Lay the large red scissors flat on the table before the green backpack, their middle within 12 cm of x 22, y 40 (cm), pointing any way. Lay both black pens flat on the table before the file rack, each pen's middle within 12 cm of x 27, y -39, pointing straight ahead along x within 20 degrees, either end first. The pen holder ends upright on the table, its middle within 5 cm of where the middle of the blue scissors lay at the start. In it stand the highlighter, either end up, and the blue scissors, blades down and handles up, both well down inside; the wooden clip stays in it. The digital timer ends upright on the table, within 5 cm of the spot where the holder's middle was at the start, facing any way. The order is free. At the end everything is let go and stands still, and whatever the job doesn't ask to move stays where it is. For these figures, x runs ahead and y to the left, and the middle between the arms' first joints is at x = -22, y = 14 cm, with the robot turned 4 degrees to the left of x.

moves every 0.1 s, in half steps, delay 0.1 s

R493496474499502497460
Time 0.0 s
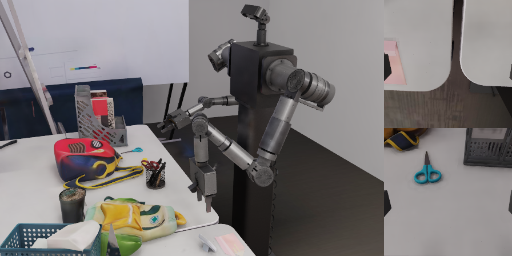C521 R453701791414539468465500594080e590673852 L509701586505600499465503594080e564675599

R490498447498502493460
R482486408495504490464
R476480380496506488480
R477470366491508488493
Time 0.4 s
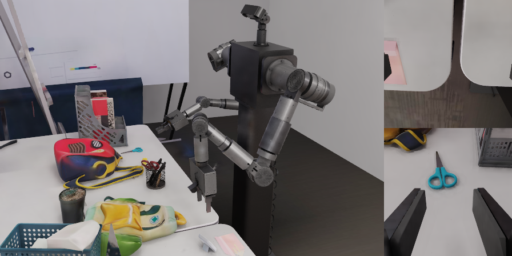C521 R449700779415544470467502595029e586680834 L509701586505600499465503594080e564675599

R482472363490508488500e475512301
R492472371486512480500e472490309
R498476382485514471500
R500474396484516469500
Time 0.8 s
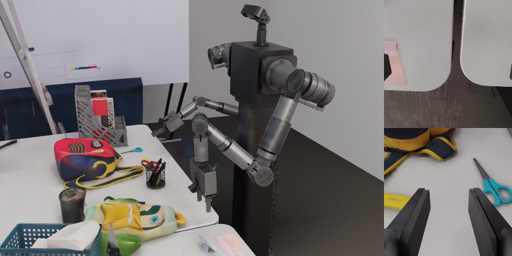C521 R446696754420554475476510597025e579684796 L509701586505600499465503594080e564675599

R503476403483518466500e419492402
R505476404483518464500e385514447
R502472407486516467500
R506468402487518465500
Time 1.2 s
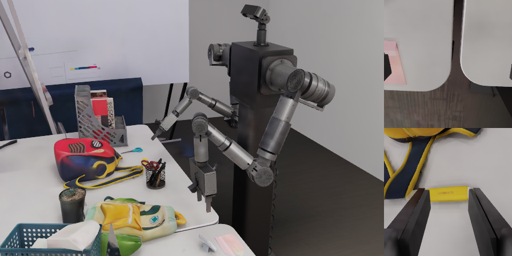C521 R448693733436574479500527596025e557681772 L509701586505600499465503594080e564675599

R513470396485518460500e353484453
R512468392485518460500e350472456
R511468395487522459500
R515468390486522457500
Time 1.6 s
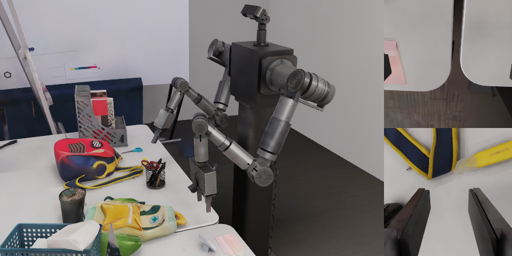C521 R452690713457588478524535591025e533677763 L509701586505600499465503594080e564675599

R521470384483522453500e385436460
R520472386483522453500e395432468
R519472390485522454500
R515478414488516462500
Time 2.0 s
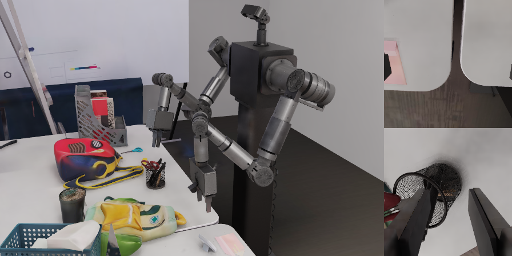C521 R457685688486594470553532578025e511664755 L509701586505600499465503594080e564675599

R515484437491510471500e456458486
R511492470497506486500
R504500495
R504504499
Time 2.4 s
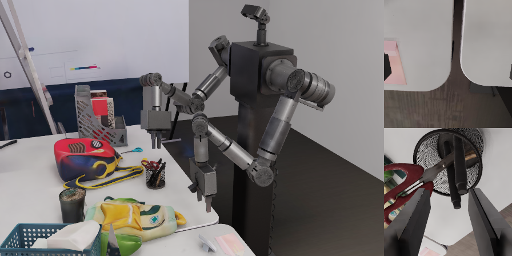C521 R459682677500594465564527572025e503656752 L509701586505600499465503594080e564675599

R506504500
R506502500
R506502500
R504504499
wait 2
R505512498
R510526495
R516544491
R517556487e496528528
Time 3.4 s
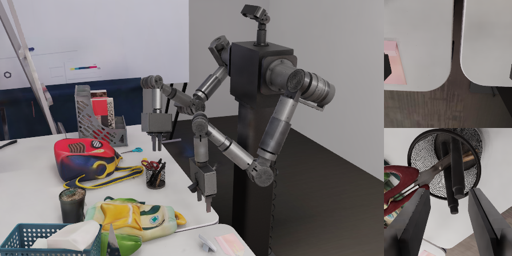C521 R460686677500594465564527572025e504658752 L509701586505600499465503594080e564675599

R513550488e482524532
R496544499
R499528497
R501518496
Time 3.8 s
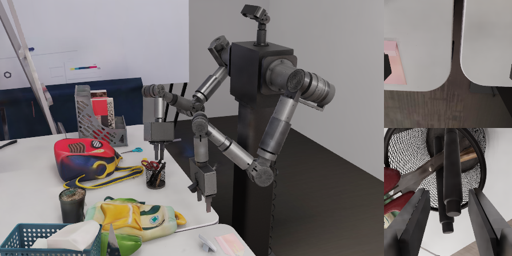C521 R462695674500594465564527572025e503661756 L509701586505600499465503594080e564675599

R501508498e482504515
Re482502515
R492502504
hold
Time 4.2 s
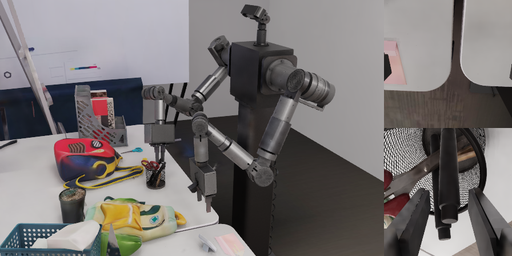C521 R463696673501594465564526572025e501662758 L509701586505600499465503594080e564675599

hold
hold
R500500500500500500495
R500500500500500500495
R500500500500500500492
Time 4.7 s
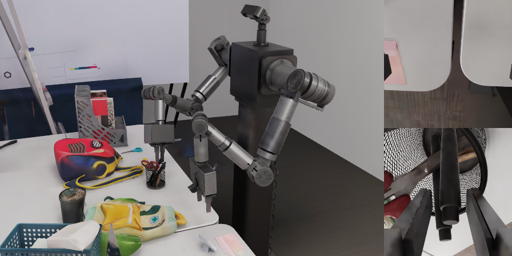C521 R462696673501594465564526572022e501662758 L509701586505600499465503594080e564675599

R500500500500500500492
R500500500500500500492
R500500500500500500493
R500500500500500500495
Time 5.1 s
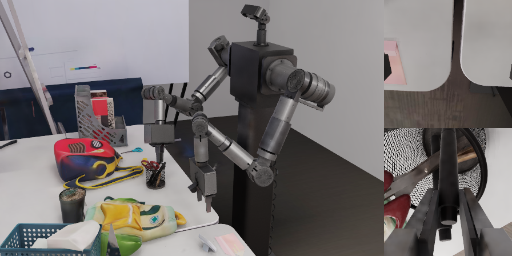C521 R462696673501594465564526572013e501662758 L509701586505600499465503594080e564675599

R500500500500500500495
R500500500500500500495
R500490500500500500506
R500478500
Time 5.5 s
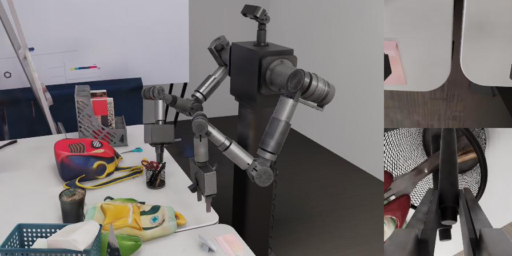C521 R462696673501594465564526572012e500661757 L509701586505600499465503594080e564675599

R500452500
R500432500e463470497
R497408497e454458492
R491396501
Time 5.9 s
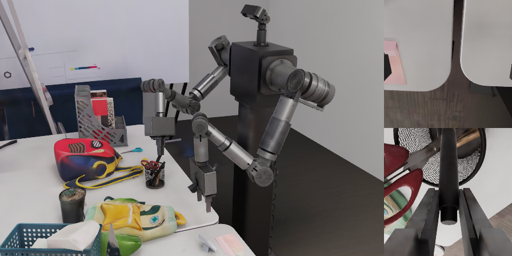C521 R463685673502594466564525573012e497657756 L509701586505600499465503594080e564675599

R495414496
R498436495
R499468497
R499490497
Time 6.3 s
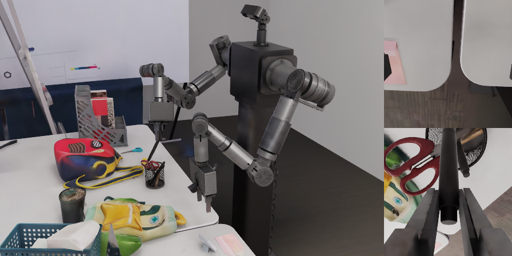C521 R462670674500594466564526572012e492649753 L509701586505600499465503594080e564675599

hold
hold
R488508526501498503500
R476516553501496504500
R459530589502496507500
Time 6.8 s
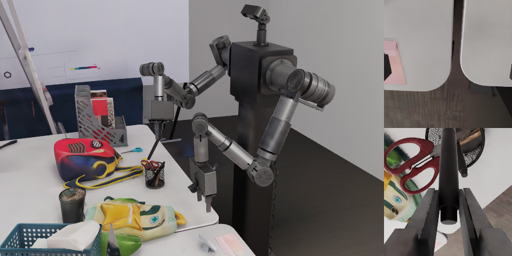C521 R461670676500594466562527574012e491650756 L509701586505600499465503594080e564675599

R447540615504496508500
R445544627505498508500
R451542629505498508500
R456542631507494511500
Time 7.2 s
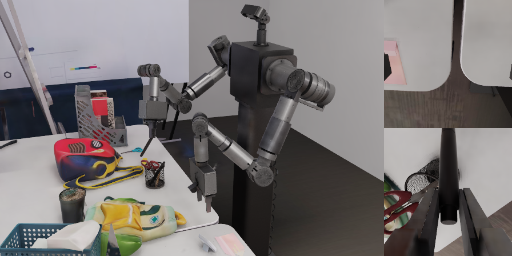C521 R451677700495595468557529577012e486661771 L509701586505600499465503594080e564675599

R459544634507492515500
R463544636511486523500
R467544637517482530500
R472544639518482532500
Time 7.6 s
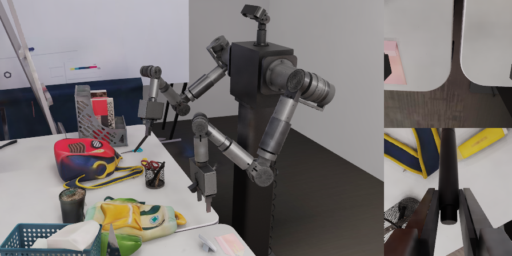C521 R444685727484595473544532584012e485671794 L509701586505600499465503594080e564675599

R479542639515480533500
R484544643515480533500
R487544645516480531500
R491544646519480530500
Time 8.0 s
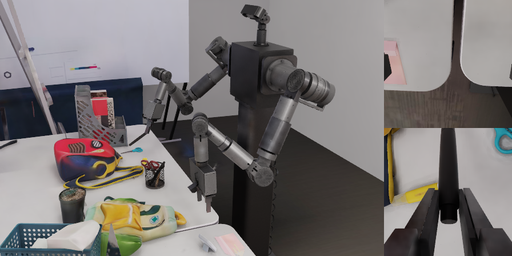C521 R439694758461590479517530594012e493678828 L509701586505600499465503594080e564675599

R493544647519482530500e594506667
R494544645517482530500e612488671
R500548645518482528500
R502546639518482526500
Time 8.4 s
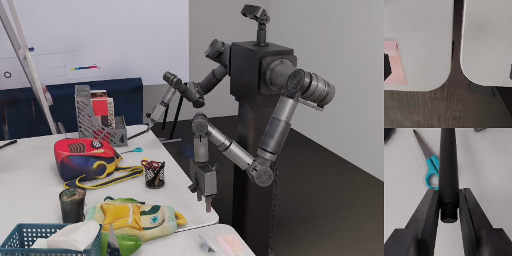C521 R436701785443580480496521598012e512675862 L509701586505600499465503594080e564675599

R503544631517484523500
R503540620515486523500
R504538617516486521500e591404601
R506544611517484519500e580408578
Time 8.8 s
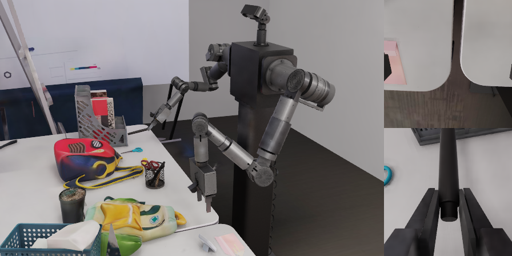C521 R435706805431570478481512598012e530660888 L509701586505600499465503594080e564675599

R508550607515486518500
R510556572511492510500
R512560538508496503500
R504538512
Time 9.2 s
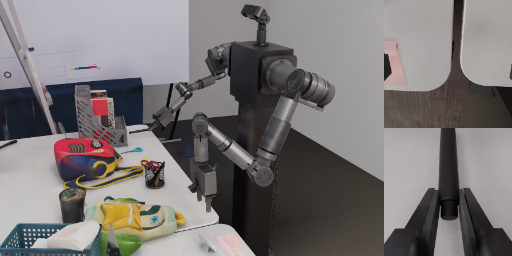C521 R434715823425562478472500596012e542647899 L509701586505600499465503594080e564675599

R503522503
R500508500
hold
hold
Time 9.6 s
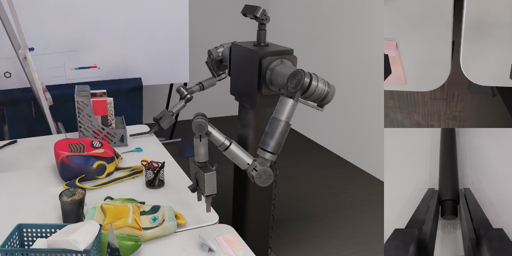C521 R434719824425562478472500596012e544648898 L509701586505600499465503594080e563675600

hold
R500500500500500500514 L485488522499492504460
R500500500500500500512 L469478544496484505460
R500488500 L446462576495474509475
R500478500 L430450598493466512490
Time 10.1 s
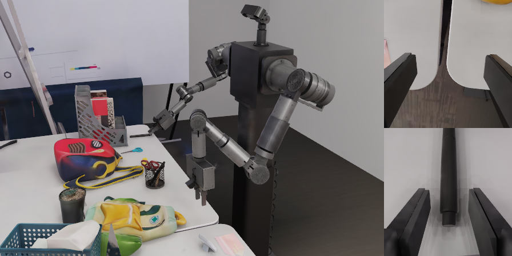C521 R435719824425562478472500596025e543647898 L505697592503600497455504589042e559675605

R500452500 L424450608493466514500
R500432500 L423454610493466512500e442470572
R497440501 L426458609493468512500e446464561
R499456502 L429460600491470512500
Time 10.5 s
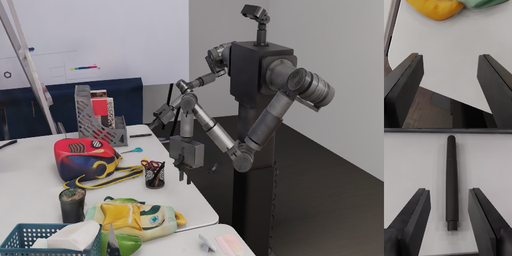C521 R435709824425563478472500596025e542642901 L490688614495599490431504572036e546669622

R499476502 L431466600492468510500
R500494500e507504498 L433468601492468510500
Re510510495 L432470603493468512500e458450546
L432472605493466512500e449436507
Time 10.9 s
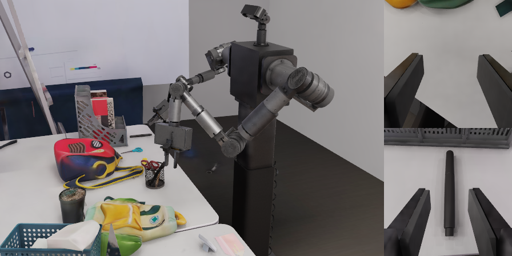C521 R435705824425562478472500596025e541639902 L475681635491598482414501551036e537660636

L431474596490466511500
L426474597487466512500
L441478574488472510500e438390488
L456478546491480507500e452398491
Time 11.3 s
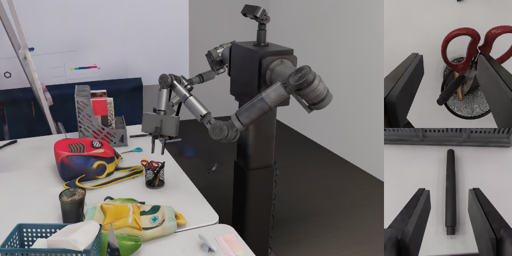C521 R435705824425562478472500596025e541640902 L461678657489596474403496526036e525644637

L474484518494490504500
L492490499
hold
hold
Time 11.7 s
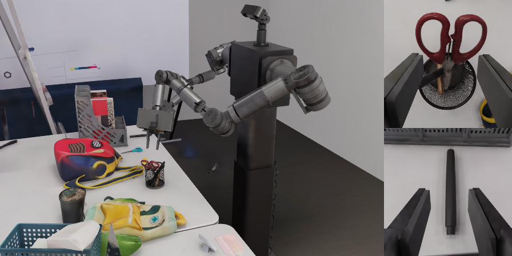C521 R435705824425562478472500596025e541640902 L456675661488595470402494519036e520633636

hold
L498518495498498499500
L493534489494498498500
L494550483493496495500
L493560478491496495500
L496552482495498496500
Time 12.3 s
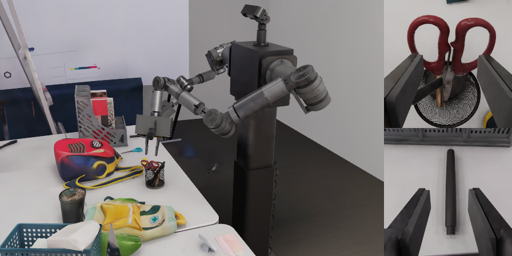C521 R435705824425562478472500596025e541640902 L454683659491594466402496517036e520634637

L497540484
L498528489
L499520491
L499510496
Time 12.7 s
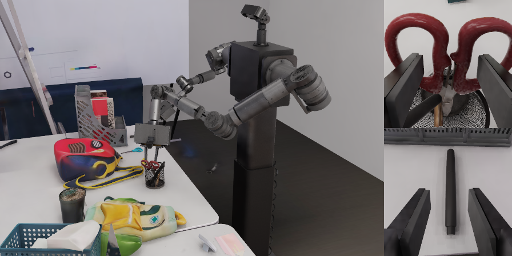C521 R435705824425562478472500596025e541640902 L453691656492593465401498517036e521636636

L501504498
hold
hold
L500500500500500500494
L500500500500500500494
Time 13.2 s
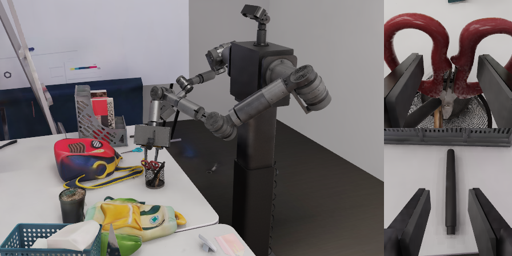C521 R435705824425562478472500596025e541640902 L454691656492593465401498517034e521636636

L500500500500500500487
L500500500500500500487
L500500500500500500487
L500500500500500500494
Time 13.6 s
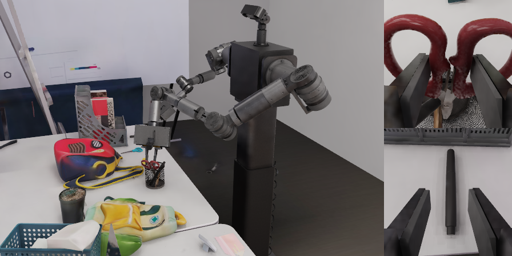C521 R435705824425562478472500596025e541640902 L454691656492593465401498517026e521636636

L500500500500500500494
L499490491500500500494
L497480484500500500504
L493462472
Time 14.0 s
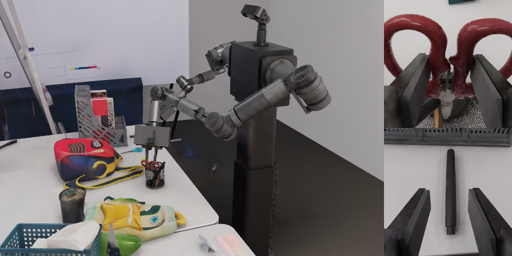C521 R435705824425562478472500596025e541640902 L454690654492593465401498517026e521635634

L488448462
L487440459
L489436460
L488424462
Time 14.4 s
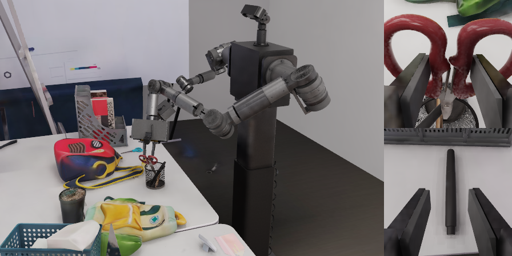C521 R435705824425562478472500596025e541640902 L452680647493593465402499517026e519631630

L488410462
L489422471
L492440480
L495470492
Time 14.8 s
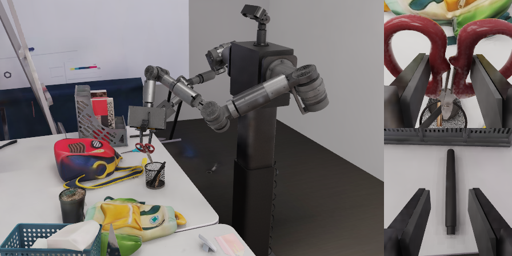C521 R435705824425562478472500596025e541640902 L450665641492593465401498517026e517622627

L496492499
hold
hold
L517502494511500498500
L536506488525500496500
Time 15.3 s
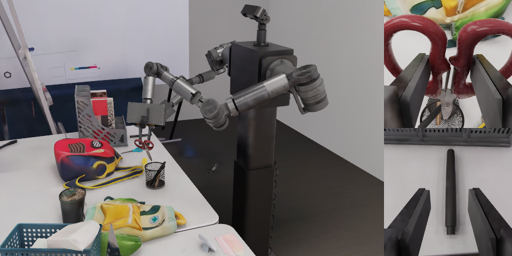C521 R435705824425562478472500596025e541640902 L451662640492594466402498517026e517622624

L556530476539500493500
L571552469548502490500
L569582468546502491500e563596410
L565606468539500491500e574600421
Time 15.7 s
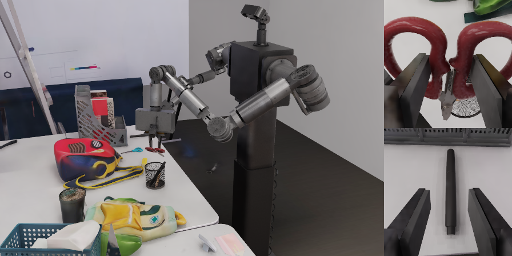C521 R435705824425562478472500596025e541640902 L463669636497600496402498519026e525636611

L564616466535498492500
L561618473535500492500
L563620474536500490500
L563620474536498490500
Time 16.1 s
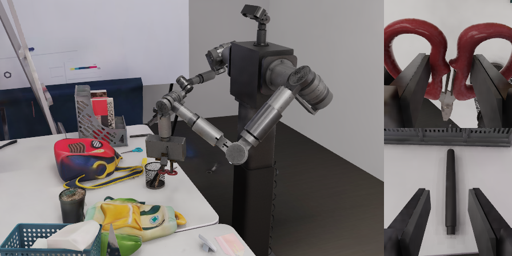C521 R435705824425562478472500596025e541640902 L477695631503596528402498520026e543657598

L556614476531498492500
L548608479526500493500
L533582486515500493500e538534506
L515558493506498496500e519522513
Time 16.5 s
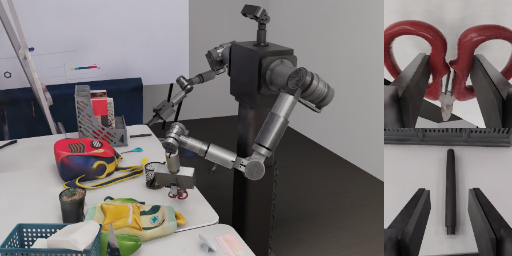C521 R435705824425562478472500596025e541640902 L486717626508589545402499520026e555667594

L503532503
L502518501
L500508500
hold
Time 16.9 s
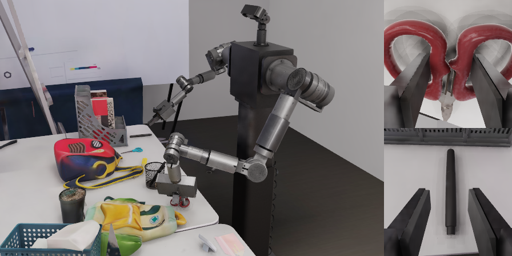C521 R435705824425562478472500596025e541640902 L486721626508588546402498520026e557669595

hold
hold
R497498478498502495500 L502500501500500500514
R495496456497502490500 L500500500500500500510
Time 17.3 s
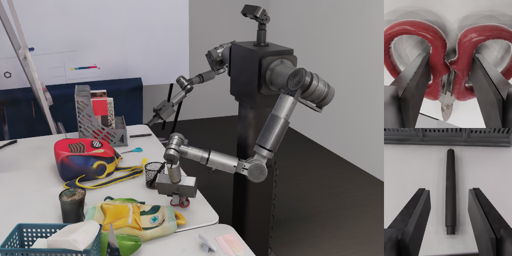C521 R435705823426564479473500596025e539644899 L486721627508588546402499520036e557669595

R486486416496504488500 L499482496
R485484390494506483500 L500462489
R484476370489504483500 L507448470485506505500
R486474365489504483500e414620358 L515442454471512511500
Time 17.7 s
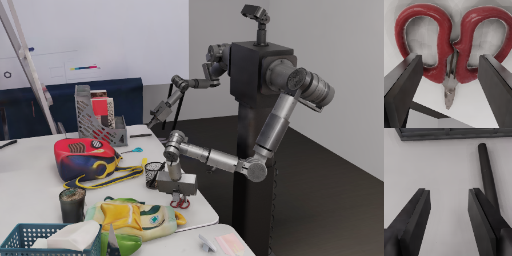C521 R434705808434573481477505597025e529660887 L487717625508589544402499521037e557668594

R491476356490506481500e407608336 L523452442458518516500
R496478347489506479500 L533464433446522519500
R500474344489506479500 L539468433444522520500
R505474346489506477500 L539470433444522520500
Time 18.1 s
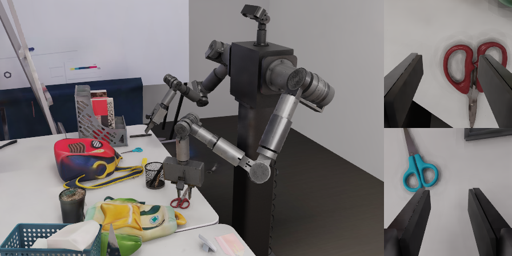C521 R434703781446582481484512598025e510679855 L492706612500599511406496534037e559667588

R513476347487504476500 L534478448457520514500
R516478351489504477500 L526484463469514508500e521502482
R524480353492504476500e461492339 L514492480486506503500e510504495
R530478353491506473500e474484344 L504500499
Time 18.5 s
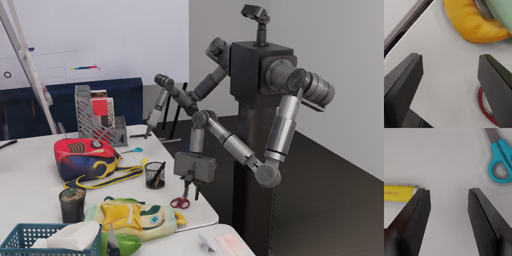C521 R438699748463590478494521598025e496681819 L498701602490598482411500546037e564666582

R537480354491506473500
R536480356492504476500
R538482361493504474500
R540480361491504473500
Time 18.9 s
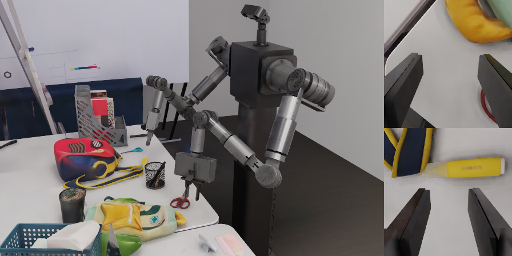C521 R444697722479594475503526596025e492676793 L498701602490598482411500546037e565667582

R540480361491506473500
R542482362493506474500
R541482364493504474500
R541480364493504474500
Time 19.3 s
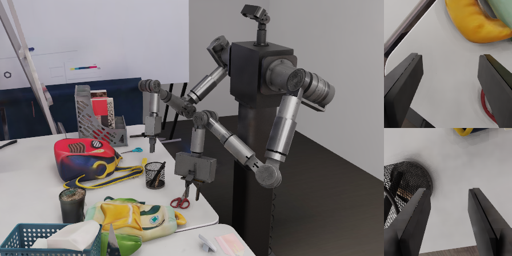C521 R454695691499595470515530594025e493665770 L498701602490598482411500546037e565667582

R533482393494504481500
R527484420497502486500
R513492460498502493500
R504494489
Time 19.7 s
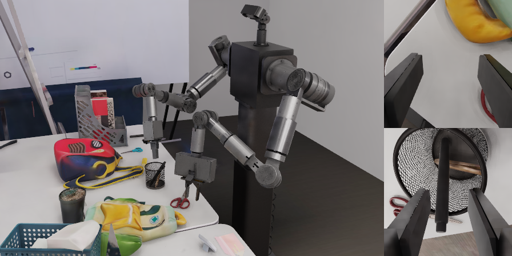C521 R458692674509594467521531593025e493656758 L498701602490598482411500546037e565667582

hold
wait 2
R503520492
R506538483
R509548482
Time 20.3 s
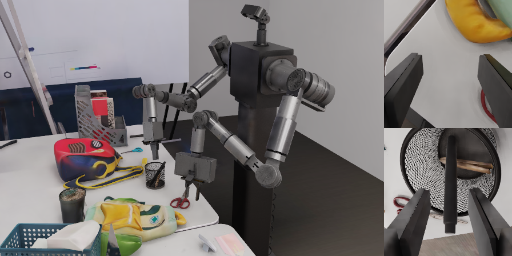C521 R458694672508594466522531592025e494655757 L498701602490598482411500546037e565667582

R509552480
R508548484e499502502
R507542486e494502504
R503532492
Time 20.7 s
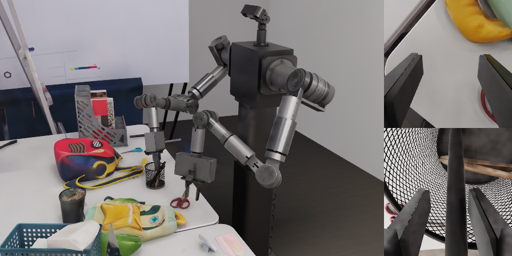C521 R461705667509594466522532592025e496657757 L498701602490598482411500546037e565667582

R501522496
R501512498
hold
hold
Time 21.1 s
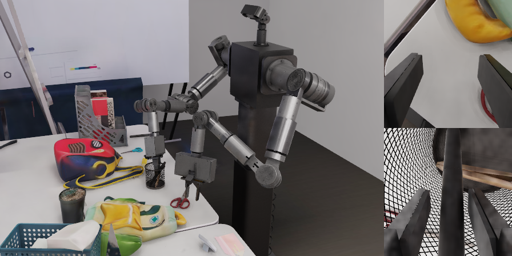C521 R460708667509594466522531592025e496657757 L498701602490598482411500546037e565667582

hold
R500500500500500500495
R500500500500500500495
R500500500500500500492
R500500500500500500492
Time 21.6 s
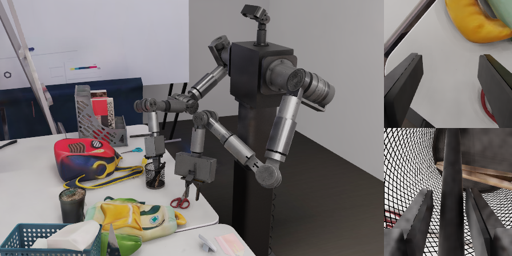C521 R460708667509594466522531592019e496657757 L498701602490598482411500546037e565667582

R500500500500500500492
R501500498500500500493
R500500500500500500494
R500500500500498500495
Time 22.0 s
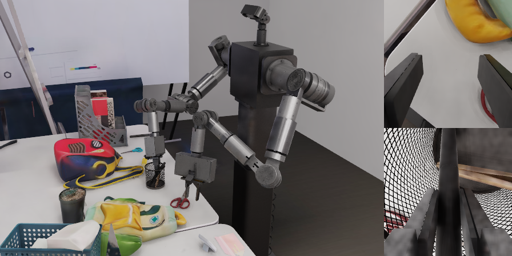C521 R460708667509594466522531592013e495657757 L498701602490598482411500546037e565667582

R500500500500500500495
R500490500500500500506
R502478501
R500452500
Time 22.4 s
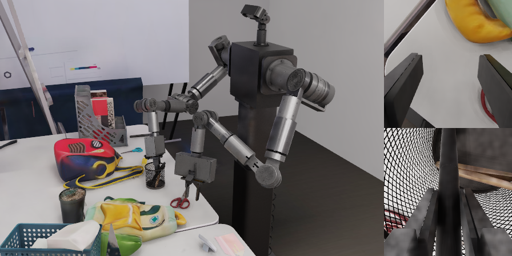C521 R461707667509594467522531593013e495656757 L498701602490598482411500546037e565667582

R498432499
R497410497
R495394496
R496412494e472458490
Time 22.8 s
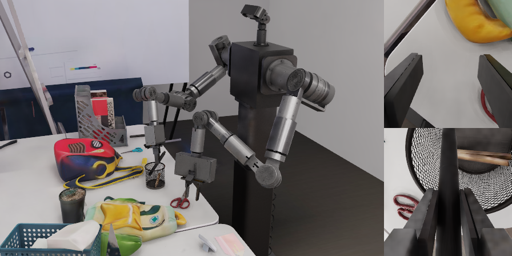C521 R461692668509594467522530593013e492652755 L498701602490598482411500546037e565667582

R497438497
R494470500
R496492499
hold
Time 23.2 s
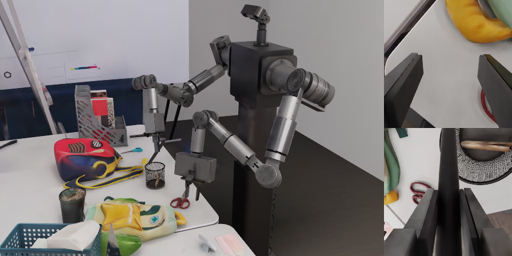C521 R461681667509594466521531593013e489647754 L498701602490598482411500546037e565667582

hold
R494500528502498505500
R488502555505496510500
R474510593504496518500
R468514622506494525500
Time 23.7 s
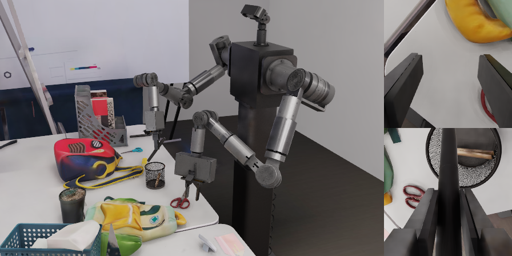C521 R459681675505595468518531594013e488651758 L498701602490598482411500546037e565667582

R464520634507494526500
R464522634507494526500
R463526636508494524500
R466528634506494524500
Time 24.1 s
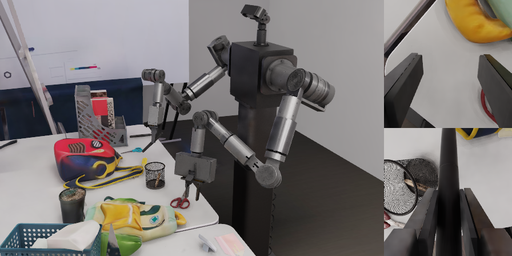C521 R452684702487595472506528596013e486664777 L498701602490598482411500546037e565667582

R466530634506494525500
R465534636508494524500
R467536637508494524500e524544622
R467538637508496524500e536542628
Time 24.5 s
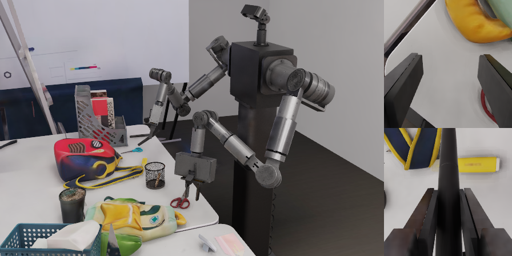C521 R446689730471593476495524597013e486674802 L498701602490598482411500546037e565667582

R470542634508496524500
R469542636508494524500
R472544639509494522500
R472546641509496522500
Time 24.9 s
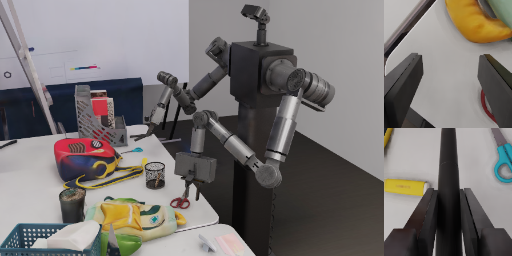C521 R439697756455586477485518597013e496680831 L498701602490598482411500546037e565667582

R474546642509496522500
R476546642511494521500e601474648
R476546640511494521500e605462637
R479548637510496521500
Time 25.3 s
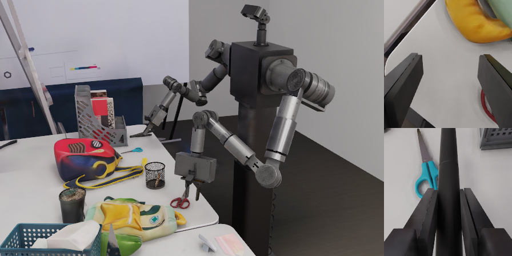C521 R432704782440577478477510597013e513676862 L498701602490598482411500546037e565667582

R485552627510496519500
R486554619509496516500
R495556577508498507500
R505558540506500502500
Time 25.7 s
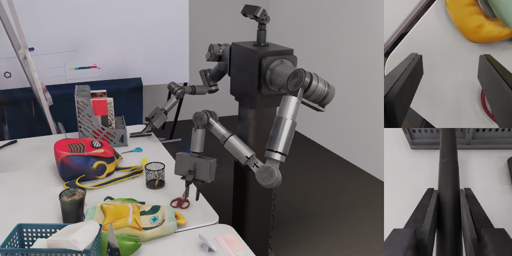C521 R426715808430568480473501596013e530665884 L498701602490598482411500546037e565667582

R500534511
R506522502
R502508501
Re507508494
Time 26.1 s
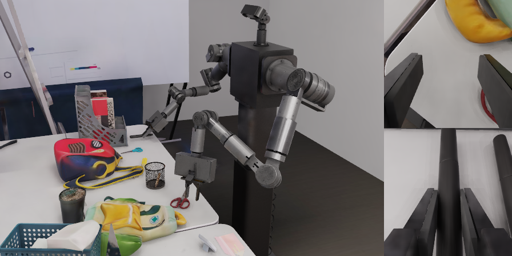C521 R427719809429568480472500596013e533664885 L498701602490598482411500546037e565667582

Re507506494
hold
hold
hold
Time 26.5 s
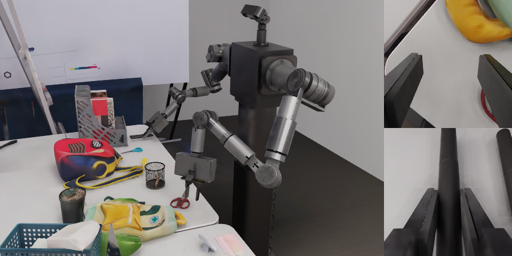C521 R427720809430568479472500596013e534665885 L498701602490598482411500546037e565667582

R500500500501500498521
R500500500500500500521
R498500499500500500506
hold
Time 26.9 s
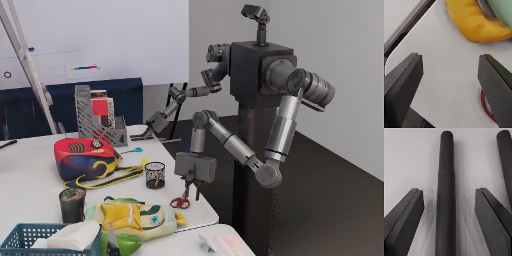C521 R427720809430568479472500596034e534665885 L498701602490598482411500546037e565667582

hold
hold
R499484497
R498466493
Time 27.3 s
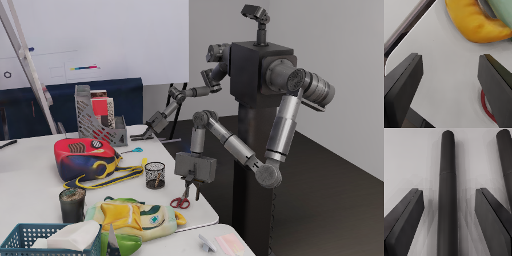C521 R427719809430569480472500596034e532665884 L498701602490598482411500546037e565667582

R493456466504492489500
R492456442509488480500
R479456418510486478500
R479466401510482474500
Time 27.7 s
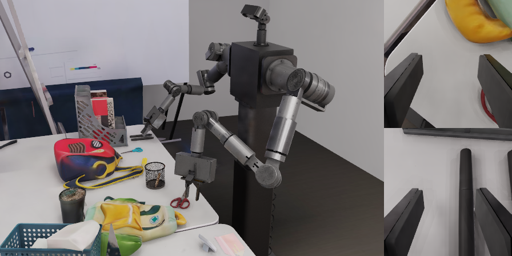C521 R427713802440578481467498594034e520667878 L498701602490598482411500546037e565667582

R475464389508482471500
R476466380510480467500
R478470398508482473500
R480472416506488483500e422494395
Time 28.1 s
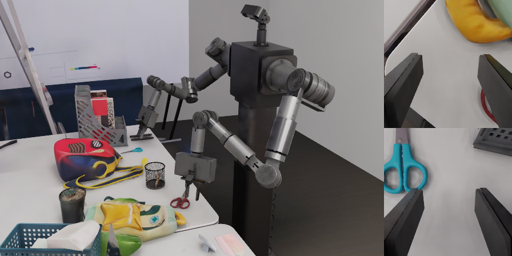C521 R424708778466592482452500588034e494672853 L498701602490598482411500546037e565667582

R491484456503494492500e464498442
R497490480
hold
hold
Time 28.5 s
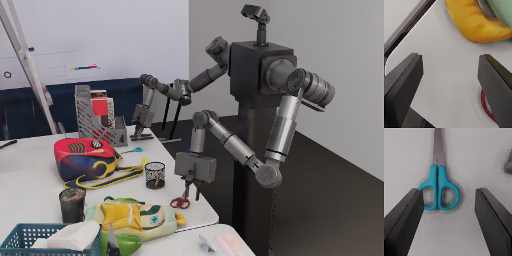C521 R423706772470594482450500587034e487672843 L498701602490598482411500546037e565667582

R492518486
R485534471
R485550467
R482562468
R488550481
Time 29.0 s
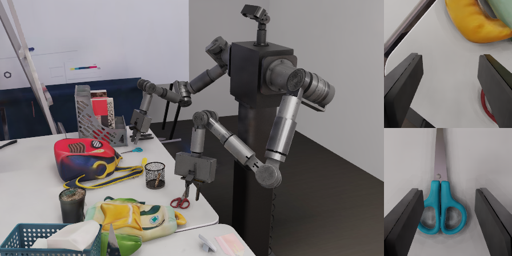C521 R418716767469593482451500587034e487673839 L498701602490598482411500546037e565667582

R495536492
R495524496
R499516497
R501506498
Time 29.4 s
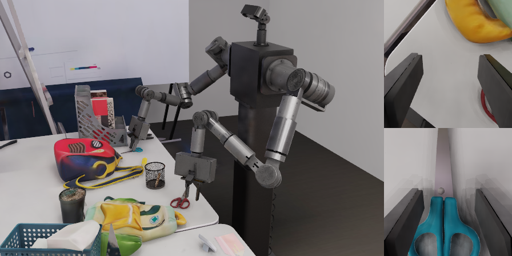C521 R417721766470594482450500587034e488675838 L498701602490598482411500546037e565667582

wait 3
R500502500
hold
R500502500
hold
R500504500
R500504500
hold
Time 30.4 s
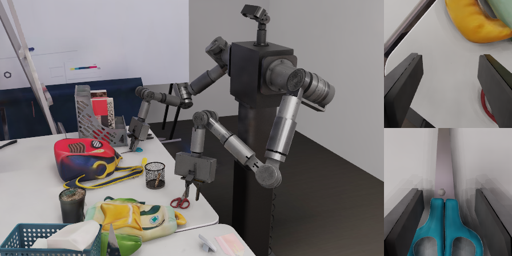C521 R417722766470594482450500587034e489675837 L498701602490598482411500546037e565667582

R500504500
hold
hold
R500502500
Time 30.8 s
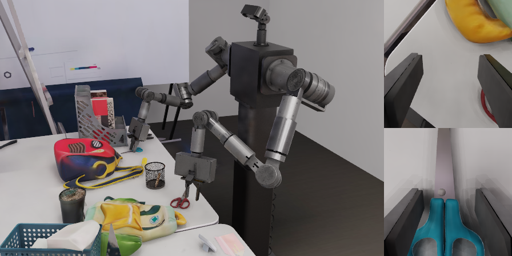C521 R417722766470594482450500587034e489675837 L498701602490598482411500546037e565667582

R500504500
R500500500
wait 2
R502498501
R502496501
hold
R500500500500500500495
R500500500500500500495
R500500500500500500492
R499500502500500500492
R500500500500500500492
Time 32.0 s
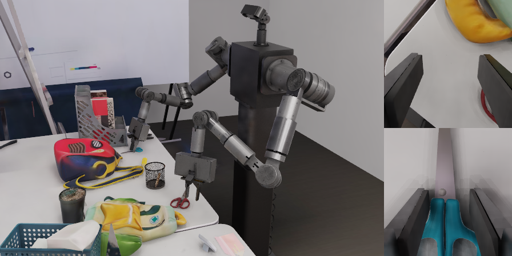C521 R417722766470594482450500587024e489675837 L498701602490598482411500546037e565667582

R500500500500500500492
R500500500500500500492
R500500500500500500495
R500500500500500500495
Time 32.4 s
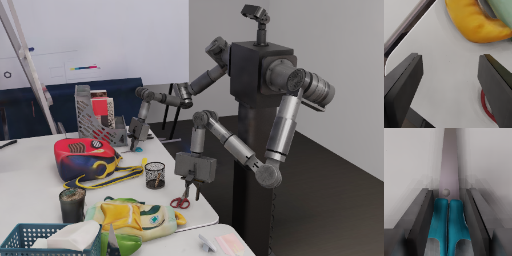C521 R417722766470594482450500587020e489675837 L498701602490598482411500546037e565667582

R502490501500500500506
R502480501
R507454505
R512432509
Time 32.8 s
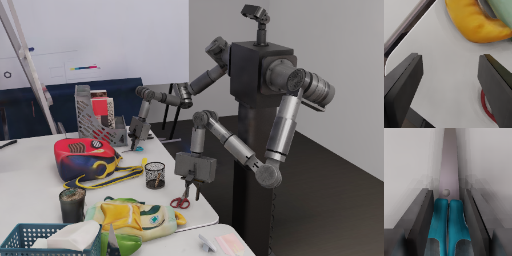C521 R419720766471594483450500586020e488675837 L498701602490598482411500546037e565667582

R510438508
R508450507
R503474503
R498494499
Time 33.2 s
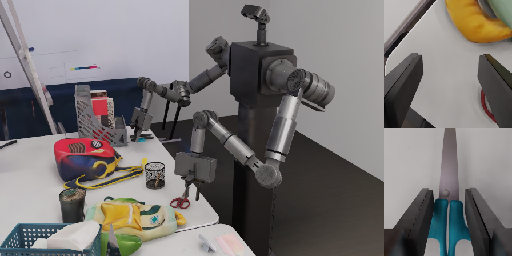C521 R421708767470594482449500586020e485672838 L498701602490598482411500546037e565667582

hold
hold
R508488479498512493500
R517480459494520487500
R525462420489530479500
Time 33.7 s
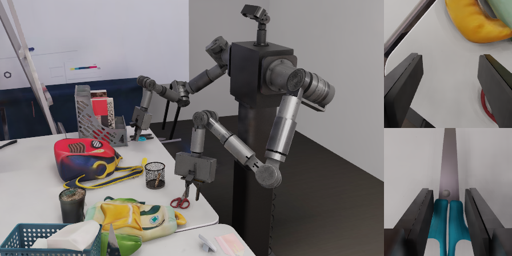C521 R423706764473595483457504590020e483671831 L498701602490598482411500546037e565667582

R535450398488542470500
R536442383484542469500
R536442383484542469500
R539444387484544469500
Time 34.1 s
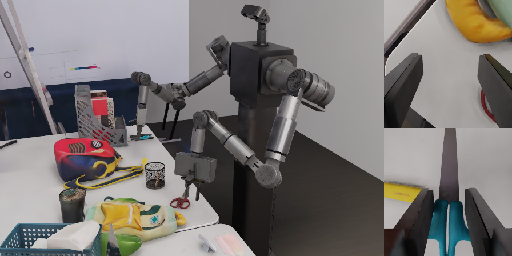C521 R430697746488597481489518598020e478669812 L498701602490598482411500546037e565667582

R540444385484542469500
R542446385485542467500e511472383
R542446385485544467500e520470388
R545452384485544467500
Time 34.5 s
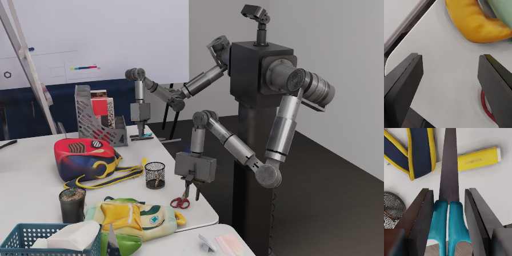C521 R437686724504596471530526592020e478663789 L498701602490598482411500546037e565667582

R544458386485542467500
R543468388484542469500
R545476389486542469500
R544486391486542467500
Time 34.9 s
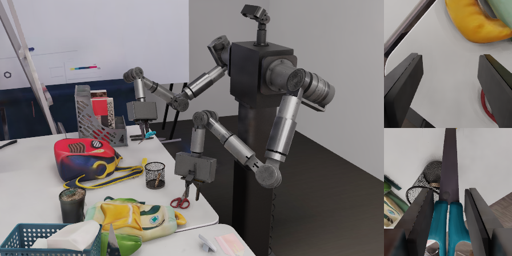C521 R446678697515588456570522568020e486659770 L498701602490598482411500546037e565667582

R546494393485542467500
R545504395485544467500
R545510395485544467500
R538512418488532474500e535514485
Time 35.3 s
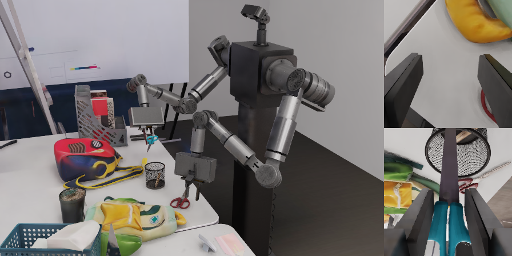C521 R453678678517579442591510541020e494659761 L498701602490598482411500546037e565667582

R532512441492520480500e516514502
R511512476499510491500
R504504495
hold
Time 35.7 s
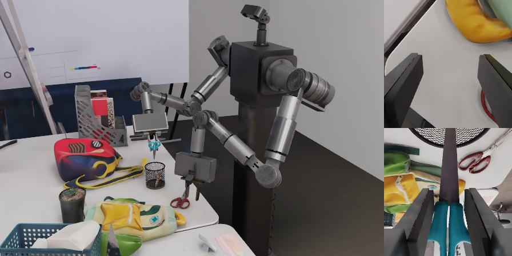C521 R457680668518574435596500527020e499661759 L498701602490598482411500546037e565667582

hold
R500516500
R500530500
R502556501
R502576501e500532534
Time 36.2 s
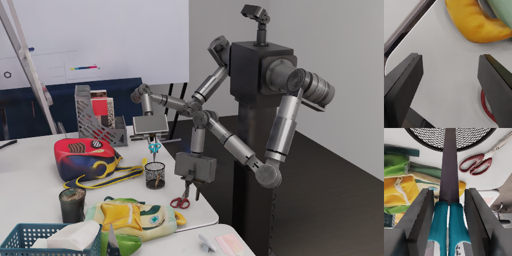C521 R457684667518574435596500527020e500663760 L498701602490598482411500546037e565667582

R503580503e496532539
R497580509
R501562504
R501546503
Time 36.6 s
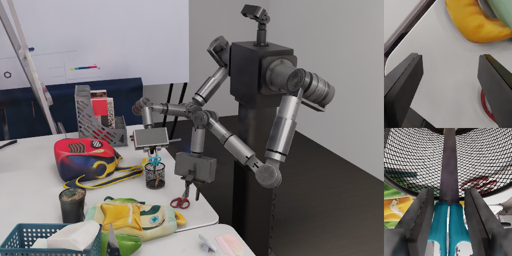C521 R457699667518574435596500527020e501668766 L498701602490598482411500546037e565667582

R501532503e493510519
R502522501e489508519
R496514505
R497502501
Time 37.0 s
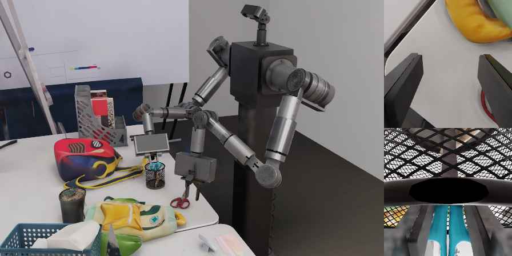C521 R458705667518574435596500527020e500670768 L498701602490598482411500546037e565667582

R500500500
hold
hold
R500500500499500502514
R500500500499500502508
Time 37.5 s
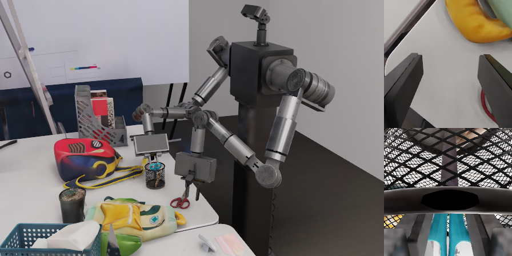C521 R458705667518574435596500527029e500670769 L498701602490598482411500546037e565667582

hold
hold
hold
hold
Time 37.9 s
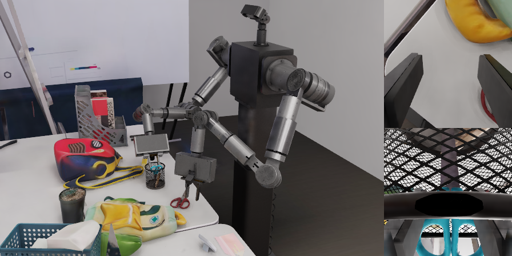C521 R458705667518574435596500527028e500670769 L498701602490598482411500546037e565667582

hold
R500480500
R499460502
R488444526512502502500
R480434548524506505500
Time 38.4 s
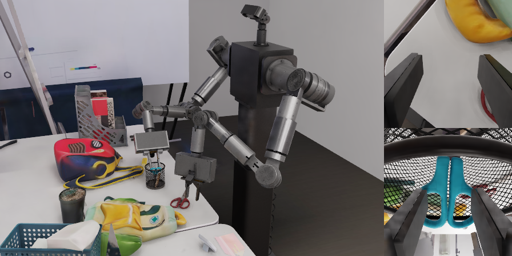C521 R458699670518577438596499526028e497667769 L498701602490598482411500546037e565667582

R462454580541512509500e440464508
R454484609555516512500e434458512
R445514620557514512500
R448534617556514510500
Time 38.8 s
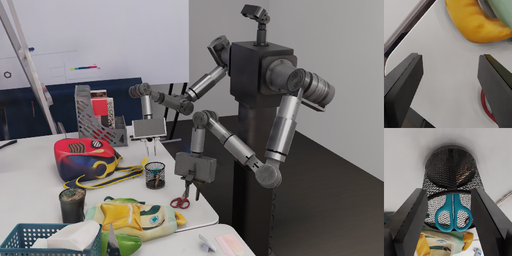C521 R451695688509593465598497517028e488661769 L498701602490598482411500546037e565667582

R451544616558516511500
R453546617558516511500
R464536591544512508500
R474526565532508505500
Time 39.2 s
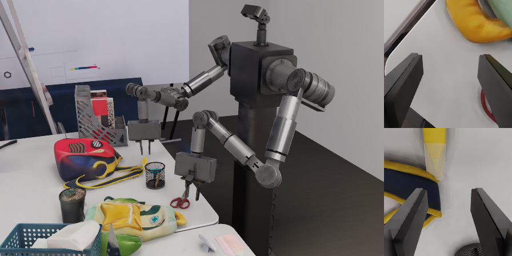C521 R442704713501600506600499504028e482656770 L498701602490598482411500546037e565667582

R488514534516504504500e503496491
R497502508e507502492
hold
hold
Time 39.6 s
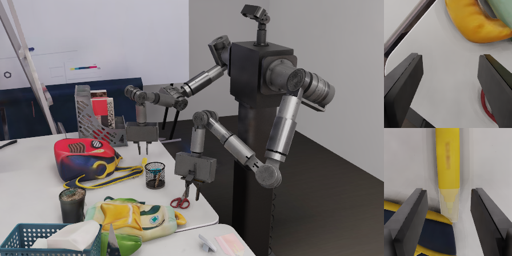C521 R438707720499599517600501501028e481656770 L498701602490598482411500546037e565667582

hold
hold
hold
R499514497503498499510
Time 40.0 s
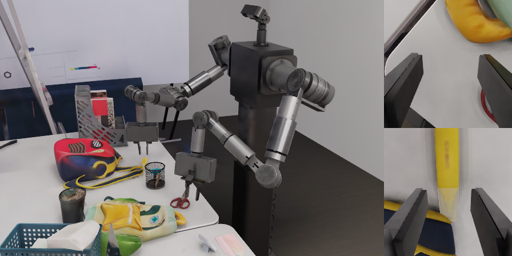C521 R439707720499599517600501501028e482656770 L498701602490598482411500546037e565667582

R498528495504498499510
R500546494504498499500
R500558494506496500500
R501550496
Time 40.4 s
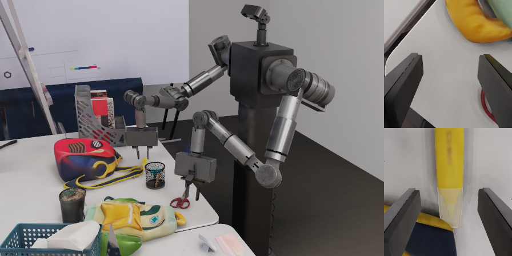C521 R438714719499598519600501502038e483656768 L498701602490598482411500546037e565667582

R504538499
R502526501
R501518503
R502508501
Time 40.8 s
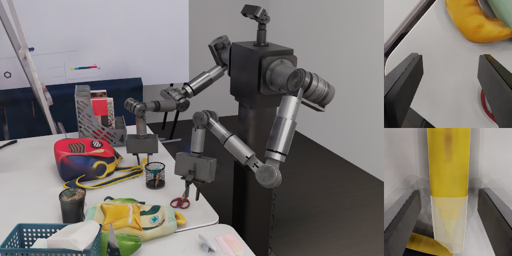C521 R438722718499598520600501503038e484657767 L498701602490598482411500546037e565667582

hold
hold
hold
R499502502500500500495
R500500500500500500495
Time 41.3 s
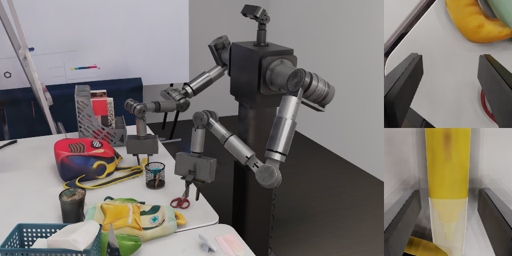C521 R438722718499598521600501503037e484657768 L498701602490598482411500546037e565667582

R500500500500500500492
R499500502500500500492
R500500500500500500492
R500500500500500500492
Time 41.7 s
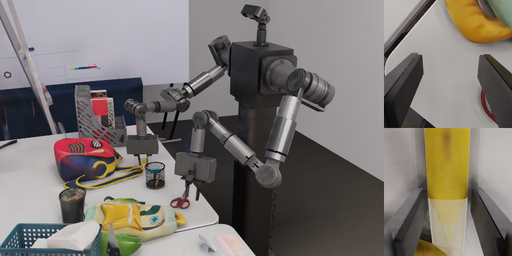C521 R438722718499598521600501503027e484657768 L498701602490598482411500546037e565667582

R500500500500500500492
R500500500500500500495
R500500500500500500495
R499498508500500500506
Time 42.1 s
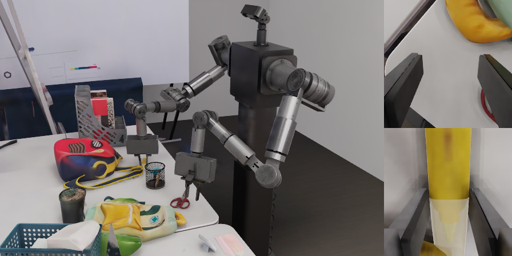C521 R438722718499598521600501503024e484657768 L498701602490598482411500546037e565667582

R498494516
R499464521
R499434521
R496434511
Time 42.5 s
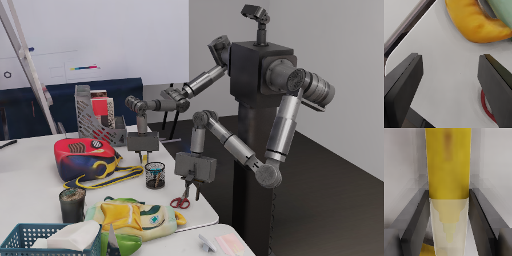C521 R439717722499598521600500504024e484658770 L498701602490598482411500546037e565667582

R494442504
R498468499
R496490499
hold
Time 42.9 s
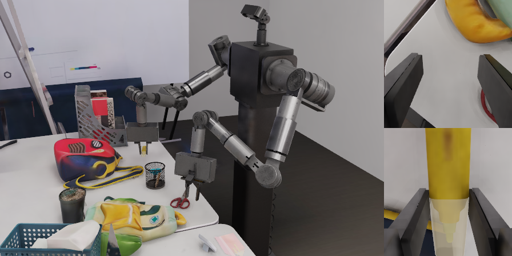C521 R438708723498598521600501504024e481656770 L498701602490598482411500546037e565667582

hold
R504484482488504504500
R511468466476508506500
R517446442462512512500
R520430422451516518500
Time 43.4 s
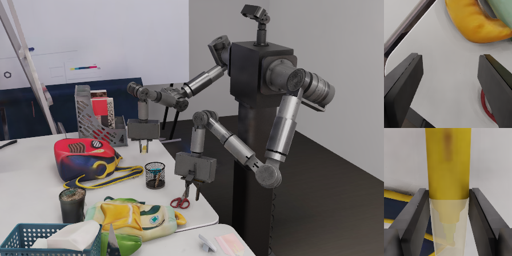C521 R440702717495600508600505499024e483658771 L498701602490598482411500546036e565667582

R521424418447516521500
R525424420446516519500
R527426416446516519500
R528432417446516519500
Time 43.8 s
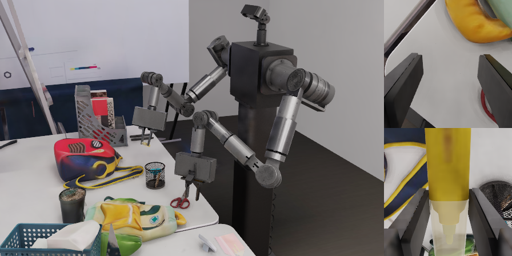C521 R444683697476591466596518479024e494668773 L498701602490598482411500546036e565667582

R530448417449516517500
R531466422451516516500
R530486430455514513500e616552502
R526502439459512513500e623548507
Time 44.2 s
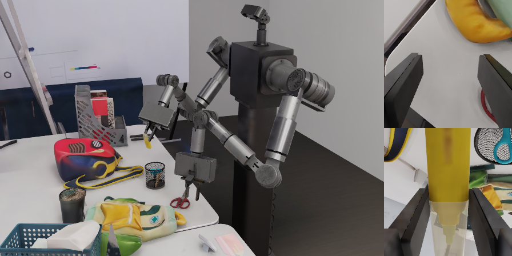C521 R447673682460570441590519462024e509677773 L498701602490598482411500546036e565667582

R528514446462510510500
R526520452467510509500
R519522466476508506500e587518506
R517520476486504503500e572506496
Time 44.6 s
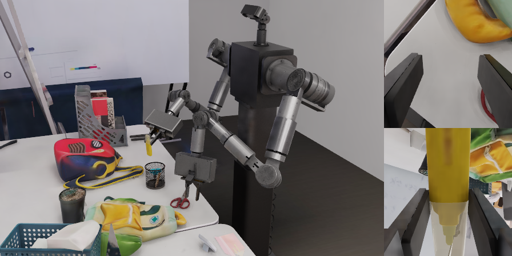C521 R451673670449547428585516449024e529685776 L498701602490598482411500546036e565667582

R511512487492502499500
R506506496
hold
hold
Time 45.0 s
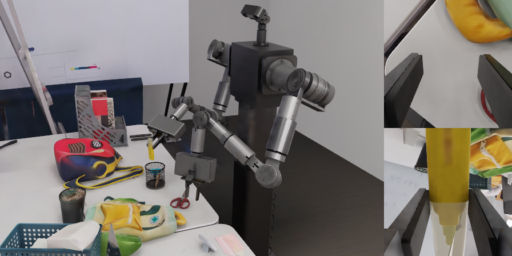C521 R453676668448543427584514448024e537686776 L498701602490598482411500546036e565667582

hold
R500516500
R500530500
R502556501
R501576503e534508517
R501580504e536506513
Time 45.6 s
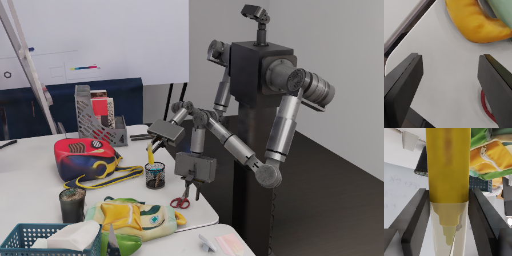C521 R452683667447542426584514448024e539687779 L498701602490598482411500546036e565667582

R503578503
R504560501
R501548504
R501532503
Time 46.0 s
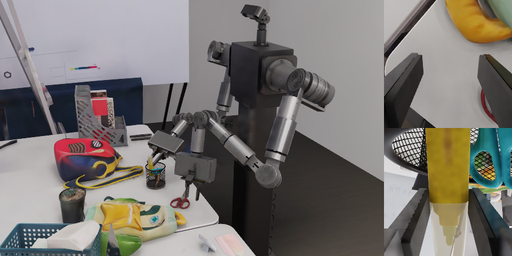C521 R452696668447543427584513447024e543688782 L498701602490598482411500546036e565667582

R501522503
R500510500
R500504500e508498495
Re508498495
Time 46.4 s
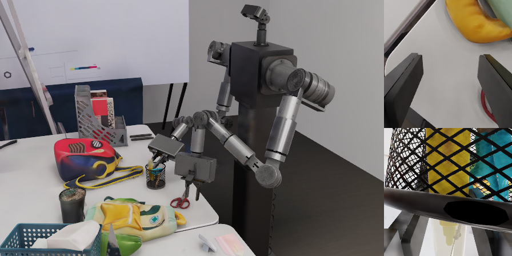C521 R453700668447543427584514448024e543689783 L498701602490598482411500546036e565667582

hold
hold
hold
R500500500500500500514
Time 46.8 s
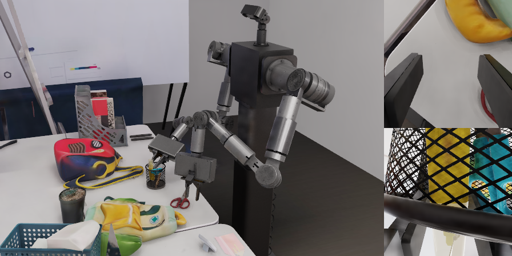C521 R453701668447543427584514448024e544689783 L498701602490598482411500546036e565667582

R500500500500500500506
hold
hold
hold
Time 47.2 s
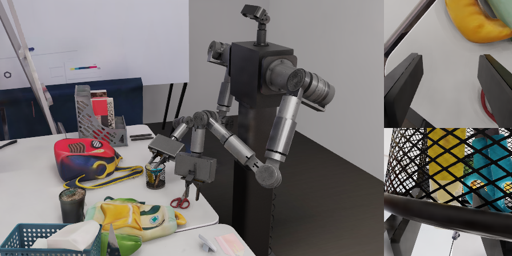C521 R453701668448543427584514448031e544689783 L498701602490598482411500546036e565667582

hold
hold
R500482500
R500464500
R503448503504492499500
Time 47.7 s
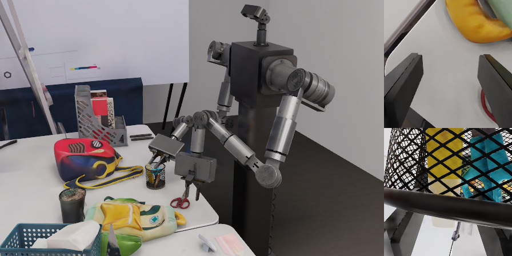C521 R453698668448544427584514448031e542688782 L498701602490598482411500546036e565667582

R507440505510484497500
R505456510518470496500
R509476512527456495500
R500482517531454496500e351472505
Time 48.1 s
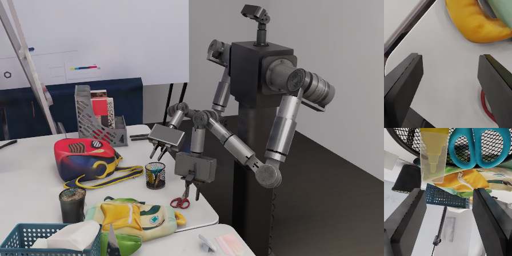C521 R457690669465555424593514467031e531686780 L498701602490598482411500546036e565667582

R500484517532452495500e351458499
R499486521532450495500
R502484518530452494500
R505484517532452495500
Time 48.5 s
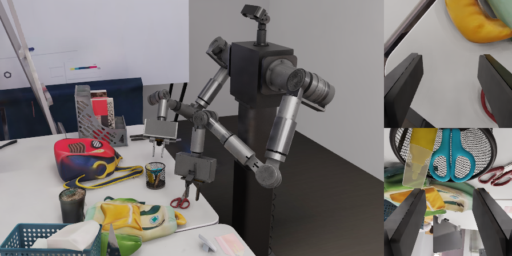C521 R460689673497574432599511508031e504677778 L498701602490598482411500546036e565667582

R505484515532452495500
R503486510524462494500
R500486506517474495500
R501492503509488499500
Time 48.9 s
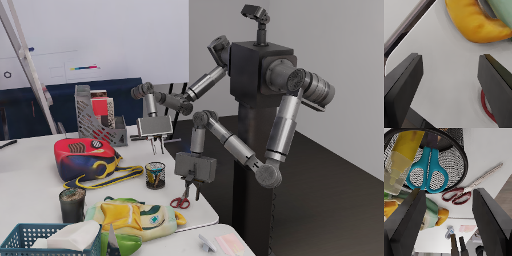C521 R462688677520585452592501540031e488662771 L498701602490598482411500546036e565667582

R499494497
hold
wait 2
R514516490500500500495
R529530479500500500495
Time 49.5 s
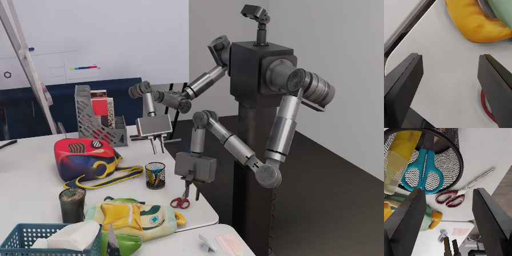C521 R463688677521587455590500543029e487660769 L498701602490598482411500546036e565667582

R528548481500498500492
R523562485500498500492
R515556495501500498495
R506544500
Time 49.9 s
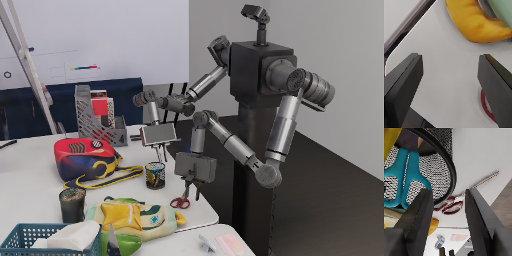C521 R467698673521586454590501543020e491663768 L498701602490598482411500546036e565667582

R501530503
R501522503
R500512500
Re492498505
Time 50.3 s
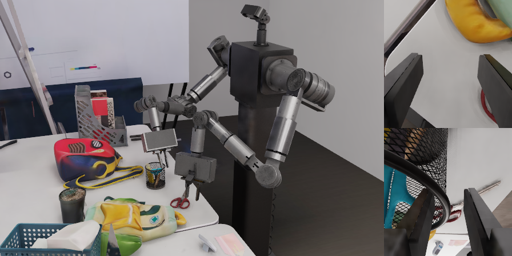C521 R468703672522586454590500544019e493666769 L498701602490598482411500546036e565667582

Re492498505
R497500503
hold
hold
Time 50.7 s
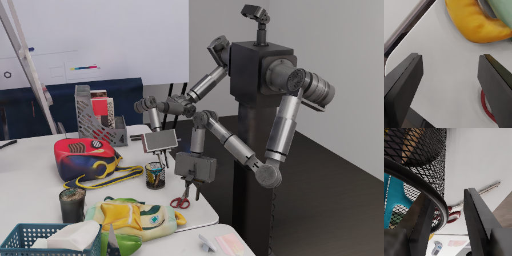C521 R468704673522586455590500544019e492666770 L498701602490598482411500546036e565667582

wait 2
R500500500500500500494
R500500500500500500494
R500500500500500500491
R500500500500500500492
R500500500500500500495
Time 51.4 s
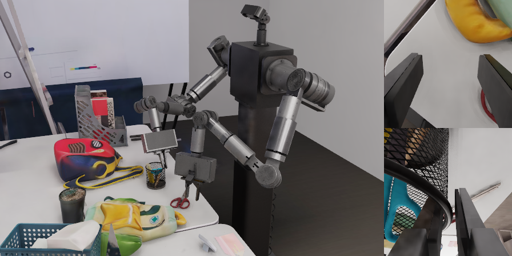C521 R468704673522586455590500544006e492666770 L498701602490598482411500546036e565667582

R500500500500500500495
hold
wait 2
R500482500500500500504
R500464500
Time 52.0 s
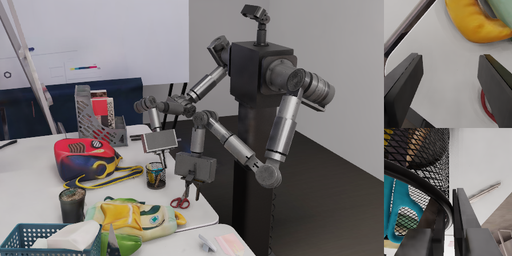C521 R468704673522586455590500544004e492665770 L498701602490598482411500546036e565667582

R498458499
R499458497
R499476497
R499492497
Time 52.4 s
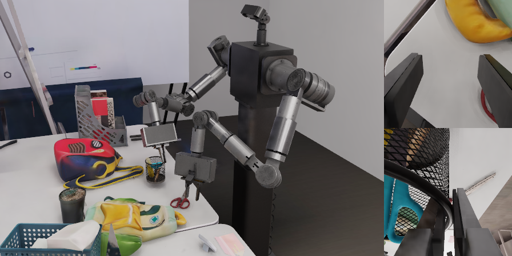C521 R468697673522587455590500544004e490663769 L498701602490598482411500546036e565667582

hold
hold
R491498524500502500500
R483496547500504500500
R469494578500510500500
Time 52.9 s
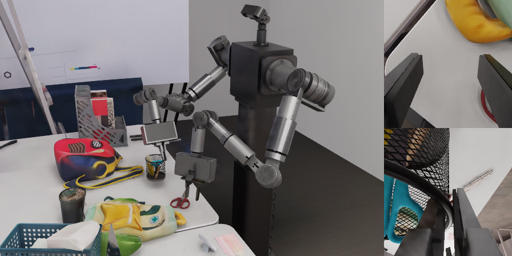C521 R467695677521587455590500543004e489665773 L498701602490598482411500546036e565667582

R461492601500512500500
R453496611500512500500
R453498611500512500500
R450500612502512501500
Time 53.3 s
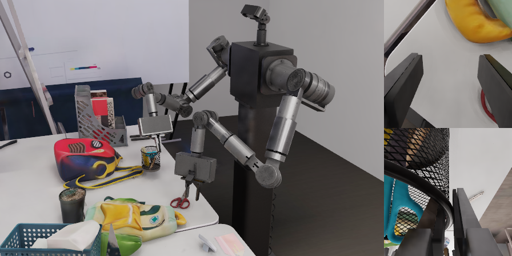C521 R460693696518586453593500537004e487670784 L498701602490598482411500546036e565667582

R450500612502512501500
R449500609500514500500e499518566
R449504609500514500500e502516565
R450506607500512500500
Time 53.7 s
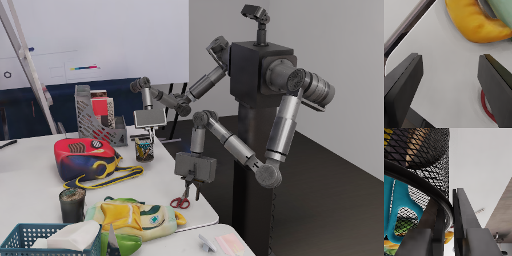C521 R450692719514586452596500528004e486673799 L498701602490598482411500546036e565667582

R447508609500512500500
R446508608502514501500
R445510610502514501500
R446508608500512500500
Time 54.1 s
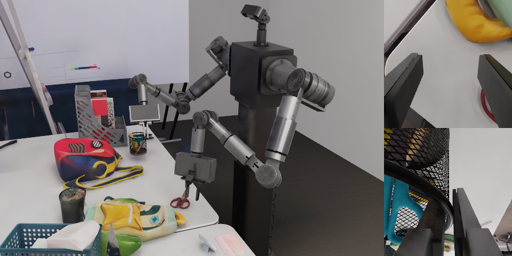C521 R439693741509587451598501520004e485674814 L498701602490598482411500546036e565667582

R446508608501512498500
R453518594502512501500
R460526579502510501500e511502540
R481536546e515508518
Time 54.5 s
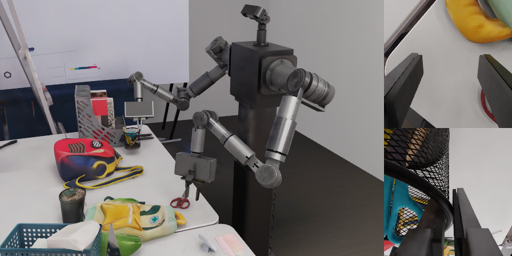C521 R428697764505587451599501512004e485674827 L498701602490598482411500546036e565667582

R494542515
R501532504
R503520503
R502508501
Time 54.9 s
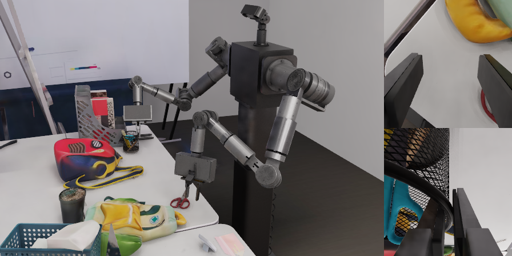C521 R426703766505587450599500510004e487675829 L498701602490598482411500546036e565667582

hold
hold
hold
R500500500500500500514 L507500475497506501540
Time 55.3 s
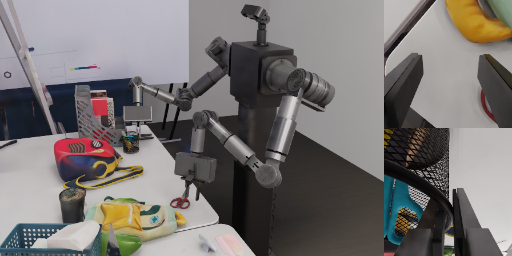C521 R426703766505587450599500510004e488675829 L498701602490598482411500546036e567666580

R500500500500500500514 L516500450494512504540
R500486500500500500505 L530502411492518505522
R500472500 L540504385492524505500
R506450502 L547504370489522507500
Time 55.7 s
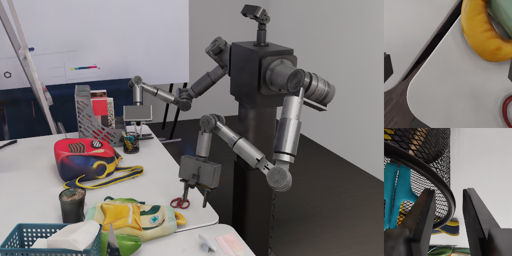C521 R427701766505587451599500511018e487674829 L502702586483596480420498559079e579663570

R513434505 L550502369487524506500e621468431
R538436512 L552504370488524504500e623462443
R563442519 L551506374490522505500
R558464517 L541504400490518503500
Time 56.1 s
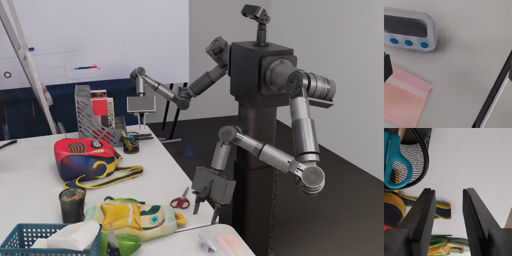C521 R436687768506587451599500511018e486674829 L511702560472593477433498575079e601656557

R542480513 L534504425493510502500
R521492508 L518502462
R504500501 L511502487
R502500501
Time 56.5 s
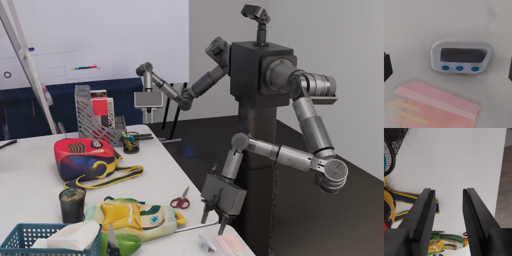C521 R441685770505587451599501511018e488675830 L515701551470592476437500578079e613650552

hold
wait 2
L498512510500502500500
L495524519500504500500
L491540514
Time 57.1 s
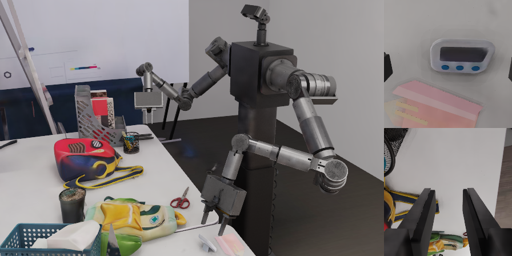C521 R441685770505587451599500511018e488675831 L514704552469592476438500579079e613651553

L487552502
L487552495
L488548491
L489536494
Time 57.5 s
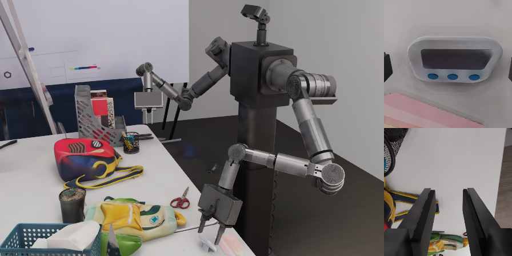C521 R441685770505587451599500511018e488675831 L511714551469592476438500579079e612655555

L493524495
L496512499
hold
hold
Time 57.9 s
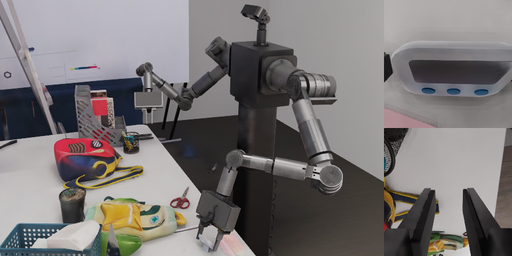C521 R441685770505587451599500511018e488675831 L510717551470592476438500579079e612656556

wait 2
L500500500500502500495
L501500498500502500495
L501500498500500500489
L500500500500500500489
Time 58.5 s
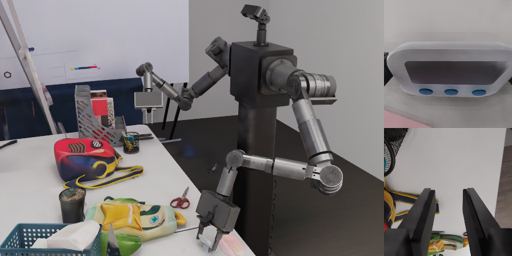C521 R441685770505587451599500511018e488675831 L510717551469592477439500579072e612656556

L500500500500500500489
L500500500500500500489
L500500500500500500489
L500500500500500500495
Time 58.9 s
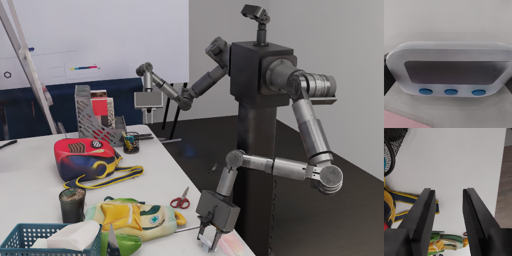C521 R441685770505587451599500511018e488675831 L510717551469592477439500579066e612656556

L500500500500500500495
L500488500500500500495
L500476500500500500505
L498458499
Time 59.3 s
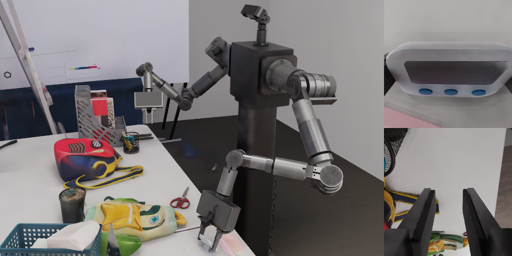C521 R441685770505587451599500511018e488675831 L511717551470593477439500579066e611656556

L498442499
L497450497
L497464497
L498482499
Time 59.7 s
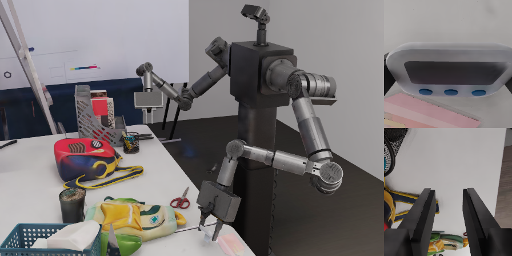C521 R441685770505587451599500511018e488675831 L511707551470593477439500579066e610652554

L498494499
hold
hold
L488496526
L477492551500502500500
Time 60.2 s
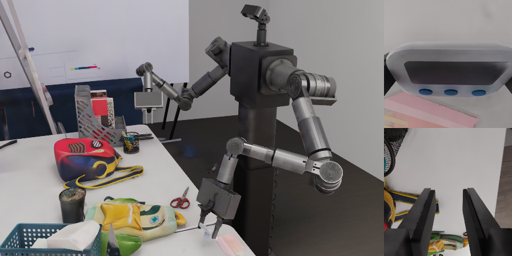C521 R441685770505587451599500511018e488675831 L510705552470592476438501579066e606653554

L459486589500506500500
L445482614500506500500
L436482628501508503500
L435484630503508503500e398548569
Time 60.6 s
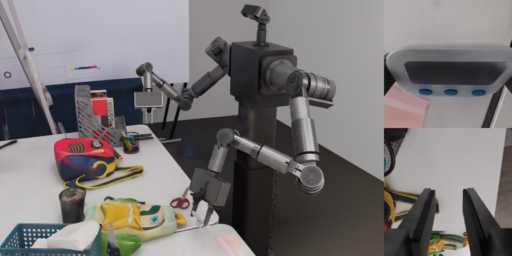C521 R441685770505587451599500511018e488675831 L501703573470592476441502581066e591659562

L437490630504508501500e399546578
L437492632504508501500
L439496631501508503500
L440500629501506503500
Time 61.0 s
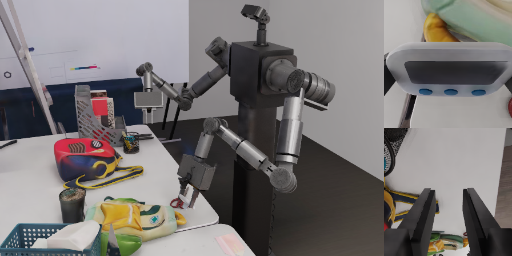C521 R441685770505587451599500511018e488675831 L490701596469592478444501583066e574666575

L442506630502506501500
L442506628500508500500e428524614
L442508628500508500500e437524624
L443514637504506499500
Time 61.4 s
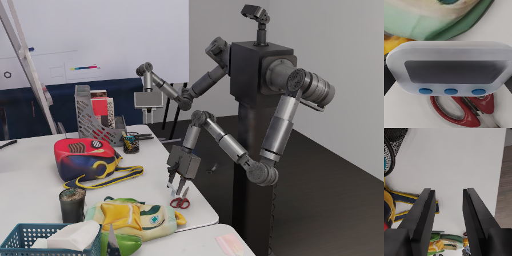C521 R441685770505587451599500511018e488675831 L478702621468592478447501585066e557670595

L445512633503506499500
L445510627502506501500e454496613
L443508626502506501500e461492618
L447510632502506501500
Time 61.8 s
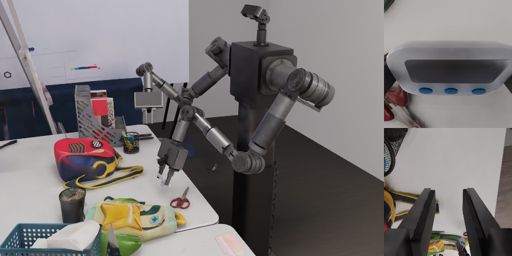C521 R441685770505587451599500511018e488675831 L465706651467593481451500587066e546669619

L456522609
L464534587500504500500
L483540547
L496542518
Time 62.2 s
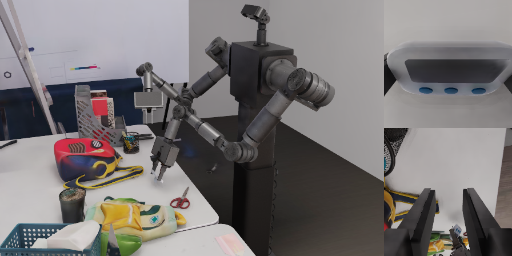C521 R441685770505587451599500511018e488675831 L457712668466592482453500588066e541667633

L501532504
L503520499
L501508498e509508510
Le507506511
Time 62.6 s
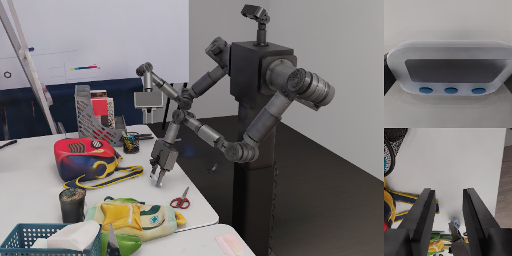C521 R441685770505587451599500511018e488675831 L456717668466592481453500588066e542667635

L503502503
hold
hold
hold
L500500500500502500514
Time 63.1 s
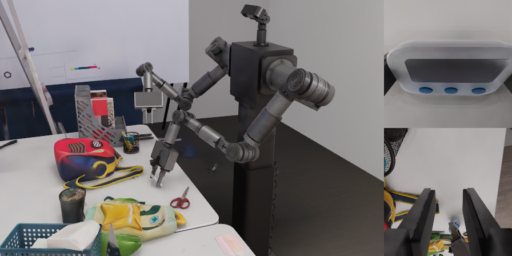C521 R441685770505587451599500511018e488675831 L457717669466592482453500588066e543668635

L500500500500502500514
hold
hold
hold
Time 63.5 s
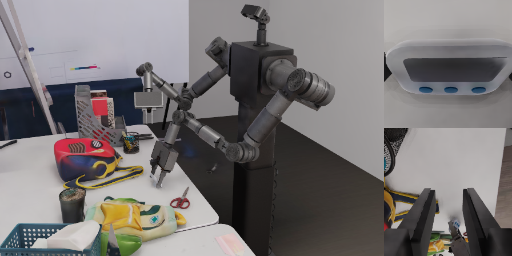C521 R441685770505587451599500511018e488675831 L457717669466592482454500589080e543668635

hold
L507480505
L514458507
L527434491
L538416471
L535432455
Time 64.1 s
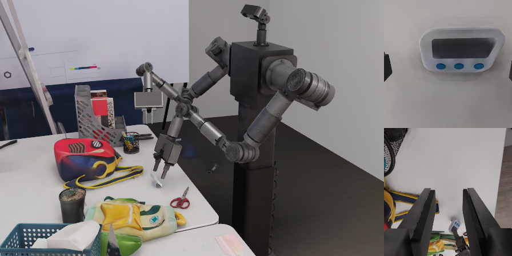C521 R441685770505587451599500511018e488675831 L463705667467593482454501589080e543668634

L527452448
L514478467
L502494490
hold
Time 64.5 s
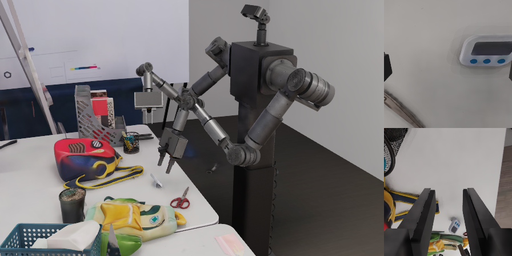C521 R441685770505587451599500511018e488675831 L467699660466592482454500589080e544669629

hold
hold
hold
hold
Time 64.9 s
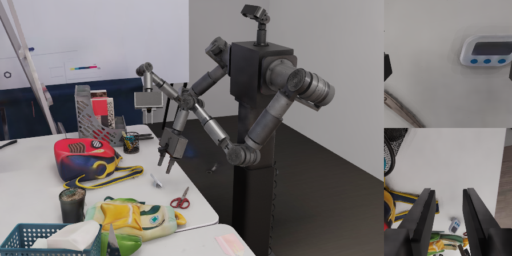C521 R441685770505587451599500511018e488675831 L467699660466592482454500589080e544669629

hold
hold
hold
hold
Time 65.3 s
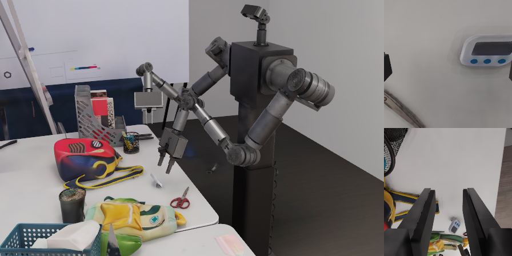C521 R441685770505587451599500511018e488675831 L467699660466592482454500589080e544669629

hold
hold
hold
hold
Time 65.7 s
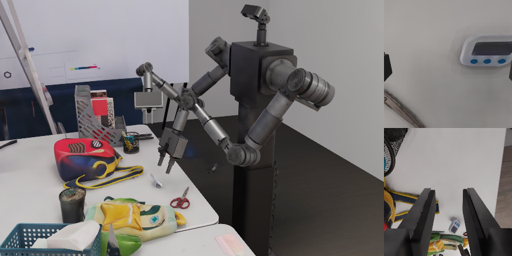C521 R441685770505587451599500511018e488675831 L467699660466592482454500589080e544669629

done
